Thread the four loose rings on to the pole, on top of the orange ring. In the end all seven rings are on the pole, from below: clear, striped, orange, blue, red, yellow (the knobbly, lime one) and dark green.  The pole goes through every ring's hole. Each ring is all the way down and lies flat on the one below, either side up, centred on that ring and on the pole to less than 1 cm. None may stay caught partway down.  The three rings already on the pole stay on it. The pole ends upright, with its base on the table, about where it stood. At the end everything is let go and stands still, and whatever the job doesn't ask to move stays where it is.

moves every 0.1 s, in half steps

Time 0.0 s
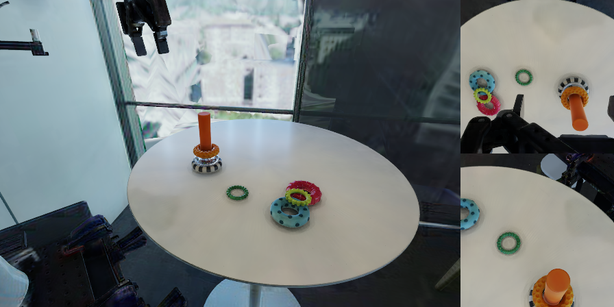C529 R461515379513599499428510569087e375442288

R521518497
R541536496
R564554494500498502500
R580564490
R587568487499498504500
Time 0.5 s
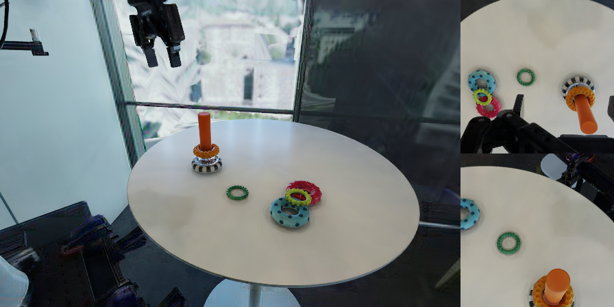C529 R468522378511599499429509569087e379441291

R568550490
R568548492
R570548493
R578552492498496500500
R566542492
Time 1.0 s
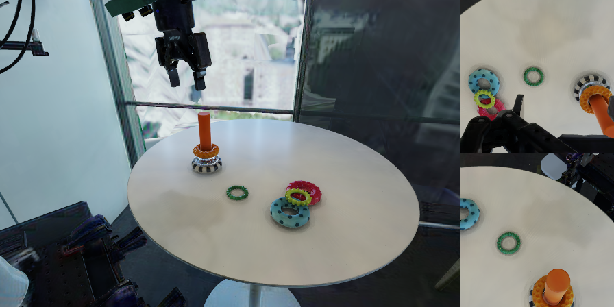C529 R480533377509600500429507570087e387439298

R570546493
R576546495498496500500
R584550495500494500500
R572540495
R574544495
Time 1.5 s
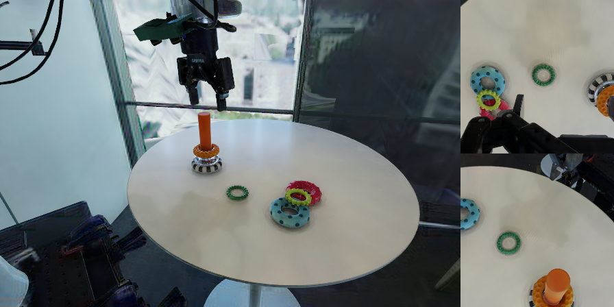C529 R490543375508600500428506569087e396438304

R578546496498496502500
R583552497
R573540497
R575544497
R579548498500496502500
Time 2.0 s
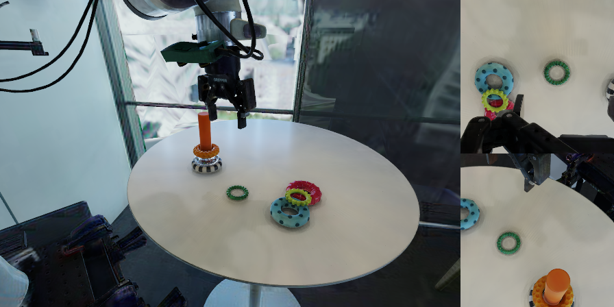C529 R501552374506600499427505568087e407439311

R585554497
R571542499
R573546501
R574548503504498503500
R583554503503498505500
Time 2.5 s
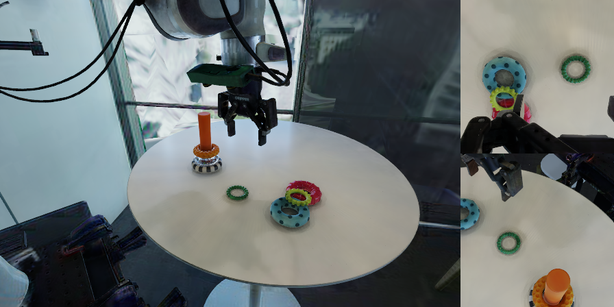C529 R512562372505600498426505567087e417442318

R570544503
R574548503
R578550504504498503500
R584556505
R570544505
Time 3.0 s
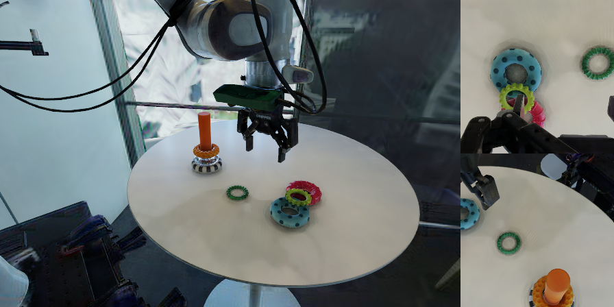C529 R522570371504600498426504567087e428447323

R572548503504498503500
R576550504503498505500
R583552503503498505500
R572546503
R566542504
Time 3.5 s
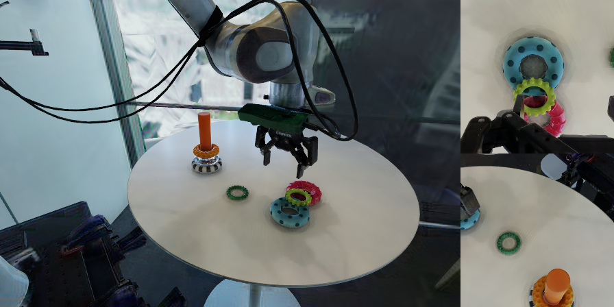C529 R534581369502600498426502567087e439455328

R558536507
R551528508
R545524507504498503500
R540518506506498503500
R536514506506498503500
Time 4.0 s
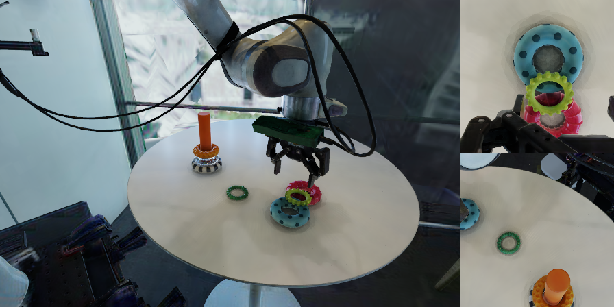C529 R541587369501600498426502567087e446461330

R530512505
R527510506
R523510508
R523508508
R519506507
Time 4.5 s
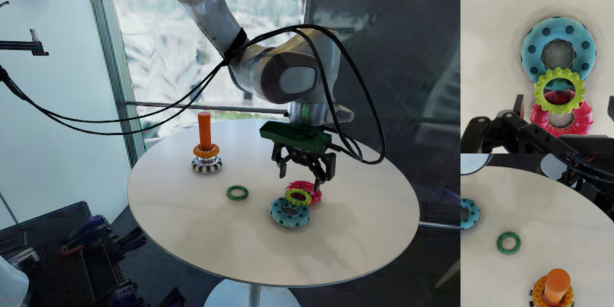C529 R545589369501600498425502567087e449464331

R515502506
R511498508
R507496507
R505494509
R503496505
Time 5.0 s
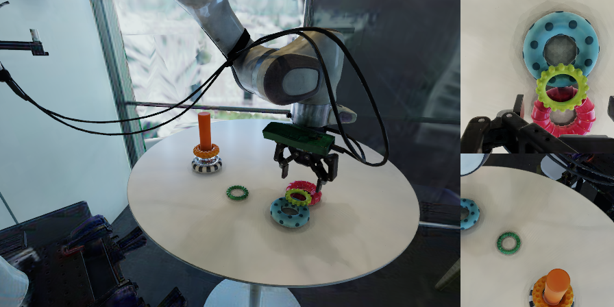C529 R546590369501600500425501566087e450465331

R502498502
hold
hold
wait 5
R500518502
R499532504
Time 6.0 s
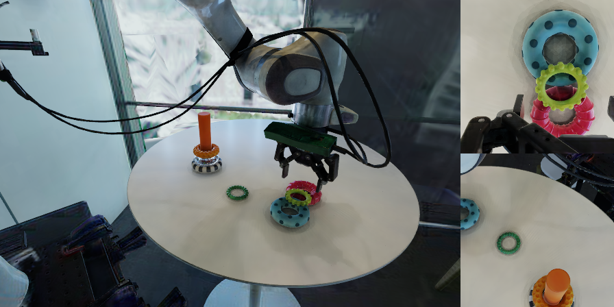C529 R546590369500600500425499566087e450465331

R501536504
R505540505
R509536505
R509532505
R509524505
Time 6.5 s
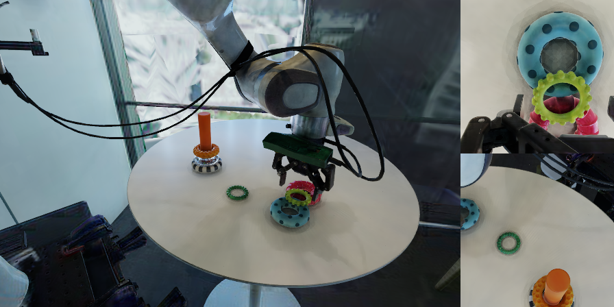C529 R545597369498600500425499566087e453468332

R509520505
R509518505
R509520505
R509522505
R509520505
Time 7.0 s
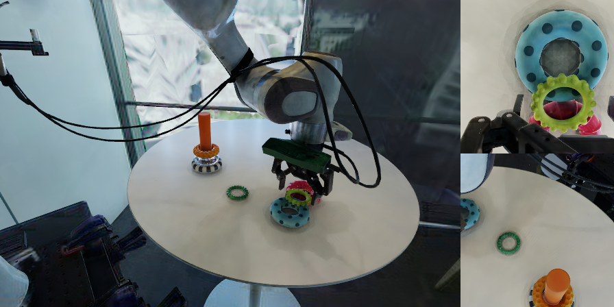C529 R545600370498600500425499566087e454470332

R510514504
R510508504
R510502504
R510500504
R510500504
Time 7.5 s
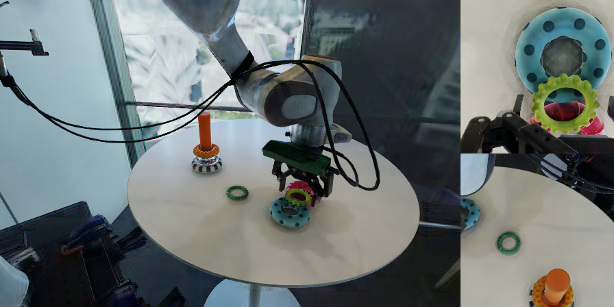C529 R546601370499600500425499566087e454471333

R508502503
R504502501
hold
hold
hold
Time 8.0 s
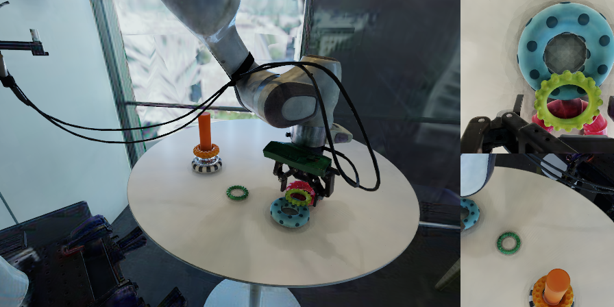C529 R547601370500600500425500566087e454471333

hold
hold
R498500502500500502460
R498500500500500502460
R498500500498500502460
R498500500498500502470
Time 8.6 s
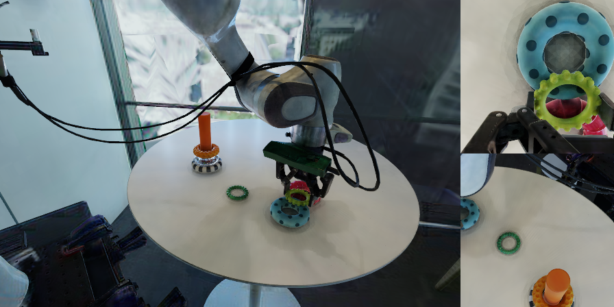C529 R547601370500600500425500566066e454471333

R498500500498500502479
R498500500498500502479
R498500500498500502479
hold
hold
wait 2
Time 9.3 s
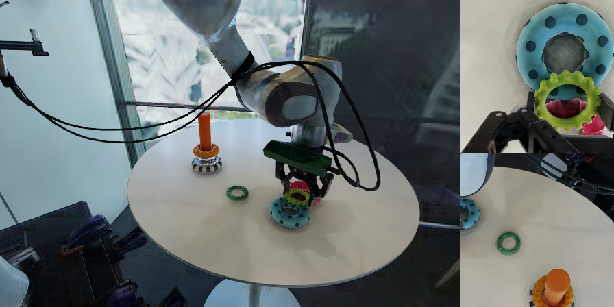C529 R546601370499600500425499566066e454471333

R490472496
R483446495
R453442487500490498490
R426446478500480498490
R423462474498478498490
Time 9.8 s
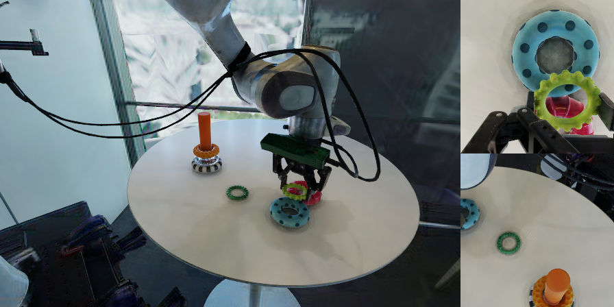C529 R543596370498600500423498563066e451467331

R410474468498476498490
R404482465499474496490
R395488461501472496490
R389488461501470494490
R385484460501468494490
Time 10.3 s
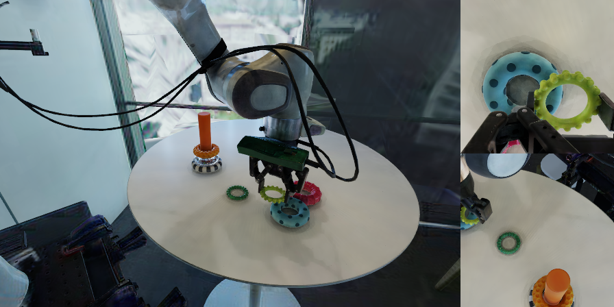C529 R527596366497600499415498552066e444459328

R385482458501468494490
R385480458501466494490
R387482458503464494490
R405482463503468492490
R412490464503472492490
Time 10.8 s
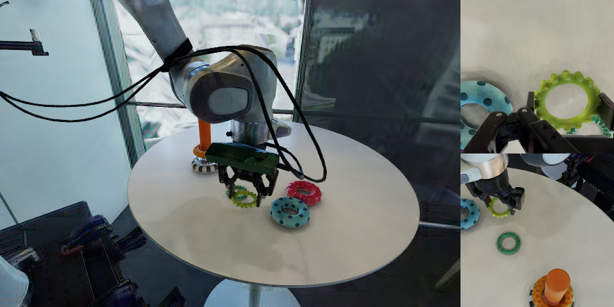C529 R509597362497600499407497536066e435451325

R422498466503478492490
R442498469501482494490
R460510474501488494490
R473516480501492492490
R480520483503494492490
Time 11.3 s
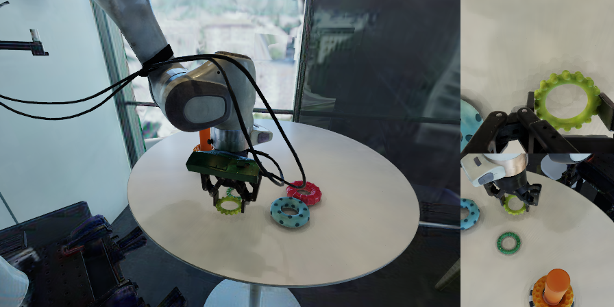C529 R501599359497600499405497530066e432449323

R484522485503494494490
R488520488503494494490
R493520491503494494490
R497520491503494494490
R499520492503494494490
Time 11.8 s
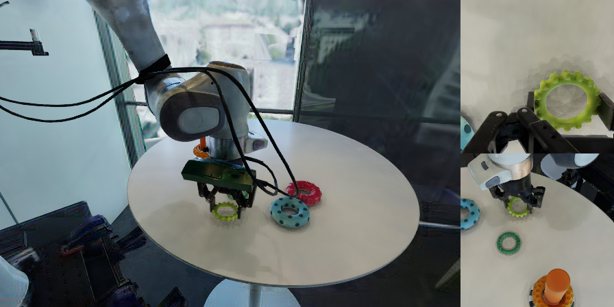C529 R499604359498600499405498530066e434450324

R499520492503496496490
R499516492501496496490
R501508492503496494490
R503502494503496494490
R505498495503496494490
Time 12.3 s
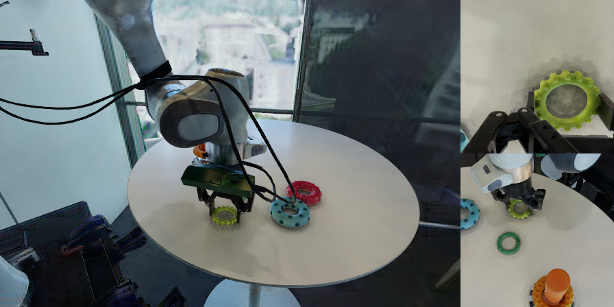C529 R498606358497600499405498530066e436452325

R503498494503496494490
R503498494503496494490
R499498492501496496490
R497498491
R497498495
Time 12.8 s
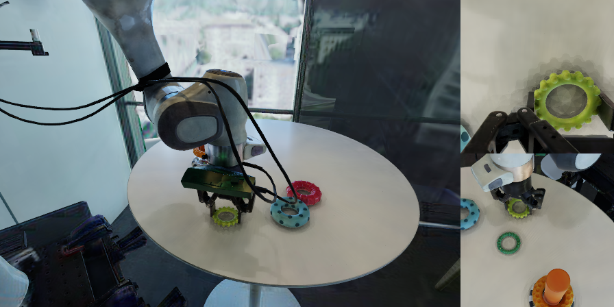C529 R499606358499600500404500528066e436452325

R498496498
R498496500
R498494500
R498494500
R498494500
R498496500
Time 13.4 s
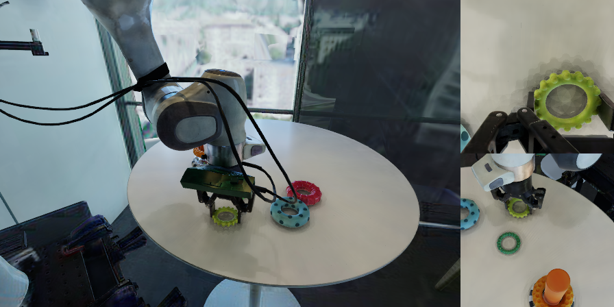C529 R499606358500600500404500528066e436451325

hold
hold
hold
hold
R500500500500500500522
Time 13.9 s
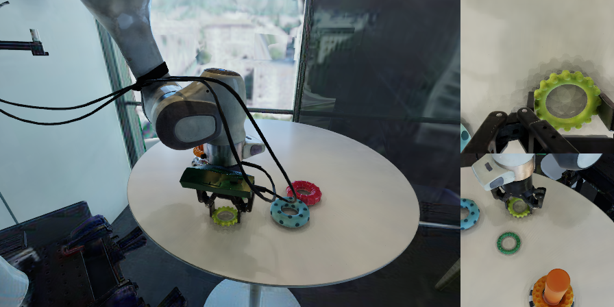C529 R499606357500600500404500528066e435451324

R500500500500500500522
R500500500500500500522
R500500500500500500514
R500500500500500500505
hold
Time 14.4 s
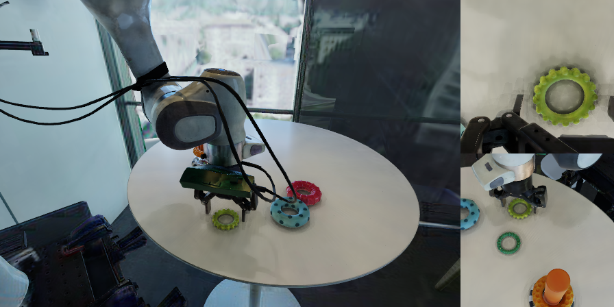C529 R499606357500600500404500528088e435451324

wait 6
R502468500
R502434500
R517418505499498494460
R533414507496496485460
R538438506492494470460
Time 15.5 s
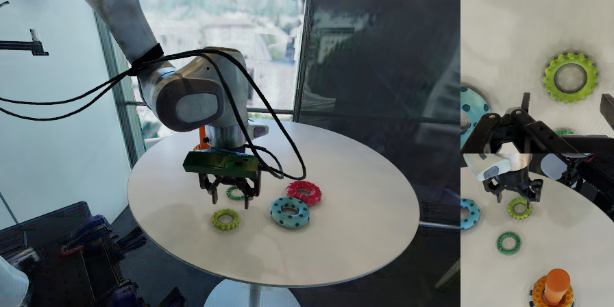C529 R503595359506600499403506525070e429447322

R534464503490494462460
R531488509491494454470
R530500517493494452480
R531506519497496457490
R531508519497496465500
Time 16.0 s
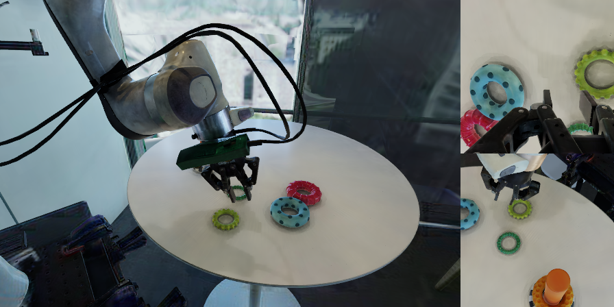C529 R509591359533594494408534517035e425446323

R539510520497496467500
R544510519498498473500
R542510519499500482500
R548510520498498475500
R554508520494496471500
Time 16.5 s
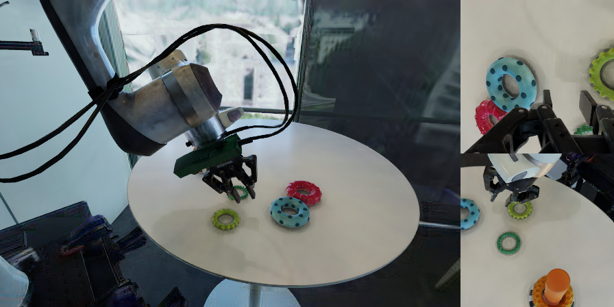C529 R512591359547588494413547514035e425448330

R555508521495496467500
R550508520496498475500
R548506520495498477500
R546506517495498477500
R544504515496498475500
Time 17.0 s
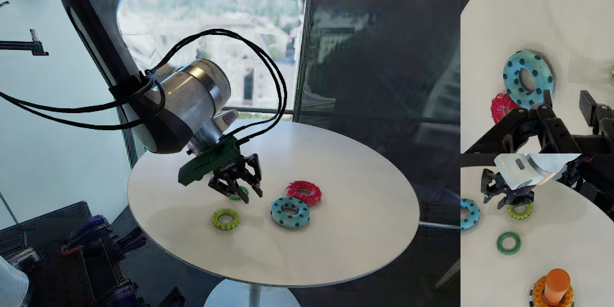C529 R517591361559580494420559510035e425450335

R542504517496498475500
R539504520495498477500
R535506520497498481500
R528506518498498486500
R522506516500500490500
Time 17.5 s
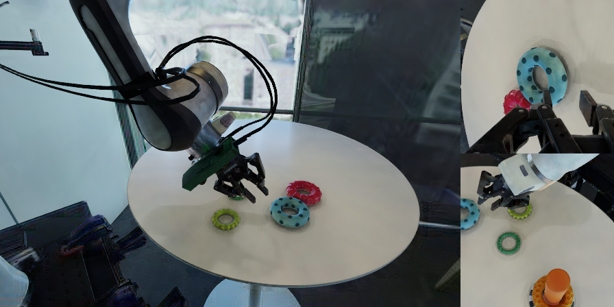C529 R521591361567574493426567508035e425452338

R518506513499500494500
R518506513
R518506513
R515506510
R509506507
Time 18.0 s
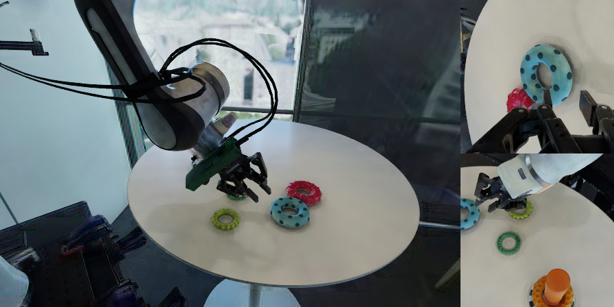C529 R523591363568573493428569508035e426453339

R503504505
hold
hold
R501496496
R499496496
R499496496
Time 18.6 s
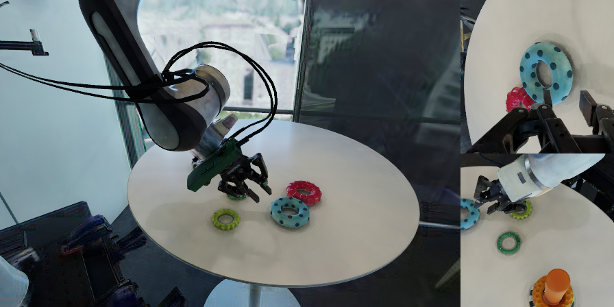C529 R523592363569572493428569507035e426454341

R499496496
R498496498
R498496498
R496498499
R496498499
R496498499
R496498499
R496498499
R496498499
R496500499
hold
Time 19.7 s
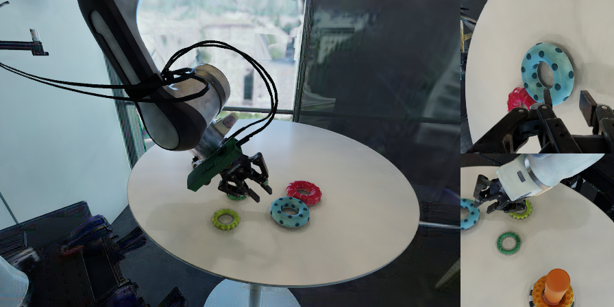C529 R523592363569572493428569508035e426453340

hold
hold
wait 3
R512516500
R523530497
R525534498
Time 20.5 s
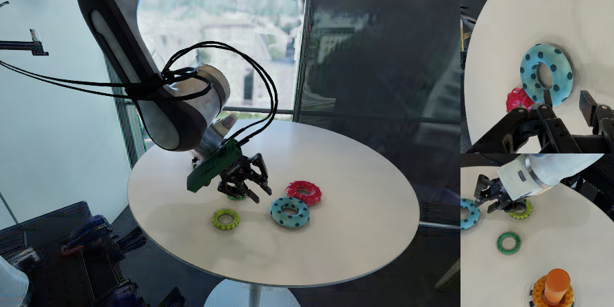C529 R523592362569572493428569507035e426454340

R531542499
R534546501
R534546505
R534544505
R529540507
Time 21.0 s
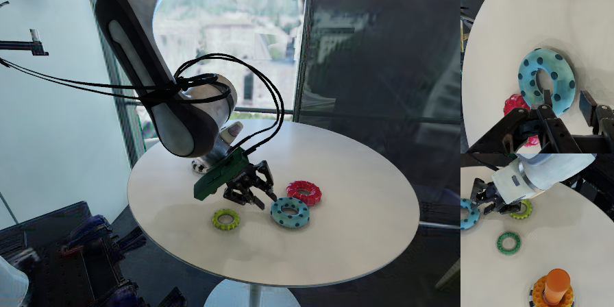C529 R527597362569572493428570506035e430457343

R527536506
R527534506
R528532504
R528532504
R521530505
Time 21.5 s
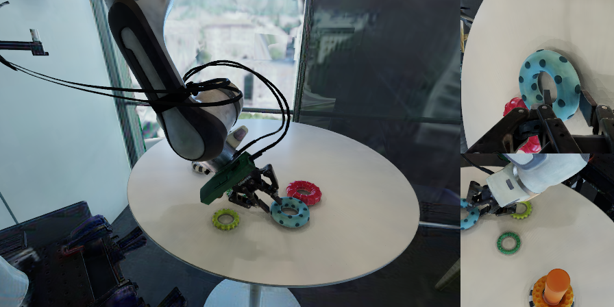C529 R530599361570571492429570506035e432459344

R516528504
R511524506
R509522505
R509522505
R509520505
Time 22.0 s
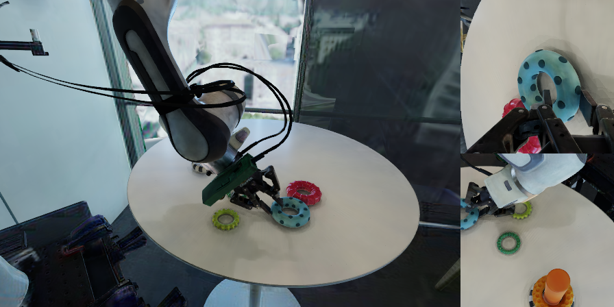C529 R531600362569572493429570507035e434460345

R507520505
R506514503
R504508503
hold
hold
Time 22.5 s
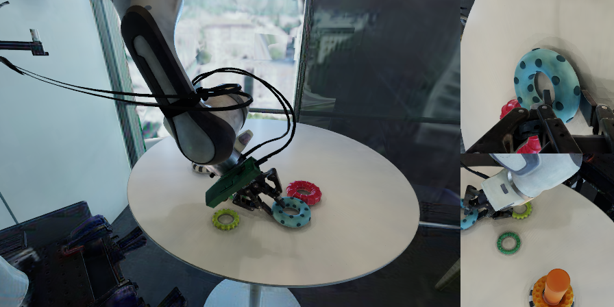C529 R532602362569572493428569507035e435462346

R496502497
R496502497
R496502497500500500475
R496502497500500500475
R496502497500500500478
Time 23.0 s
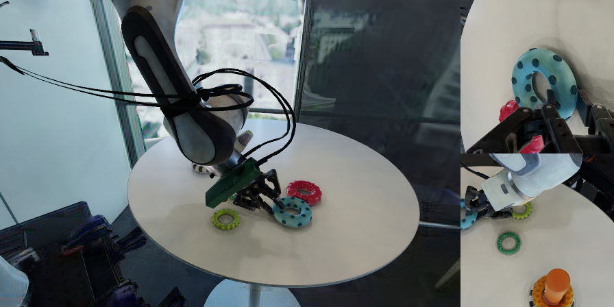C529 R532602362569572493428569508028e435462346

R498500498500500500483
R498500498500500500483
R498500498500500500483
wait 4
R496476499
R496450501
R479420515498498500490
R467390527498494500490
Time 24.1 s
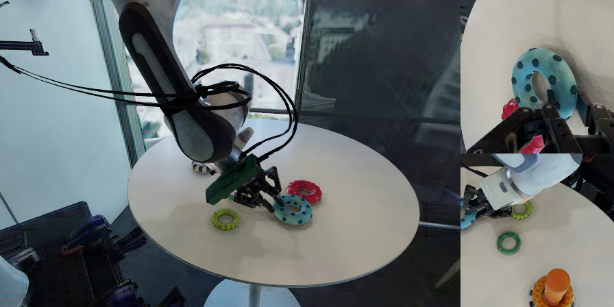C529 R532599363568573493428569507028e433460345

R440376547498486498490
R418376560500480498490
R401380566500476498490
R395384565500476498490
R395384561498478498490
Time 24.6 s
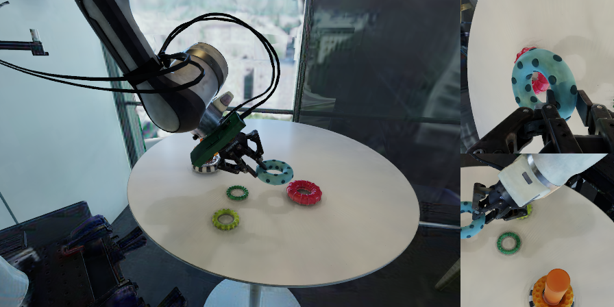C529 R522582377568573503427568498028e423450336

R396386559496478497490
R396388557496478497490
R394390556496478497490
R394392555496476497490
R394396555496474499490
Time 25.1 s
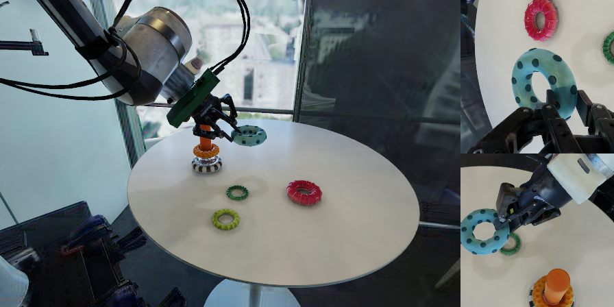C529 R504562394567572516429569486028e412441318

R402414548496478499490
R409430541496482499490
R418446536496486499490
R420464536496492501490
R419476540494498501490
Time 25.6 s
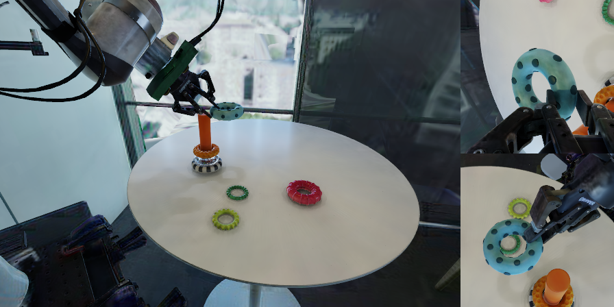C529 R489551406566571525432570478027e406439309

R421486538494500501490
R437492527494502501490
R448496520494502501490
R459498514494504501490
R464500513
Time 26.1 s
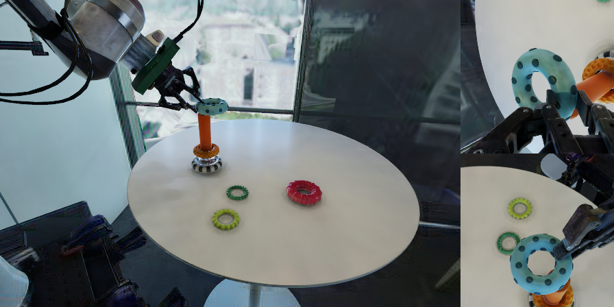C529 R479550414565572525432570477027e404439310

R468500513
R474502514
R478502511
R482504509
R482504509
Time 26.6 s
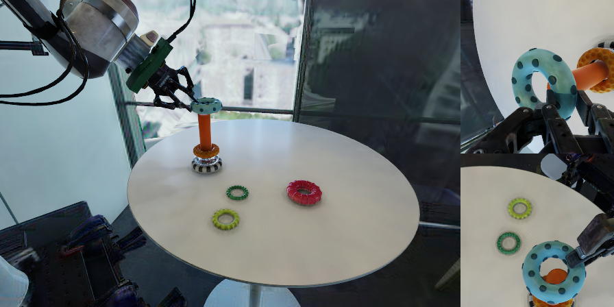C529 R475551417565572525432570476027e404439311

R482504509
R482502509
R487502506
R490500502
R494500497
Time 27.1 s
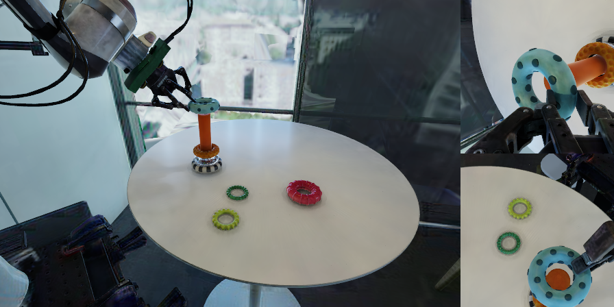C529 R473551419565572525432570476027e404439312

R495500495
R495500495
R495500495
R494500497
hold
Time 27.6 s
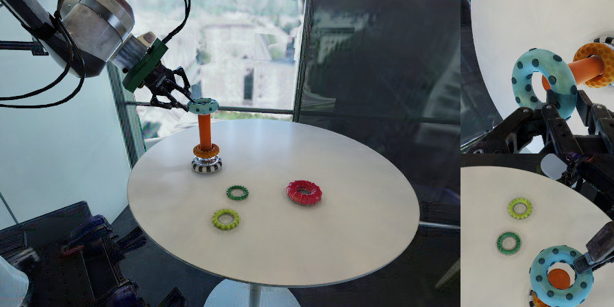C529 R472551419566572522432569477027e404439313

hold
R503498496
R505498497
hold
hold
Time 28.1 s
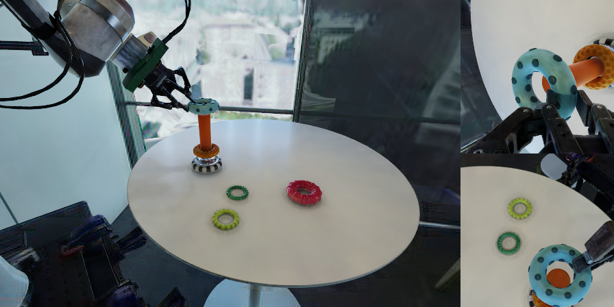C529 R472551418566572521431569477027e404439313

hold
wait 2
R498510502
R497520504
R497530504
R497542504
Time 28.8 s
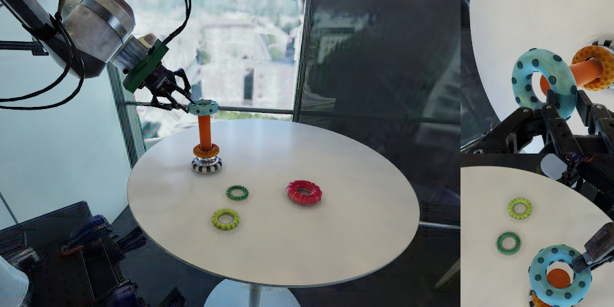C529 R472553418566573521431569476027e404439314

R497550504
R499554506
R499570508
R501586508506498501490
R501594508506498501490
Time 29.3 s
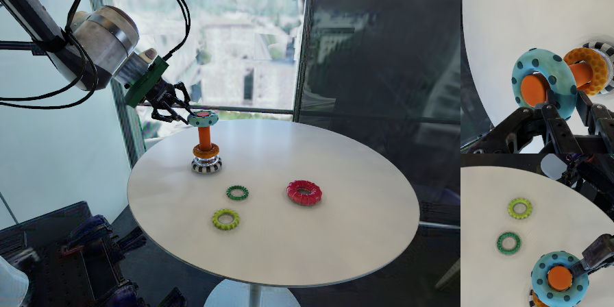C529 R471563417566572521432569475027e405440321

R505592509
R505582509
R506560511
R504550511
R505544509
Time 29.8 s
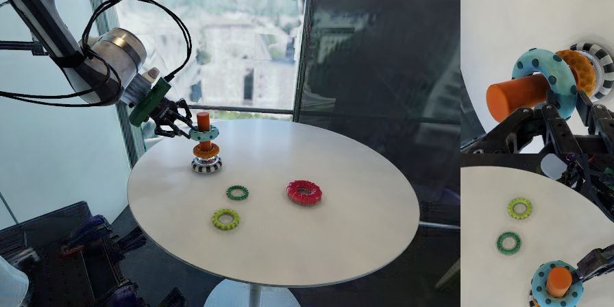C529 R472574418567572520432570475027e406443330

R503542507
R501540504
R499538504
R499536504
R499536504
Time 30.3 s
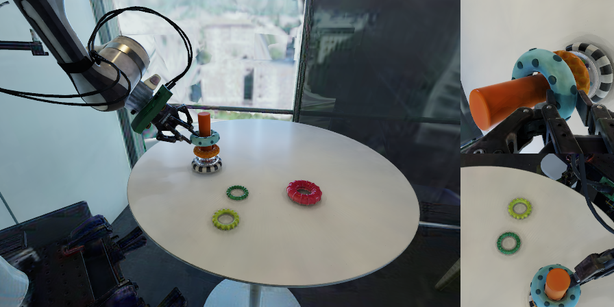C529 R472578418567571521433570476027e407445334

R499536504
R498530502
R498526502
R497520504503498505490
R497516504505498505490
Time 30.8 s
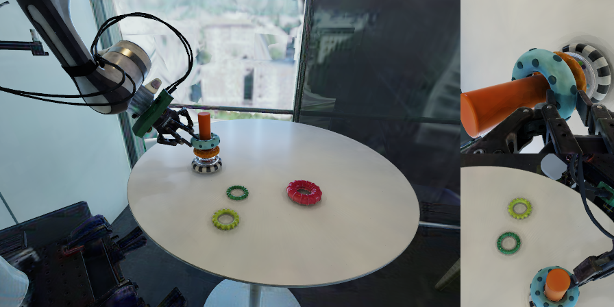C529 R472581418567571521433570476027e407446337

R497514504505498505490
R498514502505498505490
R498514500
R500510500
R500504502
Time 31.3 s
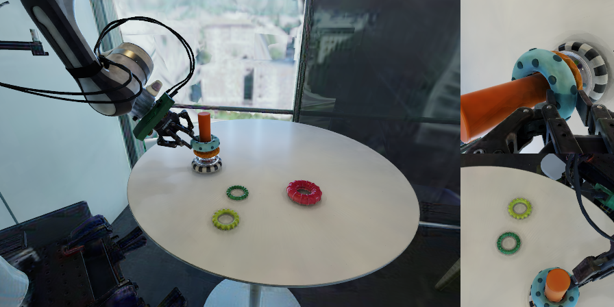C529 R472582418565572522432569476027e408446337

hold
hold
hold
hold
hold
hold
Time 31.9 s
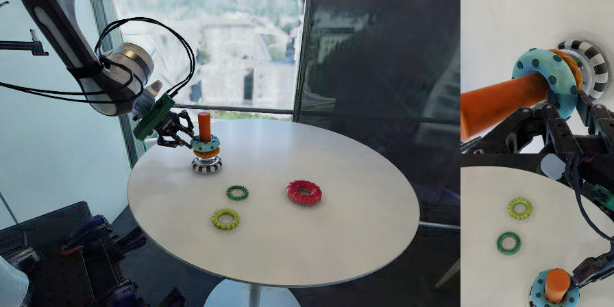C529 R472582419565572523431569477027e408447338

R500500498498500498514
R500500498498500498508
R500500498498500498508
hold
hold
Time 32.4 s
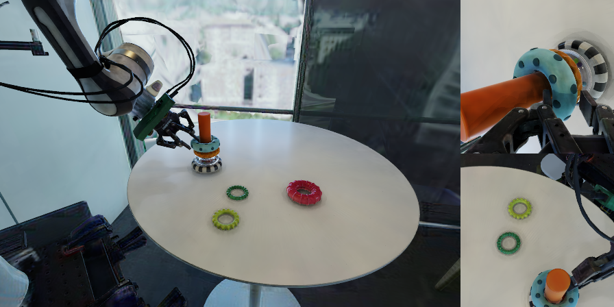C529 R472582419565572523431569477035e408447338

hold
hold
hold
hold
hold
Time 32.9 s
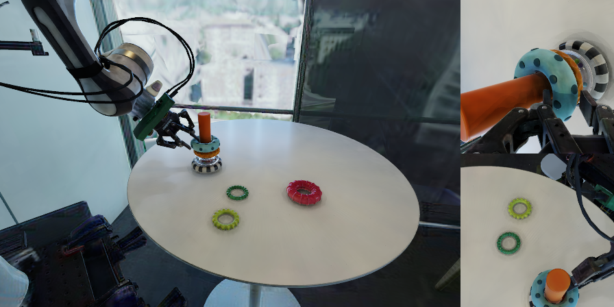C529 R472582419566572523432569477035e408446337

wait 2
R473484490
R448470482
R435448460
R433426439
R480428430
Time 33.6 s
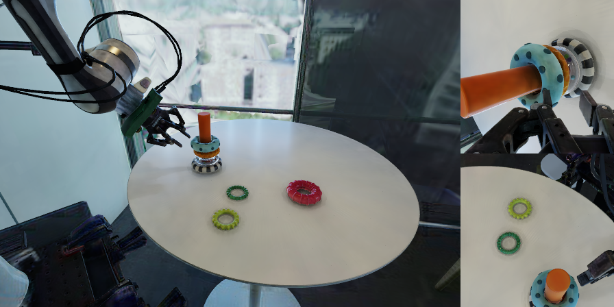C529 R465578416566571523433570475035e406444332

R525440427
R562456429501504504500
R581470436501504504500
R584480442501500506500
R583484450501498506500
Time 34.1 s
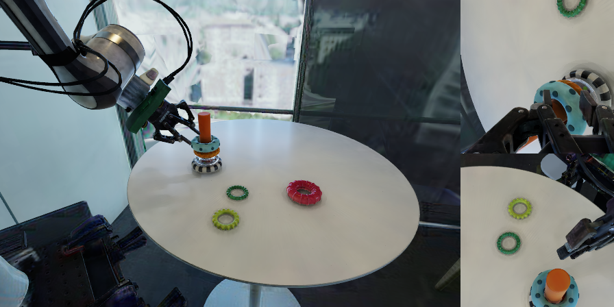C529 R477572405567571521433570476035e407441321

R582490454503498507500
R583492460503498507500
R584494464503498507500
R586504467503498507500
R588516469503498507500
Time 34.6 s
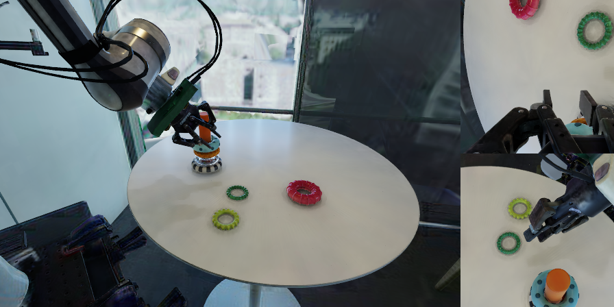C529 R493570396567571521433570475035e411441320

R588524469503500507500
R588532469503500507500
R587538471503500507500
R587542471503502507500
R587548471503502509500
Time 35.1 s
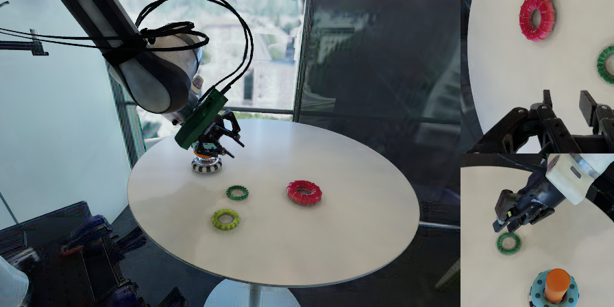C529 R509574388567571522434571475035e417444327

R585552471503502509500
R583554472504502511500
R581556472504502511500
R581558472502502510500
R575556471502502510500
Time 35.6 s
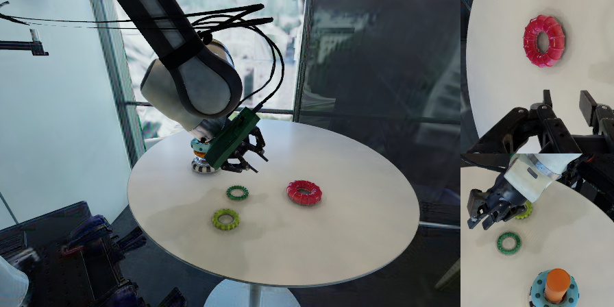C529 R524582382567571522434571474035e428451333

R556546480502504510500
R545540483502504510500
R539534486503502509500e557526483
R535530485503502509500e555522474
R535524481503502509500
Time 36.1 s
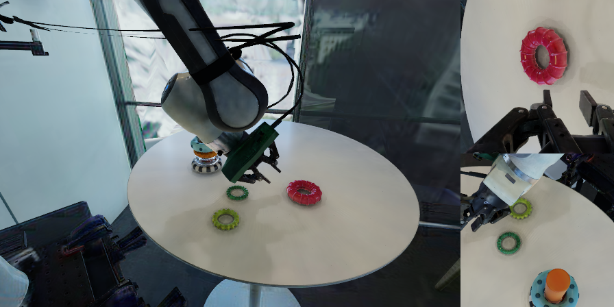C529 R532588380566572522432570476035e437456333

R534520477501502506500
R527516484
R522516489
R517514493e533514473
R518514491e535512469
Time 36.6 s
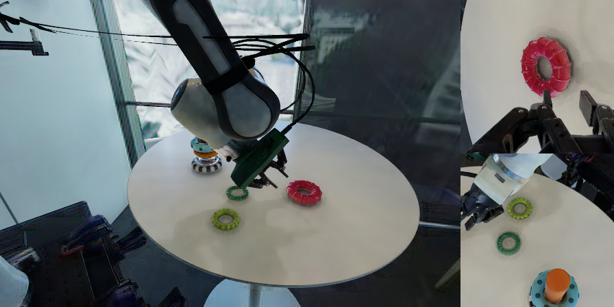C529 R536591378565572523432569476035e442458331

R521514485
R519510483
R514508488
R507506495
R505506497
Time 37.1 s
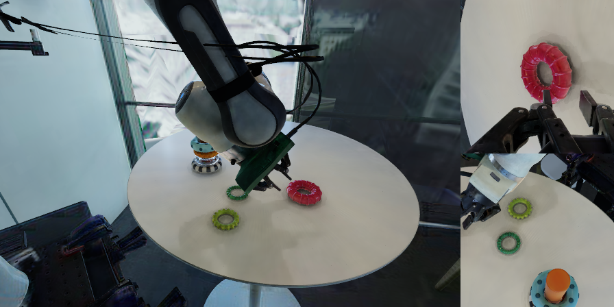C529 R538592377565572523432569475035e444459328

R505504497
R505504493
R505504493
R501504494
R498502498
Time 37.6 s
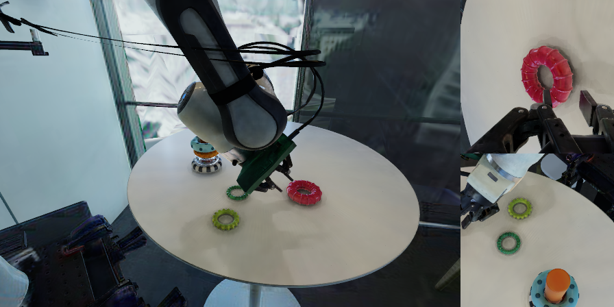C529 R539592376565573522431569477035e445459327

R496502501
R496500501
hold
hold
hold
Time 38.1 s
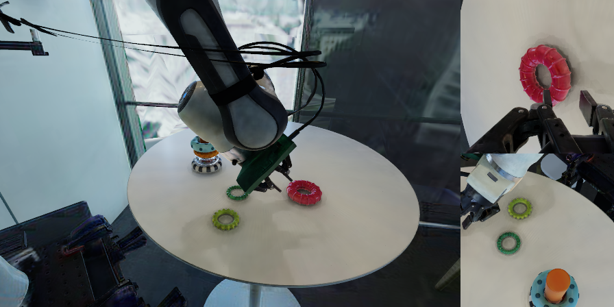C529 R538592376564573522430568476035e446460327

hold
R512516504
R523530510
R523530510
R526536512e537532494
R526534512e538530490
R527530510
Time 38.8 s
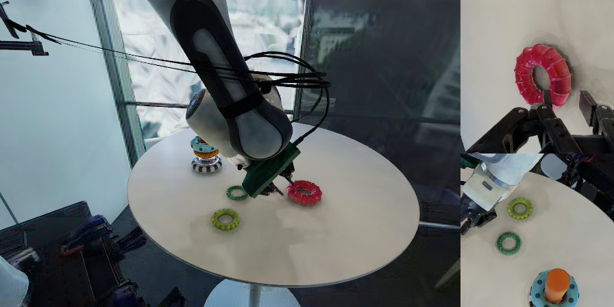C529 R541597378563574522430567476035e450463327

R527526506
R525520508
R523516510
R521514511e520518487
R521514509e523518485
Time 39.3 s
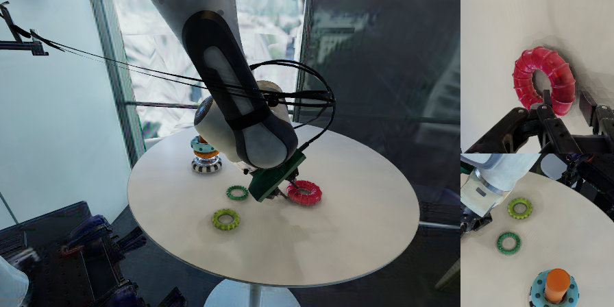C529 R544600379563574523430567476035e454467327

R521514505
R520512501
R514508502
R510504504
R505502505
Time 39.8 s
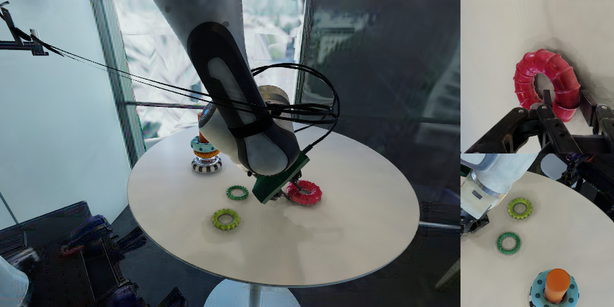C529 R546602379563574523429567476035e456469325

R504502503
R504502501
R504502501
hold
hold
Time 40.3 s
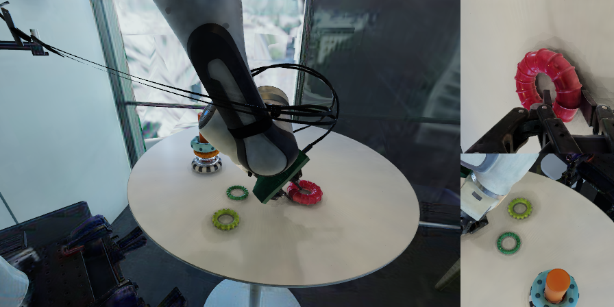C529 R547602380564573522430568476035e456469325

hold
R498502500
R496502499
R496502499
R496502499
R496502499
R496502499
R496502499
R496502499500500500475
R496502499500500500475
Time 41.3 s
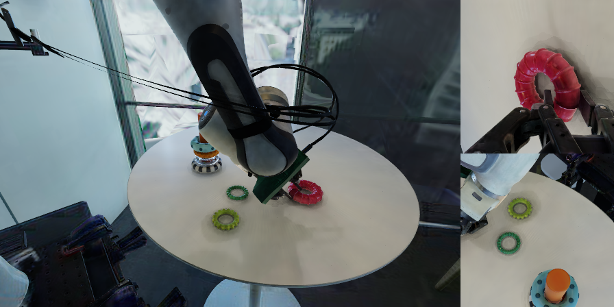C529 R547602380564573522431568476029e456469325

R496502499500500500478
R500498500500500500485
R500498500500500500485
R500498500500500500485
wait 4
R498474500
R496450501
R474416512
R452386523
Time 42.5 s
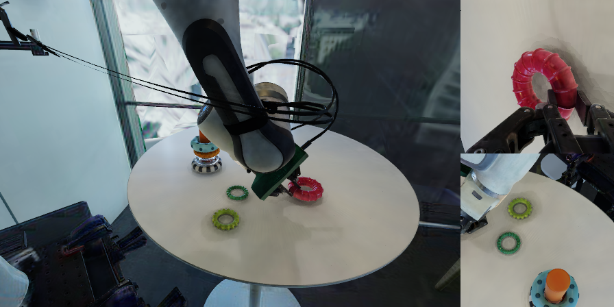C529 R546598381564574522430568477026e454467326

R422372536
R400372543
R388378545
R382386542
R381390538
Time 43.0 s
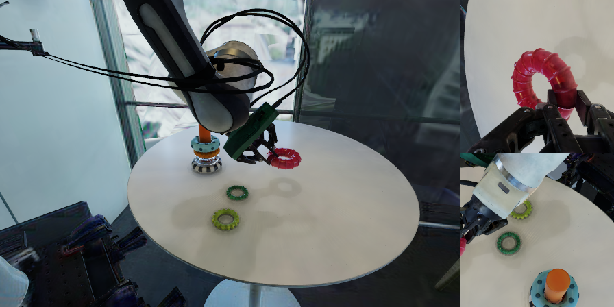C529 R529580392564574522430567477026e436453328

R383392537
R388392533
R390392534
R390392534
R390392534
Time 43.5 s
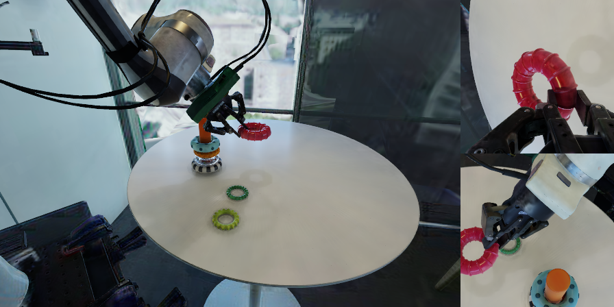C529 R509563403563575522429567477026e418444322

R398406533
R404422530497500493490
R413434527
R416450530
R418460534
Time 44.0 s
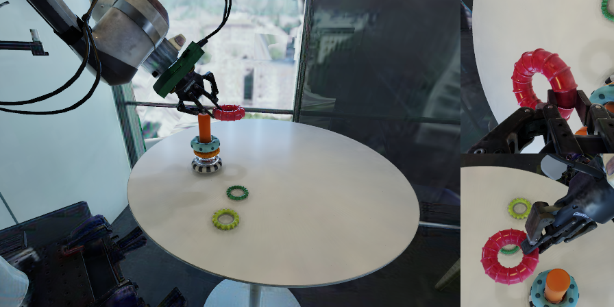C529 R491553410564574521430567477025e405439316

R422468534
R443474528
R454478525
R462482522
R466484523
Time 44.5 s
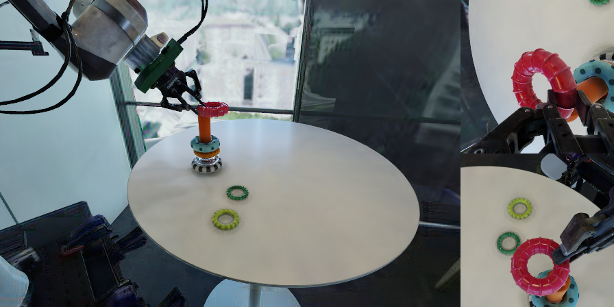C529 R479552415564574521430567475025e401439315

R468484521
R473484520
R477482519506502499490
R479482519506502499490
R481482517507502497490
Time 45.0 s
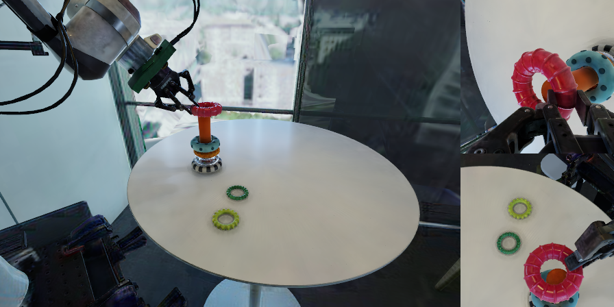C529 R475553417563575521430567474025e401439315

R481482517505502497490
R481482517505502497490
R485482516505502497490
R492482513507502497490
R496482512507504497490
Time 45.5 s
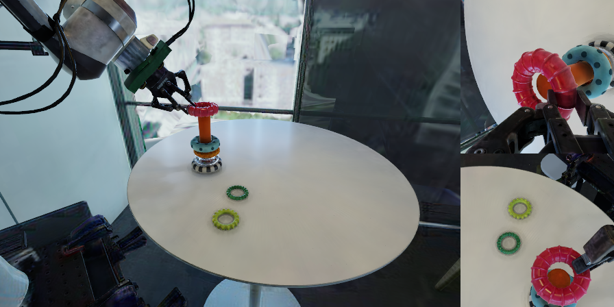C529 R472553418563574521430567474025e400439316

R498480510507504497490
R498480510507502497490
R498480512
R498482510
R501484508
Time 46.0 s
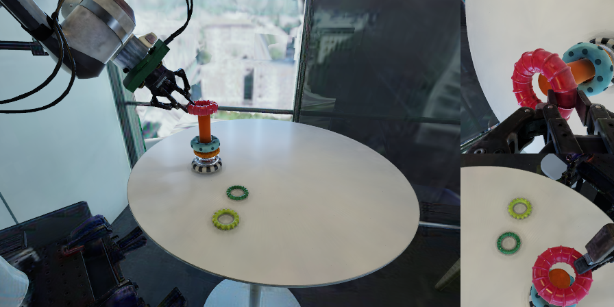C529 R472552419564574522430567476025e400439315

R501490506
R503494505
R504498503
R504500503
R504500503
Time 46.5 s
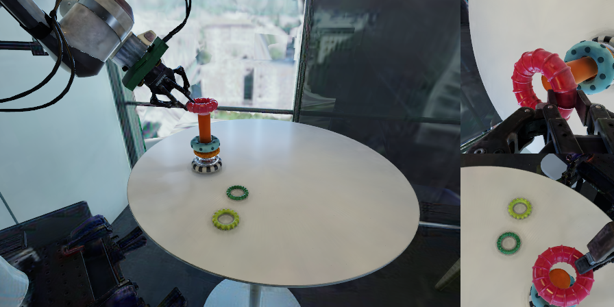C529 R472551419565573522431568477025e399439315

hold
hold
hold
hold
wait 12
R498510498
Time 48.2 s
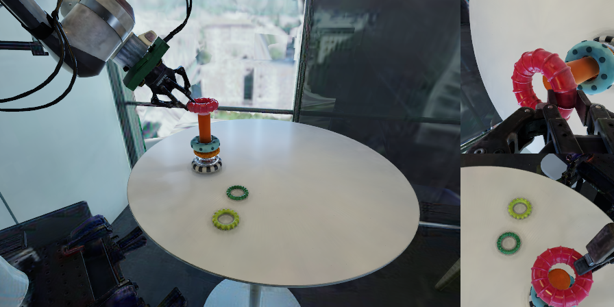C529 R472551419565573522431568476025e400439315

R499522496
R497532495
R497540495
R497546495
R498548498
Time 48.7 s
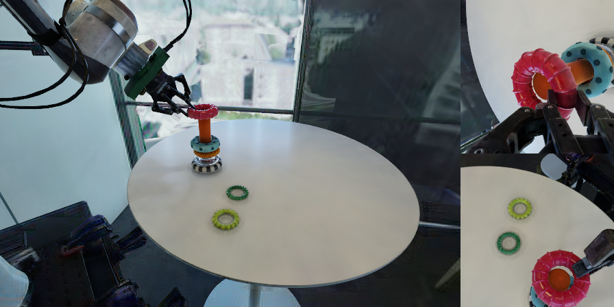C529 R472557419565573522431569476025e402440318

R498560498
R500564500
R500564500
R502558502
R502548502
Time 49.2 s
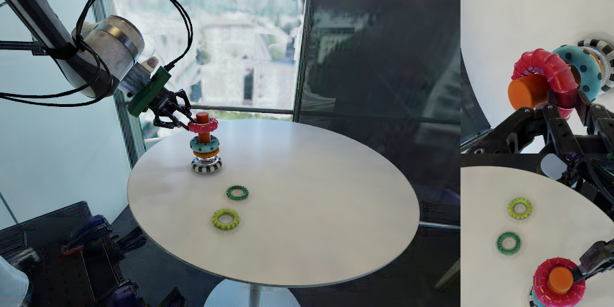C529 R472567418565573523431569476025e407441324

R502538502
R502530502
R500526502
R500522500
R498522500
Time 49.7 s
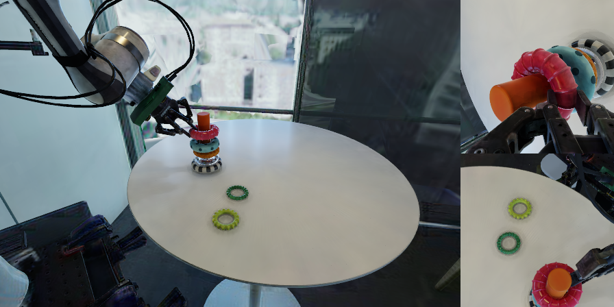C529 R472573419565573522431569476025e410443328

R498522500
R498518500
R496512499
R496506499
R496502499
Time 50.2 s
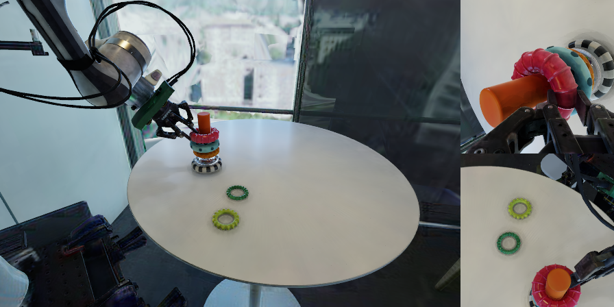C529 R472575419565573522431568476025e411444330

R496500499
R496500499
R496500497
hold
hold
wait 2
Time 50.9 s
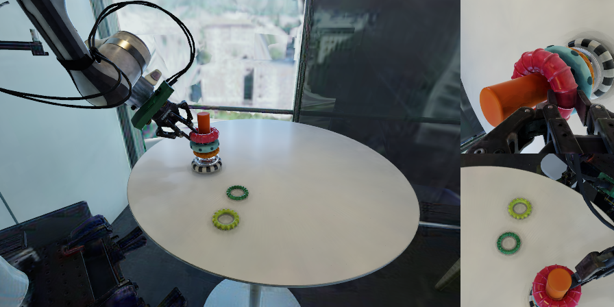C529 R472575419565573523431568477025e411444330

hold
hold
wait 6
R500498500500500500514
R500498500500500500510
R500498500500500500510
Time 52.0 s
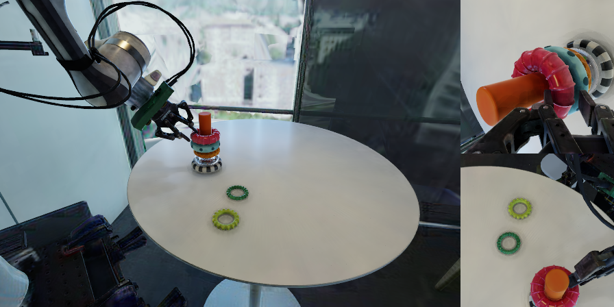C529 R472576419565573522431568476035e411444329

hold
hold
hold
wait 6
R475488490
R452474482
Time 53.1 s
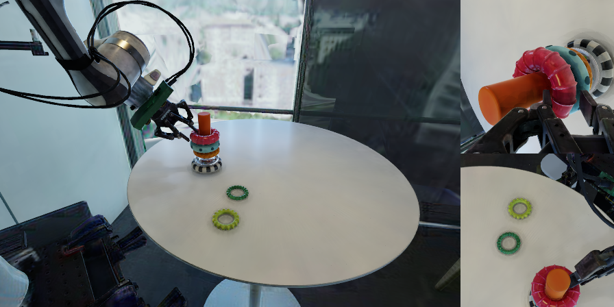C529 R471575418565573523431568476035e410443328

R435464464
R427456446
R436458444
R467476438491506509540
R495496439485510520540
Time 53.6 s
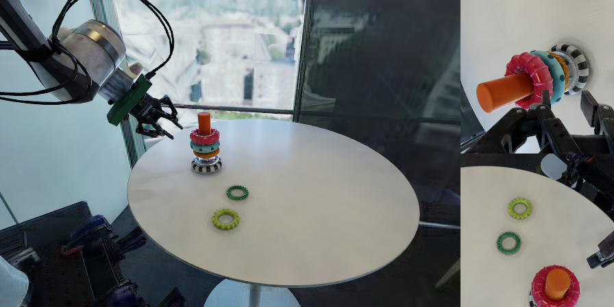C529 R461570410564574520429567477042e402440320

R522516437482512528540
R540530435483512532540
R549536435485510530531
R553540435487510530522
R550544437487510530512
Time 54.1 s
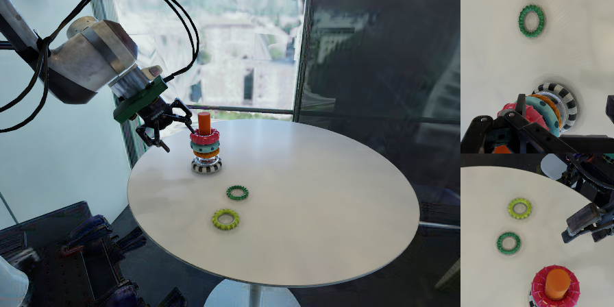C529 R469574396552585506417552479086e403439317

R547546443487508530500
R549548445487508530500
R551550445487508530500
R551550447487508530500
R557550448487510530500
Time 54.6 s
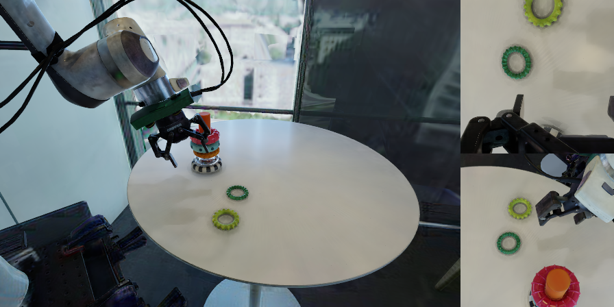C529 R478581382537593494408535482088e408440318

R560548451487510530500
R562548451488510528500
R565548447486510528500
R565550447486510528500
R564548451486508526500
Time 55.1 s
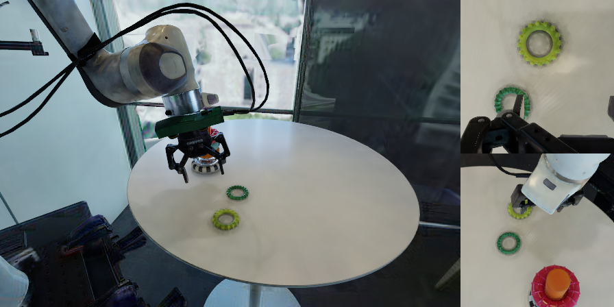C529 R487587370520597484402518488088e416442321

R552538468489506521500
R544534474489504519500
R538530480491504517500
R535528481492504515500
R535526483494504513500
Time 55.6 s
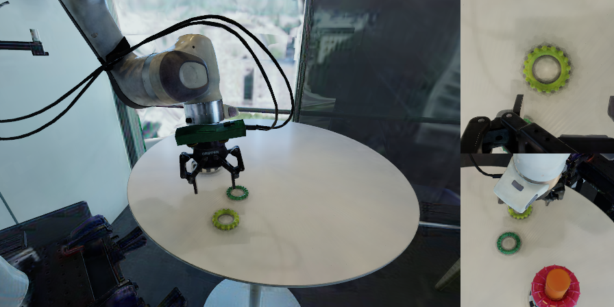C529 R493591363510597478401508491088e423445323

R532524487494504513500
R528522490496502512500
R526520492496502512500
R523520493496502510500
R523518493496502510500
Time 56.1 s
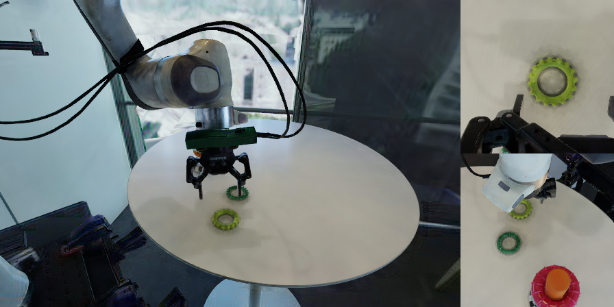C529 R496593360505597475400504493088e427447324

R523518495496502510500
R519516497499502508500
R516514500499500508500
R514512504499500506500
R511510506
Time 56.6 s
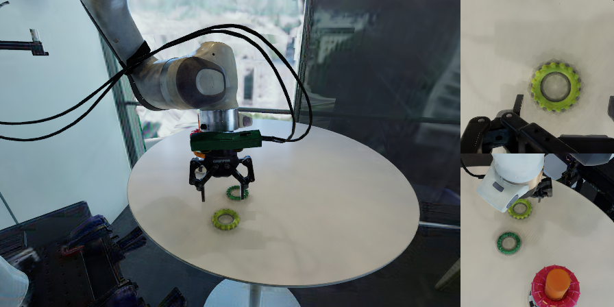C529 R497594358503597474400502494088e428448325

R511510506
R509510505
R509510505
R508508503
R504506503
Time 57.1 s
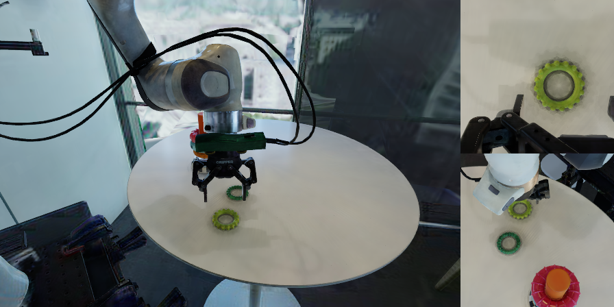C529 R499596359501597474400500494088e430449326

R502502500
hold
R498496500
R496496501
R496496501
R496496501
R498496500
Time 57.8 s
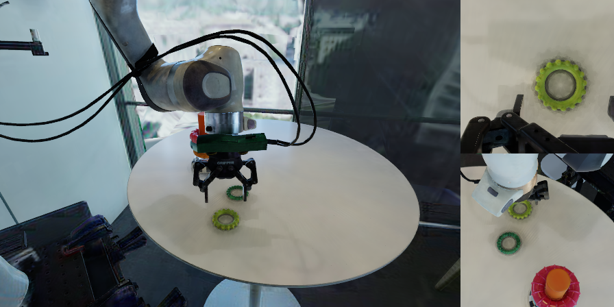C529 R499596359501597474400499493088e431449326

R498496498
R498496498
R498496498
R498496500
R498496500
R498498500
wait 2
R496500497
R496500497
R498518490
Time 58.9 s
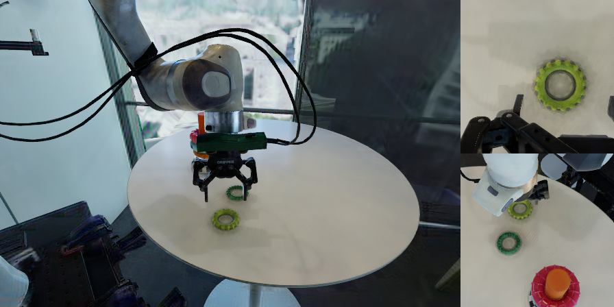C529 R499596359501596474400499493088e430449326

R498532484
R500536484
R506542489
R509544493
R512544498
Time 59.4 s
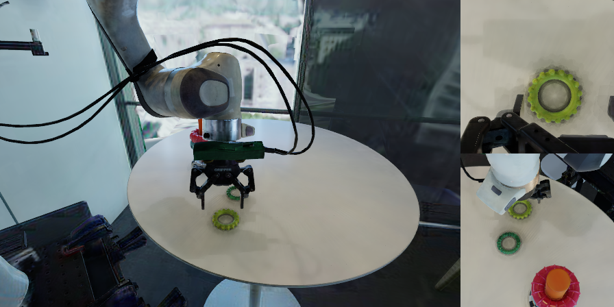C529 R497599356499596473400498495088e432450327

R514538498
R514536500
R516534502
R516536502
R516536502
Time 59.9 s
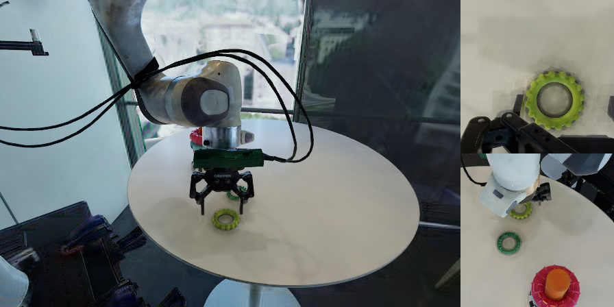C529 R496603356499596474400497494088e434451328

R516534502
R517528505
R517524505
R519520505
R519518505
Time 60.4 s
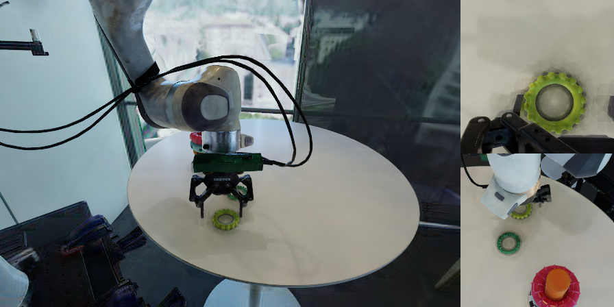C529 R496605355499596473400497494088e435452328

R519516505
R519516505
R516516504
R512512504
R508508501
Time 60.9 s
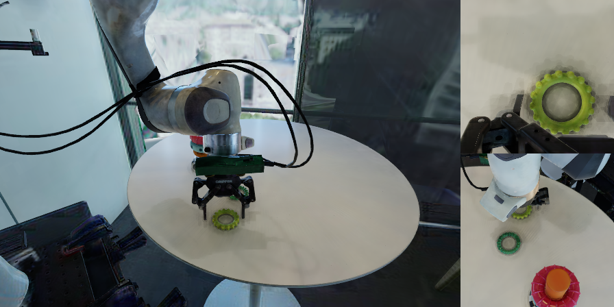C529 R498607356501596474400500494088e436454329

R506502501
hold
hold
R496496501
R496498501
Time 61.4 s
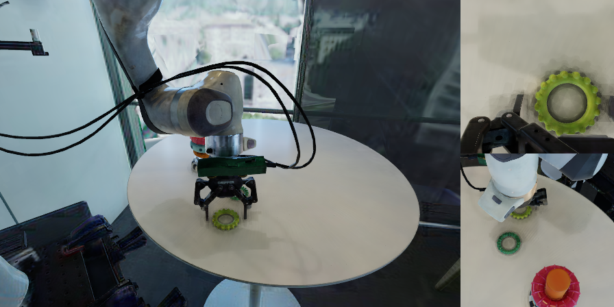C529 R499607356502597474400500494088e437454329

R496498501
R496498499
R496498497
R496498497
R496498497
R496498497
R496498497
R496498497
R496498497
R496496497
R498496498
R498496498
R498496498
R498496500500500500460
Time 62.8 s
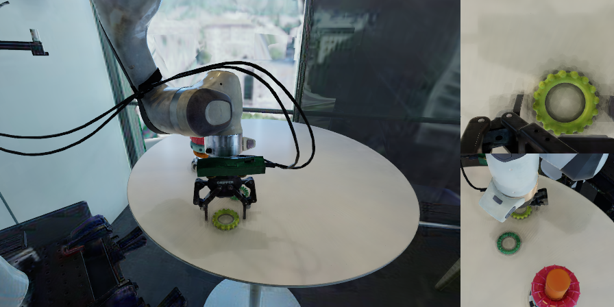C529 R499607356501597474400500494087e437454329

R500496500500500500460
R500498500500500500460
R500500500500500500470
R498504498500500502479
R498504498500500502480
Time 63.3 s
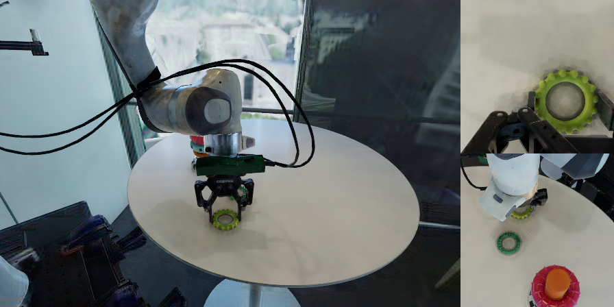C529 R499607356502597474400500494065e436453328

R500504500500500500480
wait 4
R500478502
R500452502
R495420517500504500490
R493394535500506500490
R486388552502522500490
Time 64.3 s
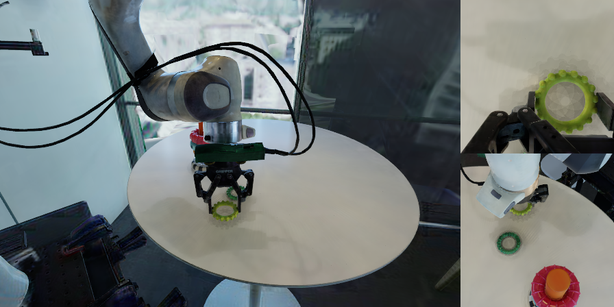C529 R498598358501596473400500496065e432450326

R482394566502536500490
R475396581504546501490
R473396595504552501490
R469392607502554500490
R468390612502554502490
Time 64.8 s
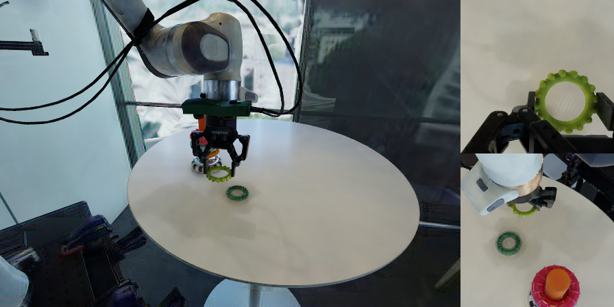C529 R494579371495596473403501524065e424446325

R468388616504554503490
R468388616504554503490
R472402605504554503490
R475416593504554503490
R474432591504548503490
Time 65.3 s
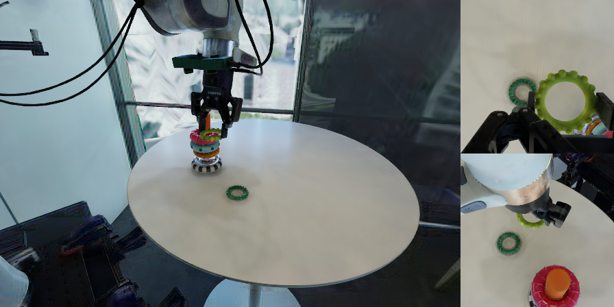C529 R489561388488597477416502554065e421445326

R473442593503540505490
R478460580503528505490
R476474589503516507490
R475486599503508507490
R474490605503506507490
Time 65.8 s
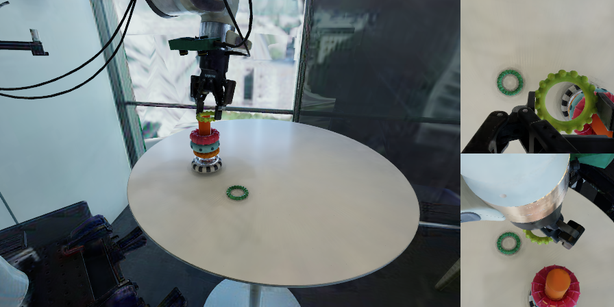C529 R486554400486597479424503565065e422446329

R476494591503504507490
R479500584503504507490
R482502574503504507490
R485504569501504506490
R484504562501502506490
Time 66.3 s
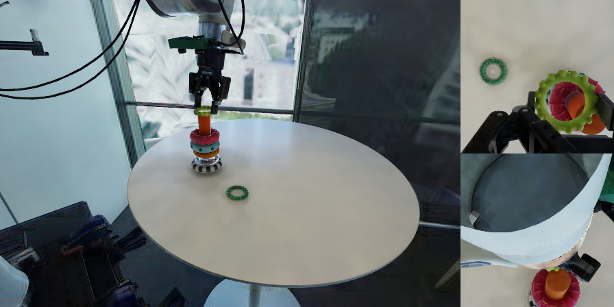C529 R483554411485597480424502565065e424449334

R485504556501502506490
R488502551
R489502545
R489500543e504516529
R490500541e504516529
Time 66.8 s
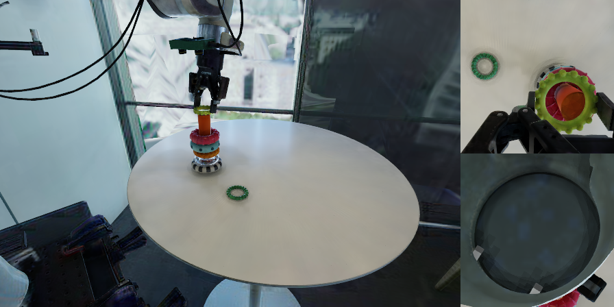C529 R482555416485597479424502565065e426451337

R488500541
R488500537
R489500531503502505490
R492498525503502505490
R493498521503504505490
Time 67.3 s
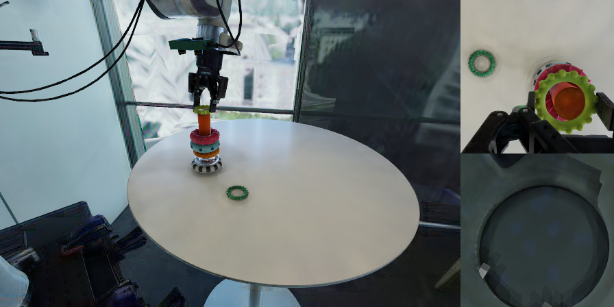C529 R481555418485597479424502565065e426452338

R493498521503504505490
R492498523503502505490
R493498519
R494500513
R497500506
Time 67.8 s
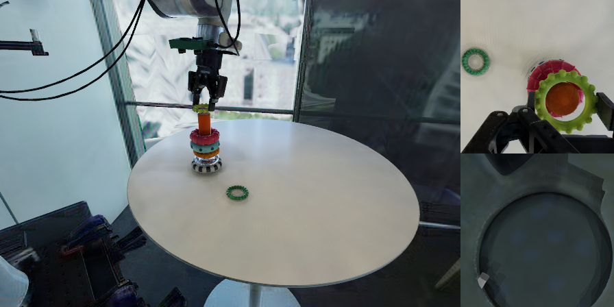C529 R480555421483597481425500566065e426453339

hold
hold
hold
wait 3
R500510498
R500520498
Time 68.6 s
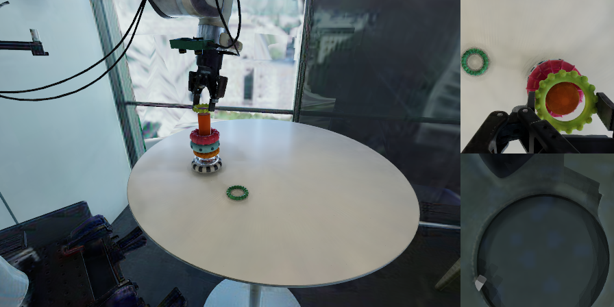C529 R480555421483597480425500566065e427453340

R500530498
R500536498
R502546500
R502554500
R504546501
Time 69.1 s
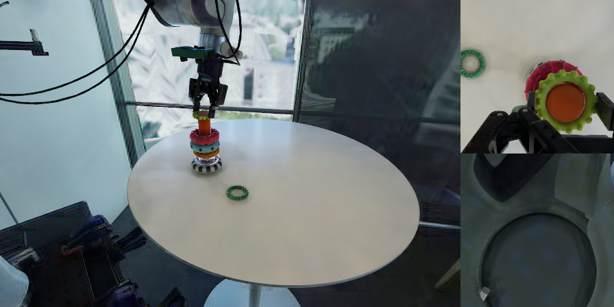C529 R480561421482596479425500566065e428455341

R502544498
R504540499
R502538498
R502536498
R502532498
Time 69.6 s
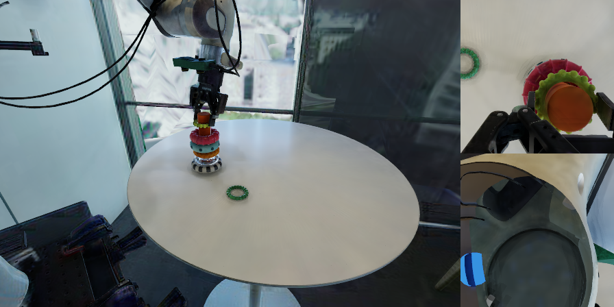C529 R480568421481596480425499566065e430457343

R504530499
R504528499
R505528497
R503524496
R503518496
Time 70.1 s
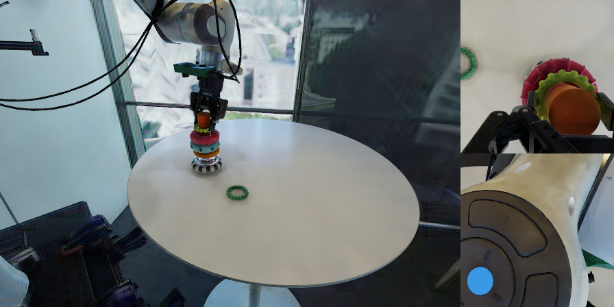C529 R480571421481596480425499566065e430458344

R503512496
R504510499
R504508499
R503506496
R503504494
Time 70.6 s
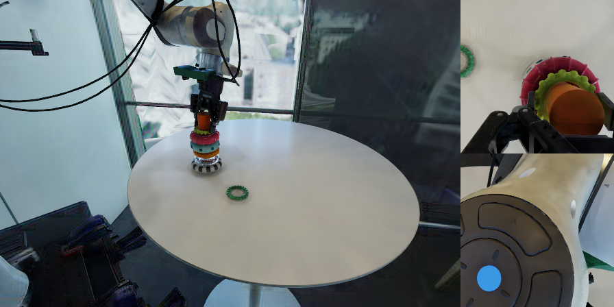C529 R480573421482596481425499566065e431458344

R503500494
R501496494
R501494496
R501492496
R500494498
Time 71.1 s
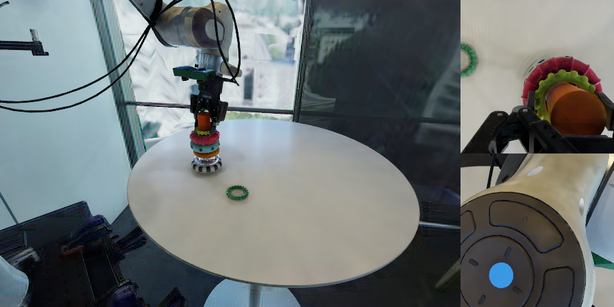C529 R480573421483597481424500565065e430457343

hold
hold
hold
hold
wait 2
R500500500500502502523
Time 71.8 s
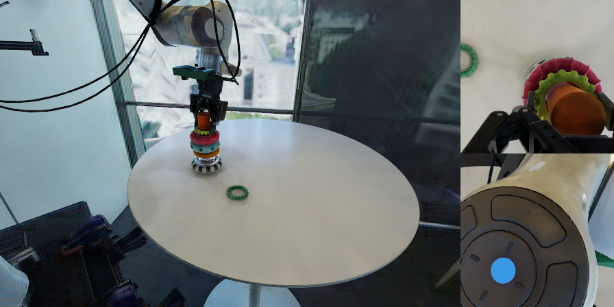C529 R480573421483597481424500565065e430457343

R500502500500502502523
R500500500500502502523
R498500502500502502514
R498500502500500502505
hold
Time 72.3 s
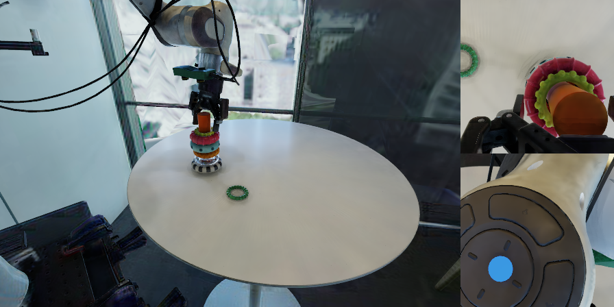C529 R480573420483597481425500566088e430457343

hold
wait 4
R499500504
R516484525
R535468546
R558458554
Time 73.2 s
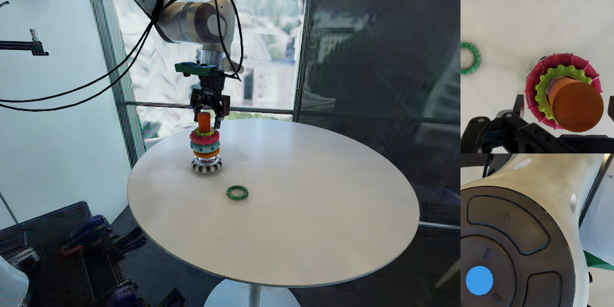C529 R482571422483597480425500566088e430458344

R575458552
R580464545
R584486507500506500500
R585506475498512500500
R583518448498516500500
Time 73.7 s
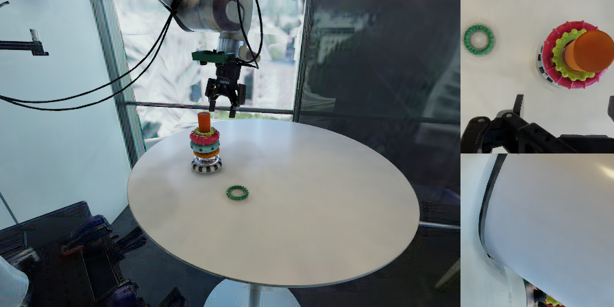C529 R495564425482597481428500569088e436464347

R579520433500518500500
R572520430500518500500
R566518429502516500500
R544516450504510501500
R538520449504514501500
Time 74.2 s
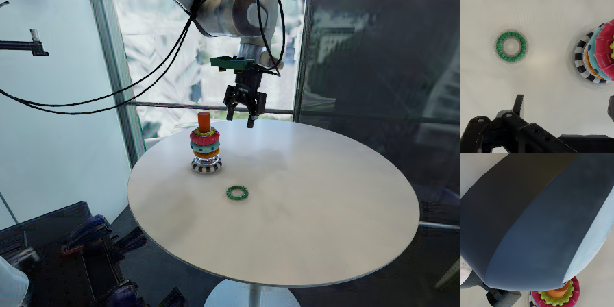C529 R508566412480596481436502577088e441464343

R539526445504518501500
R544532436504522499500
R536528449506518499500
R529536446506522499500
R519546442505526497500
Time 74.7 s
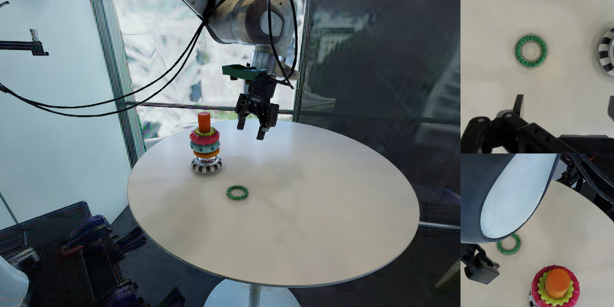C529 R515571401477596484445501583088e443464340

R516556434505530497500
R510542449503526496500
R495548451505526497500
R483554453505528497500
R475560450503530496500
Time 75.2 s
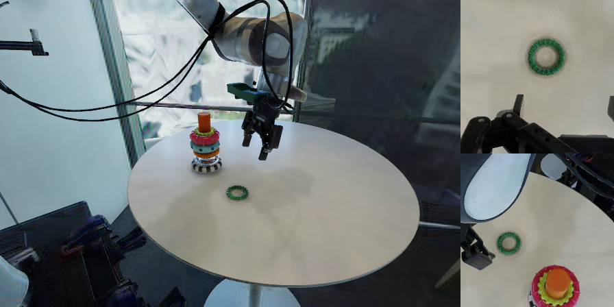C529 R516582392475596488458501591088e445464338

R476548456503524496500
R473540463503522496500
R472532473503520494500
R471528477503518494500
R473522480503516494500
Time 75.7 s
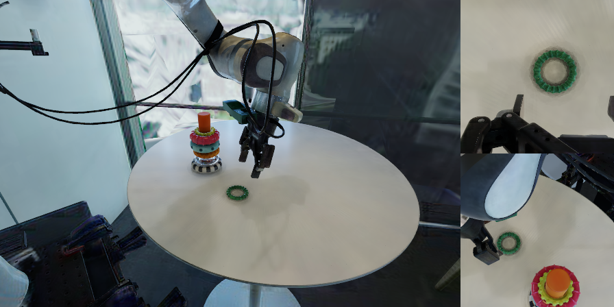C529 R512591387474596490468501595088e445464337

R477518480505512497500
R480512483505512497500
R484510483503510496500
R486510484503510494500
R488510486503510494500
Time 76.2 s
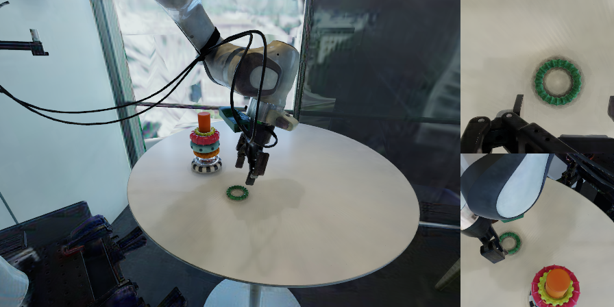C529 R509595385473596491472501596088e445463336

R486510486503510496500
R490504488503508496500
R493500491503508496500
R497496491505506495500
R497494493505506495500
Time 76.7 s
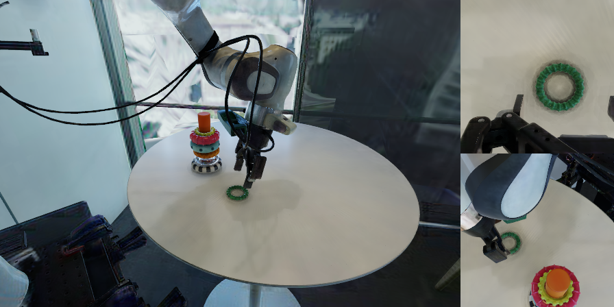C529 R508596384473596492474501597088e444463336

R497494491503504496500
R497494491503504496500
R497494493
R497496495
R496498497
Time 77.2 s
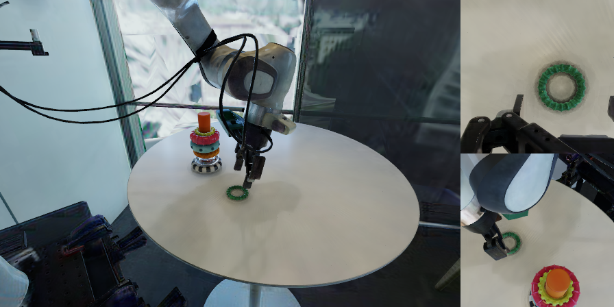C529 R508595383474596493476500597088e443461335

hold
hold
hold
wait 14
R498520502
R492534501
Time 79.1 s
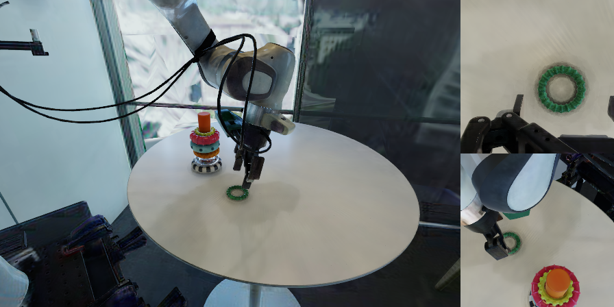C529 R508596383475596493476500597088e443461335

R490536500
R490538498
R490534498
R492528499
R492520499
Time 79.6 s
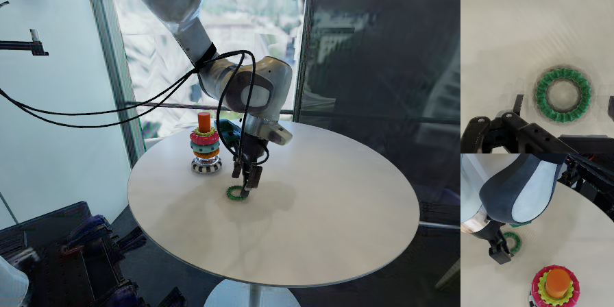C529 R507603384474596493476500597088e445464337

R492516499
R494516497
R494516497
R494520497
R494516497
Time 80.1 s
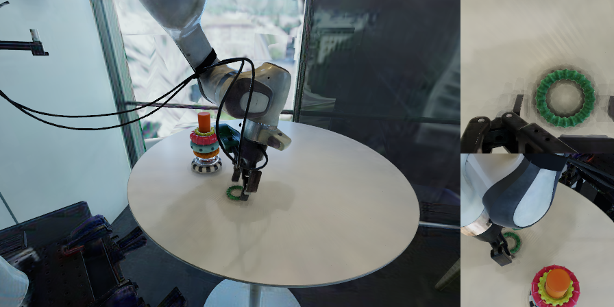C529 R506606384474596493476500597088e447465338

R494512499
R496506499
R496502499
hold
R496498499
R496498499
R496498497
R496498497
R496498497
R496498497
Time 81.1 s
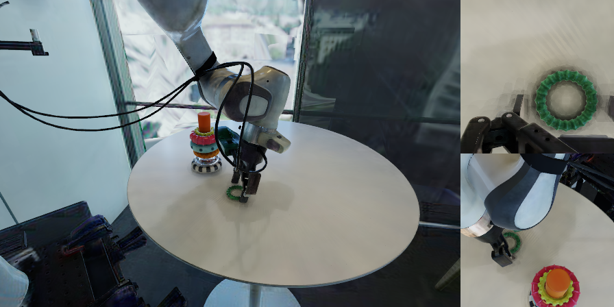C529 R506608384474596493476500597088e447466338

R496498497
R498496498
R498496498
R500496498
R500496498
R500496498
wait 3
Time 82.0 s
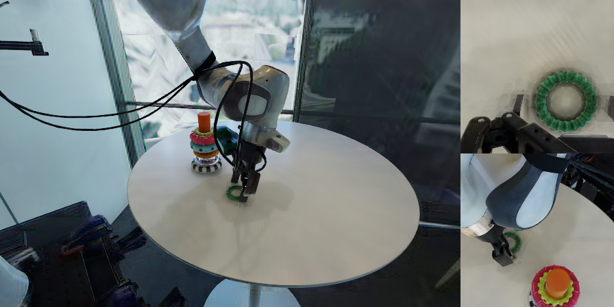C529 R506607383475597493476500597088e447466338

hold
hold
R500500500500500500460
R500500500500500500460
R500500500500500500460
R500500500500500500470
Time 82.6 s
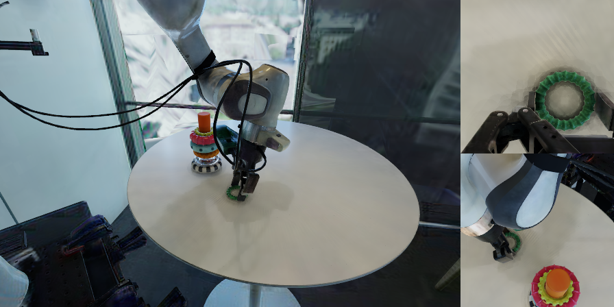C529 R506606384475597494476500597064e446465338

R498504498500500500480
R499506496500500500483
R499506496500500500483
R499506496500500500483
R499506496
R498506498
R498506498
R498506498
R498480498
R498456498
R493414507
R487376516
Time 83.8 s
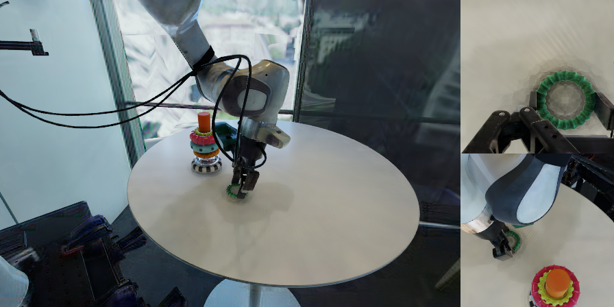C529 R506602384475597494477500597063e444463337

R477348529
R468338538
R463338543
R460344546
R462348547
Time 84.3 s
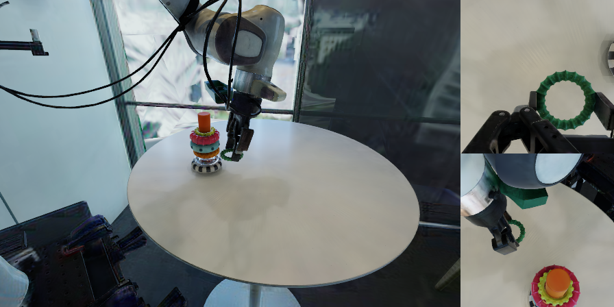C529 R501576390476597494476500597063e433453332

R464352549
R458366564
R449382581
R444420590
R444454590
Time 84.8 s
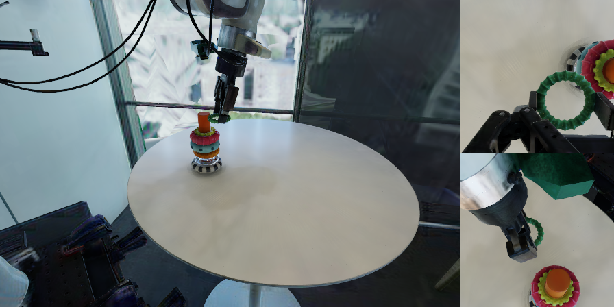C529 R492555403476597495476499597063e425448330

R449478583
R466488560
R478494551
R485496546
R487498547
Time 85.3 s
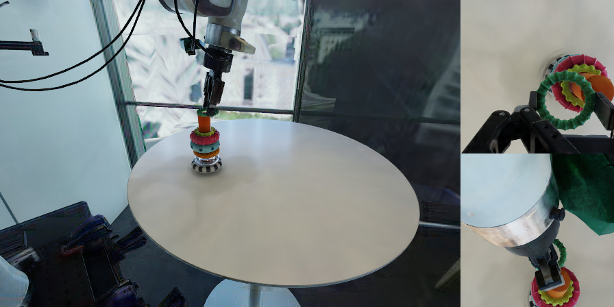C529 R484555412476597494475500597063e424449332

R487498547
R489496543
R492494539
R494494536
R497492534
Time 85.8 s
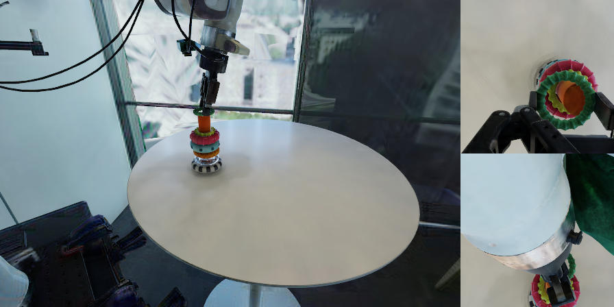C529 R481556417476597494475500597063e424450334

R497494534
R497494534
R499492530
R502492525
R505490521
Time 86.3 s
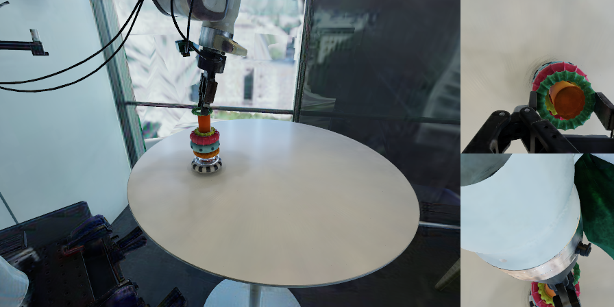C529 R479556419476597494475500597063e424450335

R507490519
R507490519
R507490519
R504492515
R503494509
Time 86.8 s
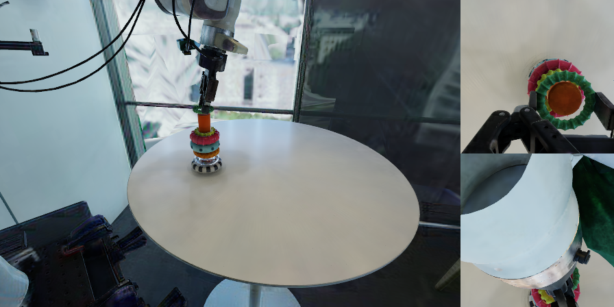C529 R480555421476597494476500597063e425451336

R501498504
hold
hold
R501498496
R501498496
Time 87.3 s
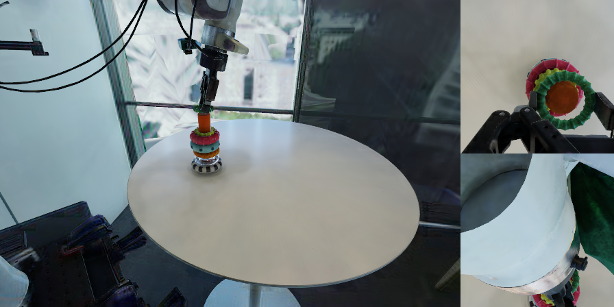C529 R480555422475597494477500597063e426452337

R501498496
hold
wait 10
R498508498
R498518498
R498526498
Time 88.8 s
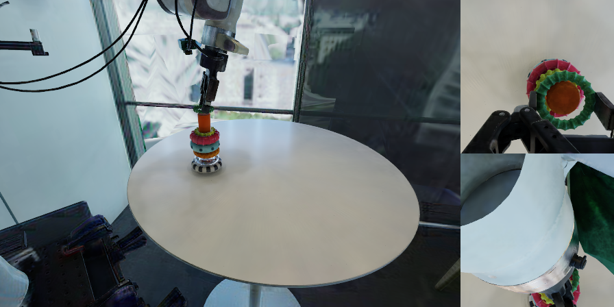C529 R480556421474596493477500597062e426452337

R500532498
R502540502
R505548505
R507552507
R507554507
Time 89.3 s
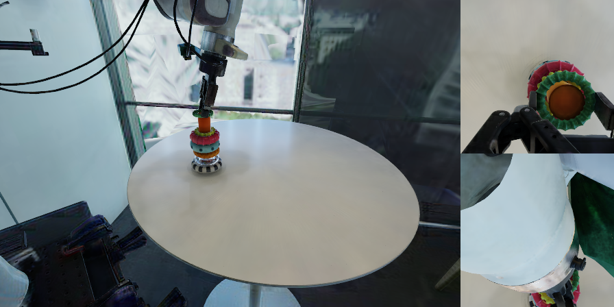C529 R480559421475597494477500597063e426452337

R503560505
R504562503
R505554505
R507540507
R509534509
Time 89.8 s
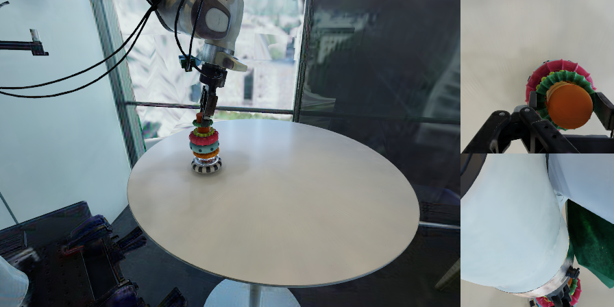C529 R479566420474596493478501597062e428453339

R509530509
R507524509
R507522507
R507518507
R507516507
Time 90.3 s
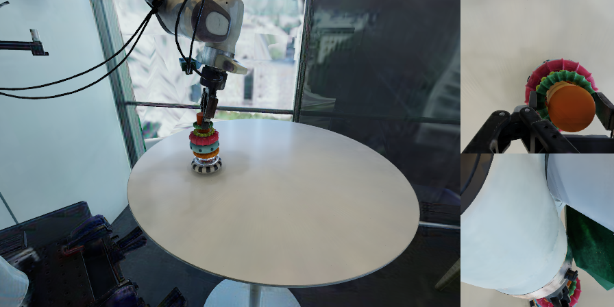C529 R479568420474596493478501597062e428454339

R507516507
R507516507
R505514507
R503510505
R502506502
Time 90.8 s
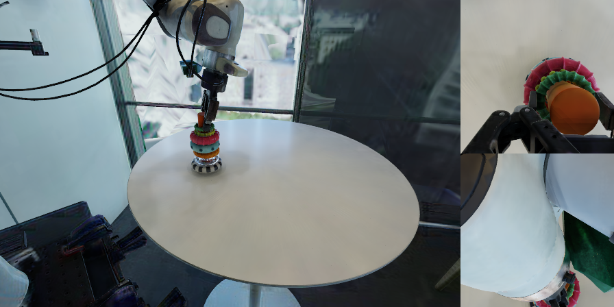C529 R480570421475597494477500597062e429454340

hold
hold
hold
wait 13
R500498500500500500525
R500498500500500500525
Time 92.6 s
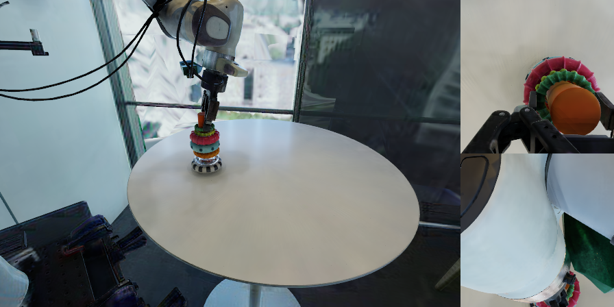C529 R480570421475597494476500597067e429455340

R500498500500500500525
R500498500500500500517
R500500500500500500507
hold
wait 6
R519486505
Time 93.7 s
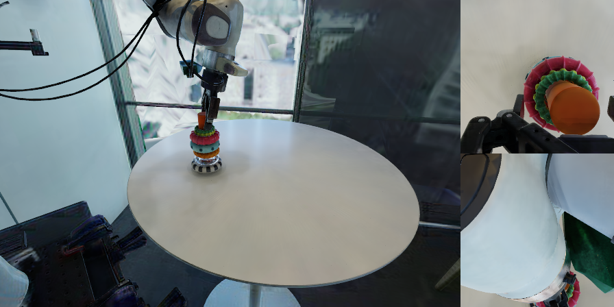C529 R480570421475597494476500597087e429455340

R541474510
R570452517
R588438522
R591422526
R585412525
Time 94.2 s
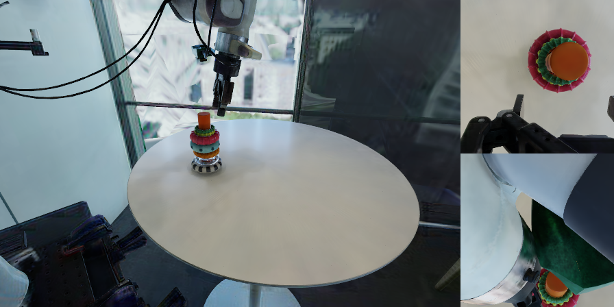C529 R492558423477597494477500597087e431456341

R571400523499498506500
R559392521499498506500
R540426516499498506500
R526462512
R517496509
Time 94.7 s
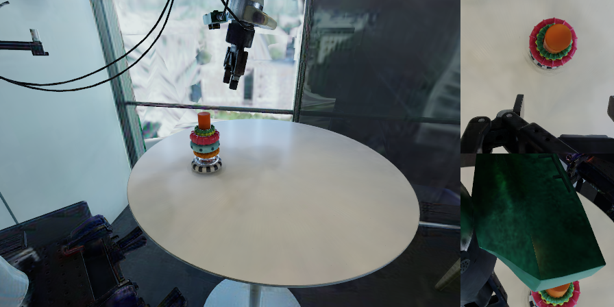C529 R500541426477597494477500597087e435459342

R511512506
R510514504
R508510501
R506506501
R504502501
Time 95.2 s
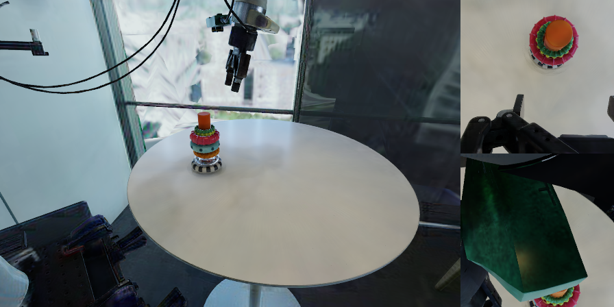C529 R501543426475597493477501597087e437462344

hold
hold
R496498501
hold
hold
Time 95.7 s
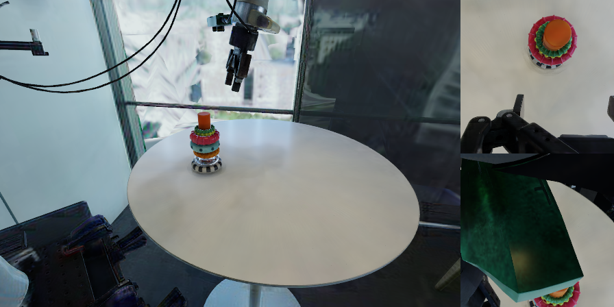C529 R501542427474596494477500597087e437462344

hold
hold
hold
hold
hold
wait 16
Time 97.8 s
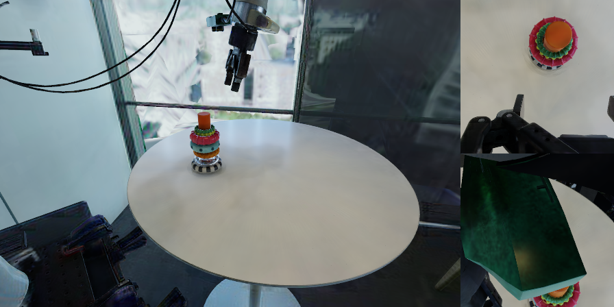C529 R501542426474596493476500597087e437462344

hold
hold
hold
hold
hold
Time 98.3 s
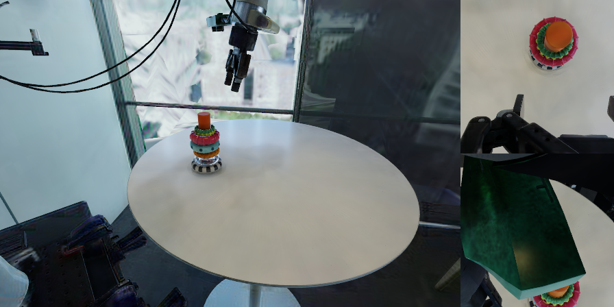C529 R501542426474596493477500597087e437462344

done
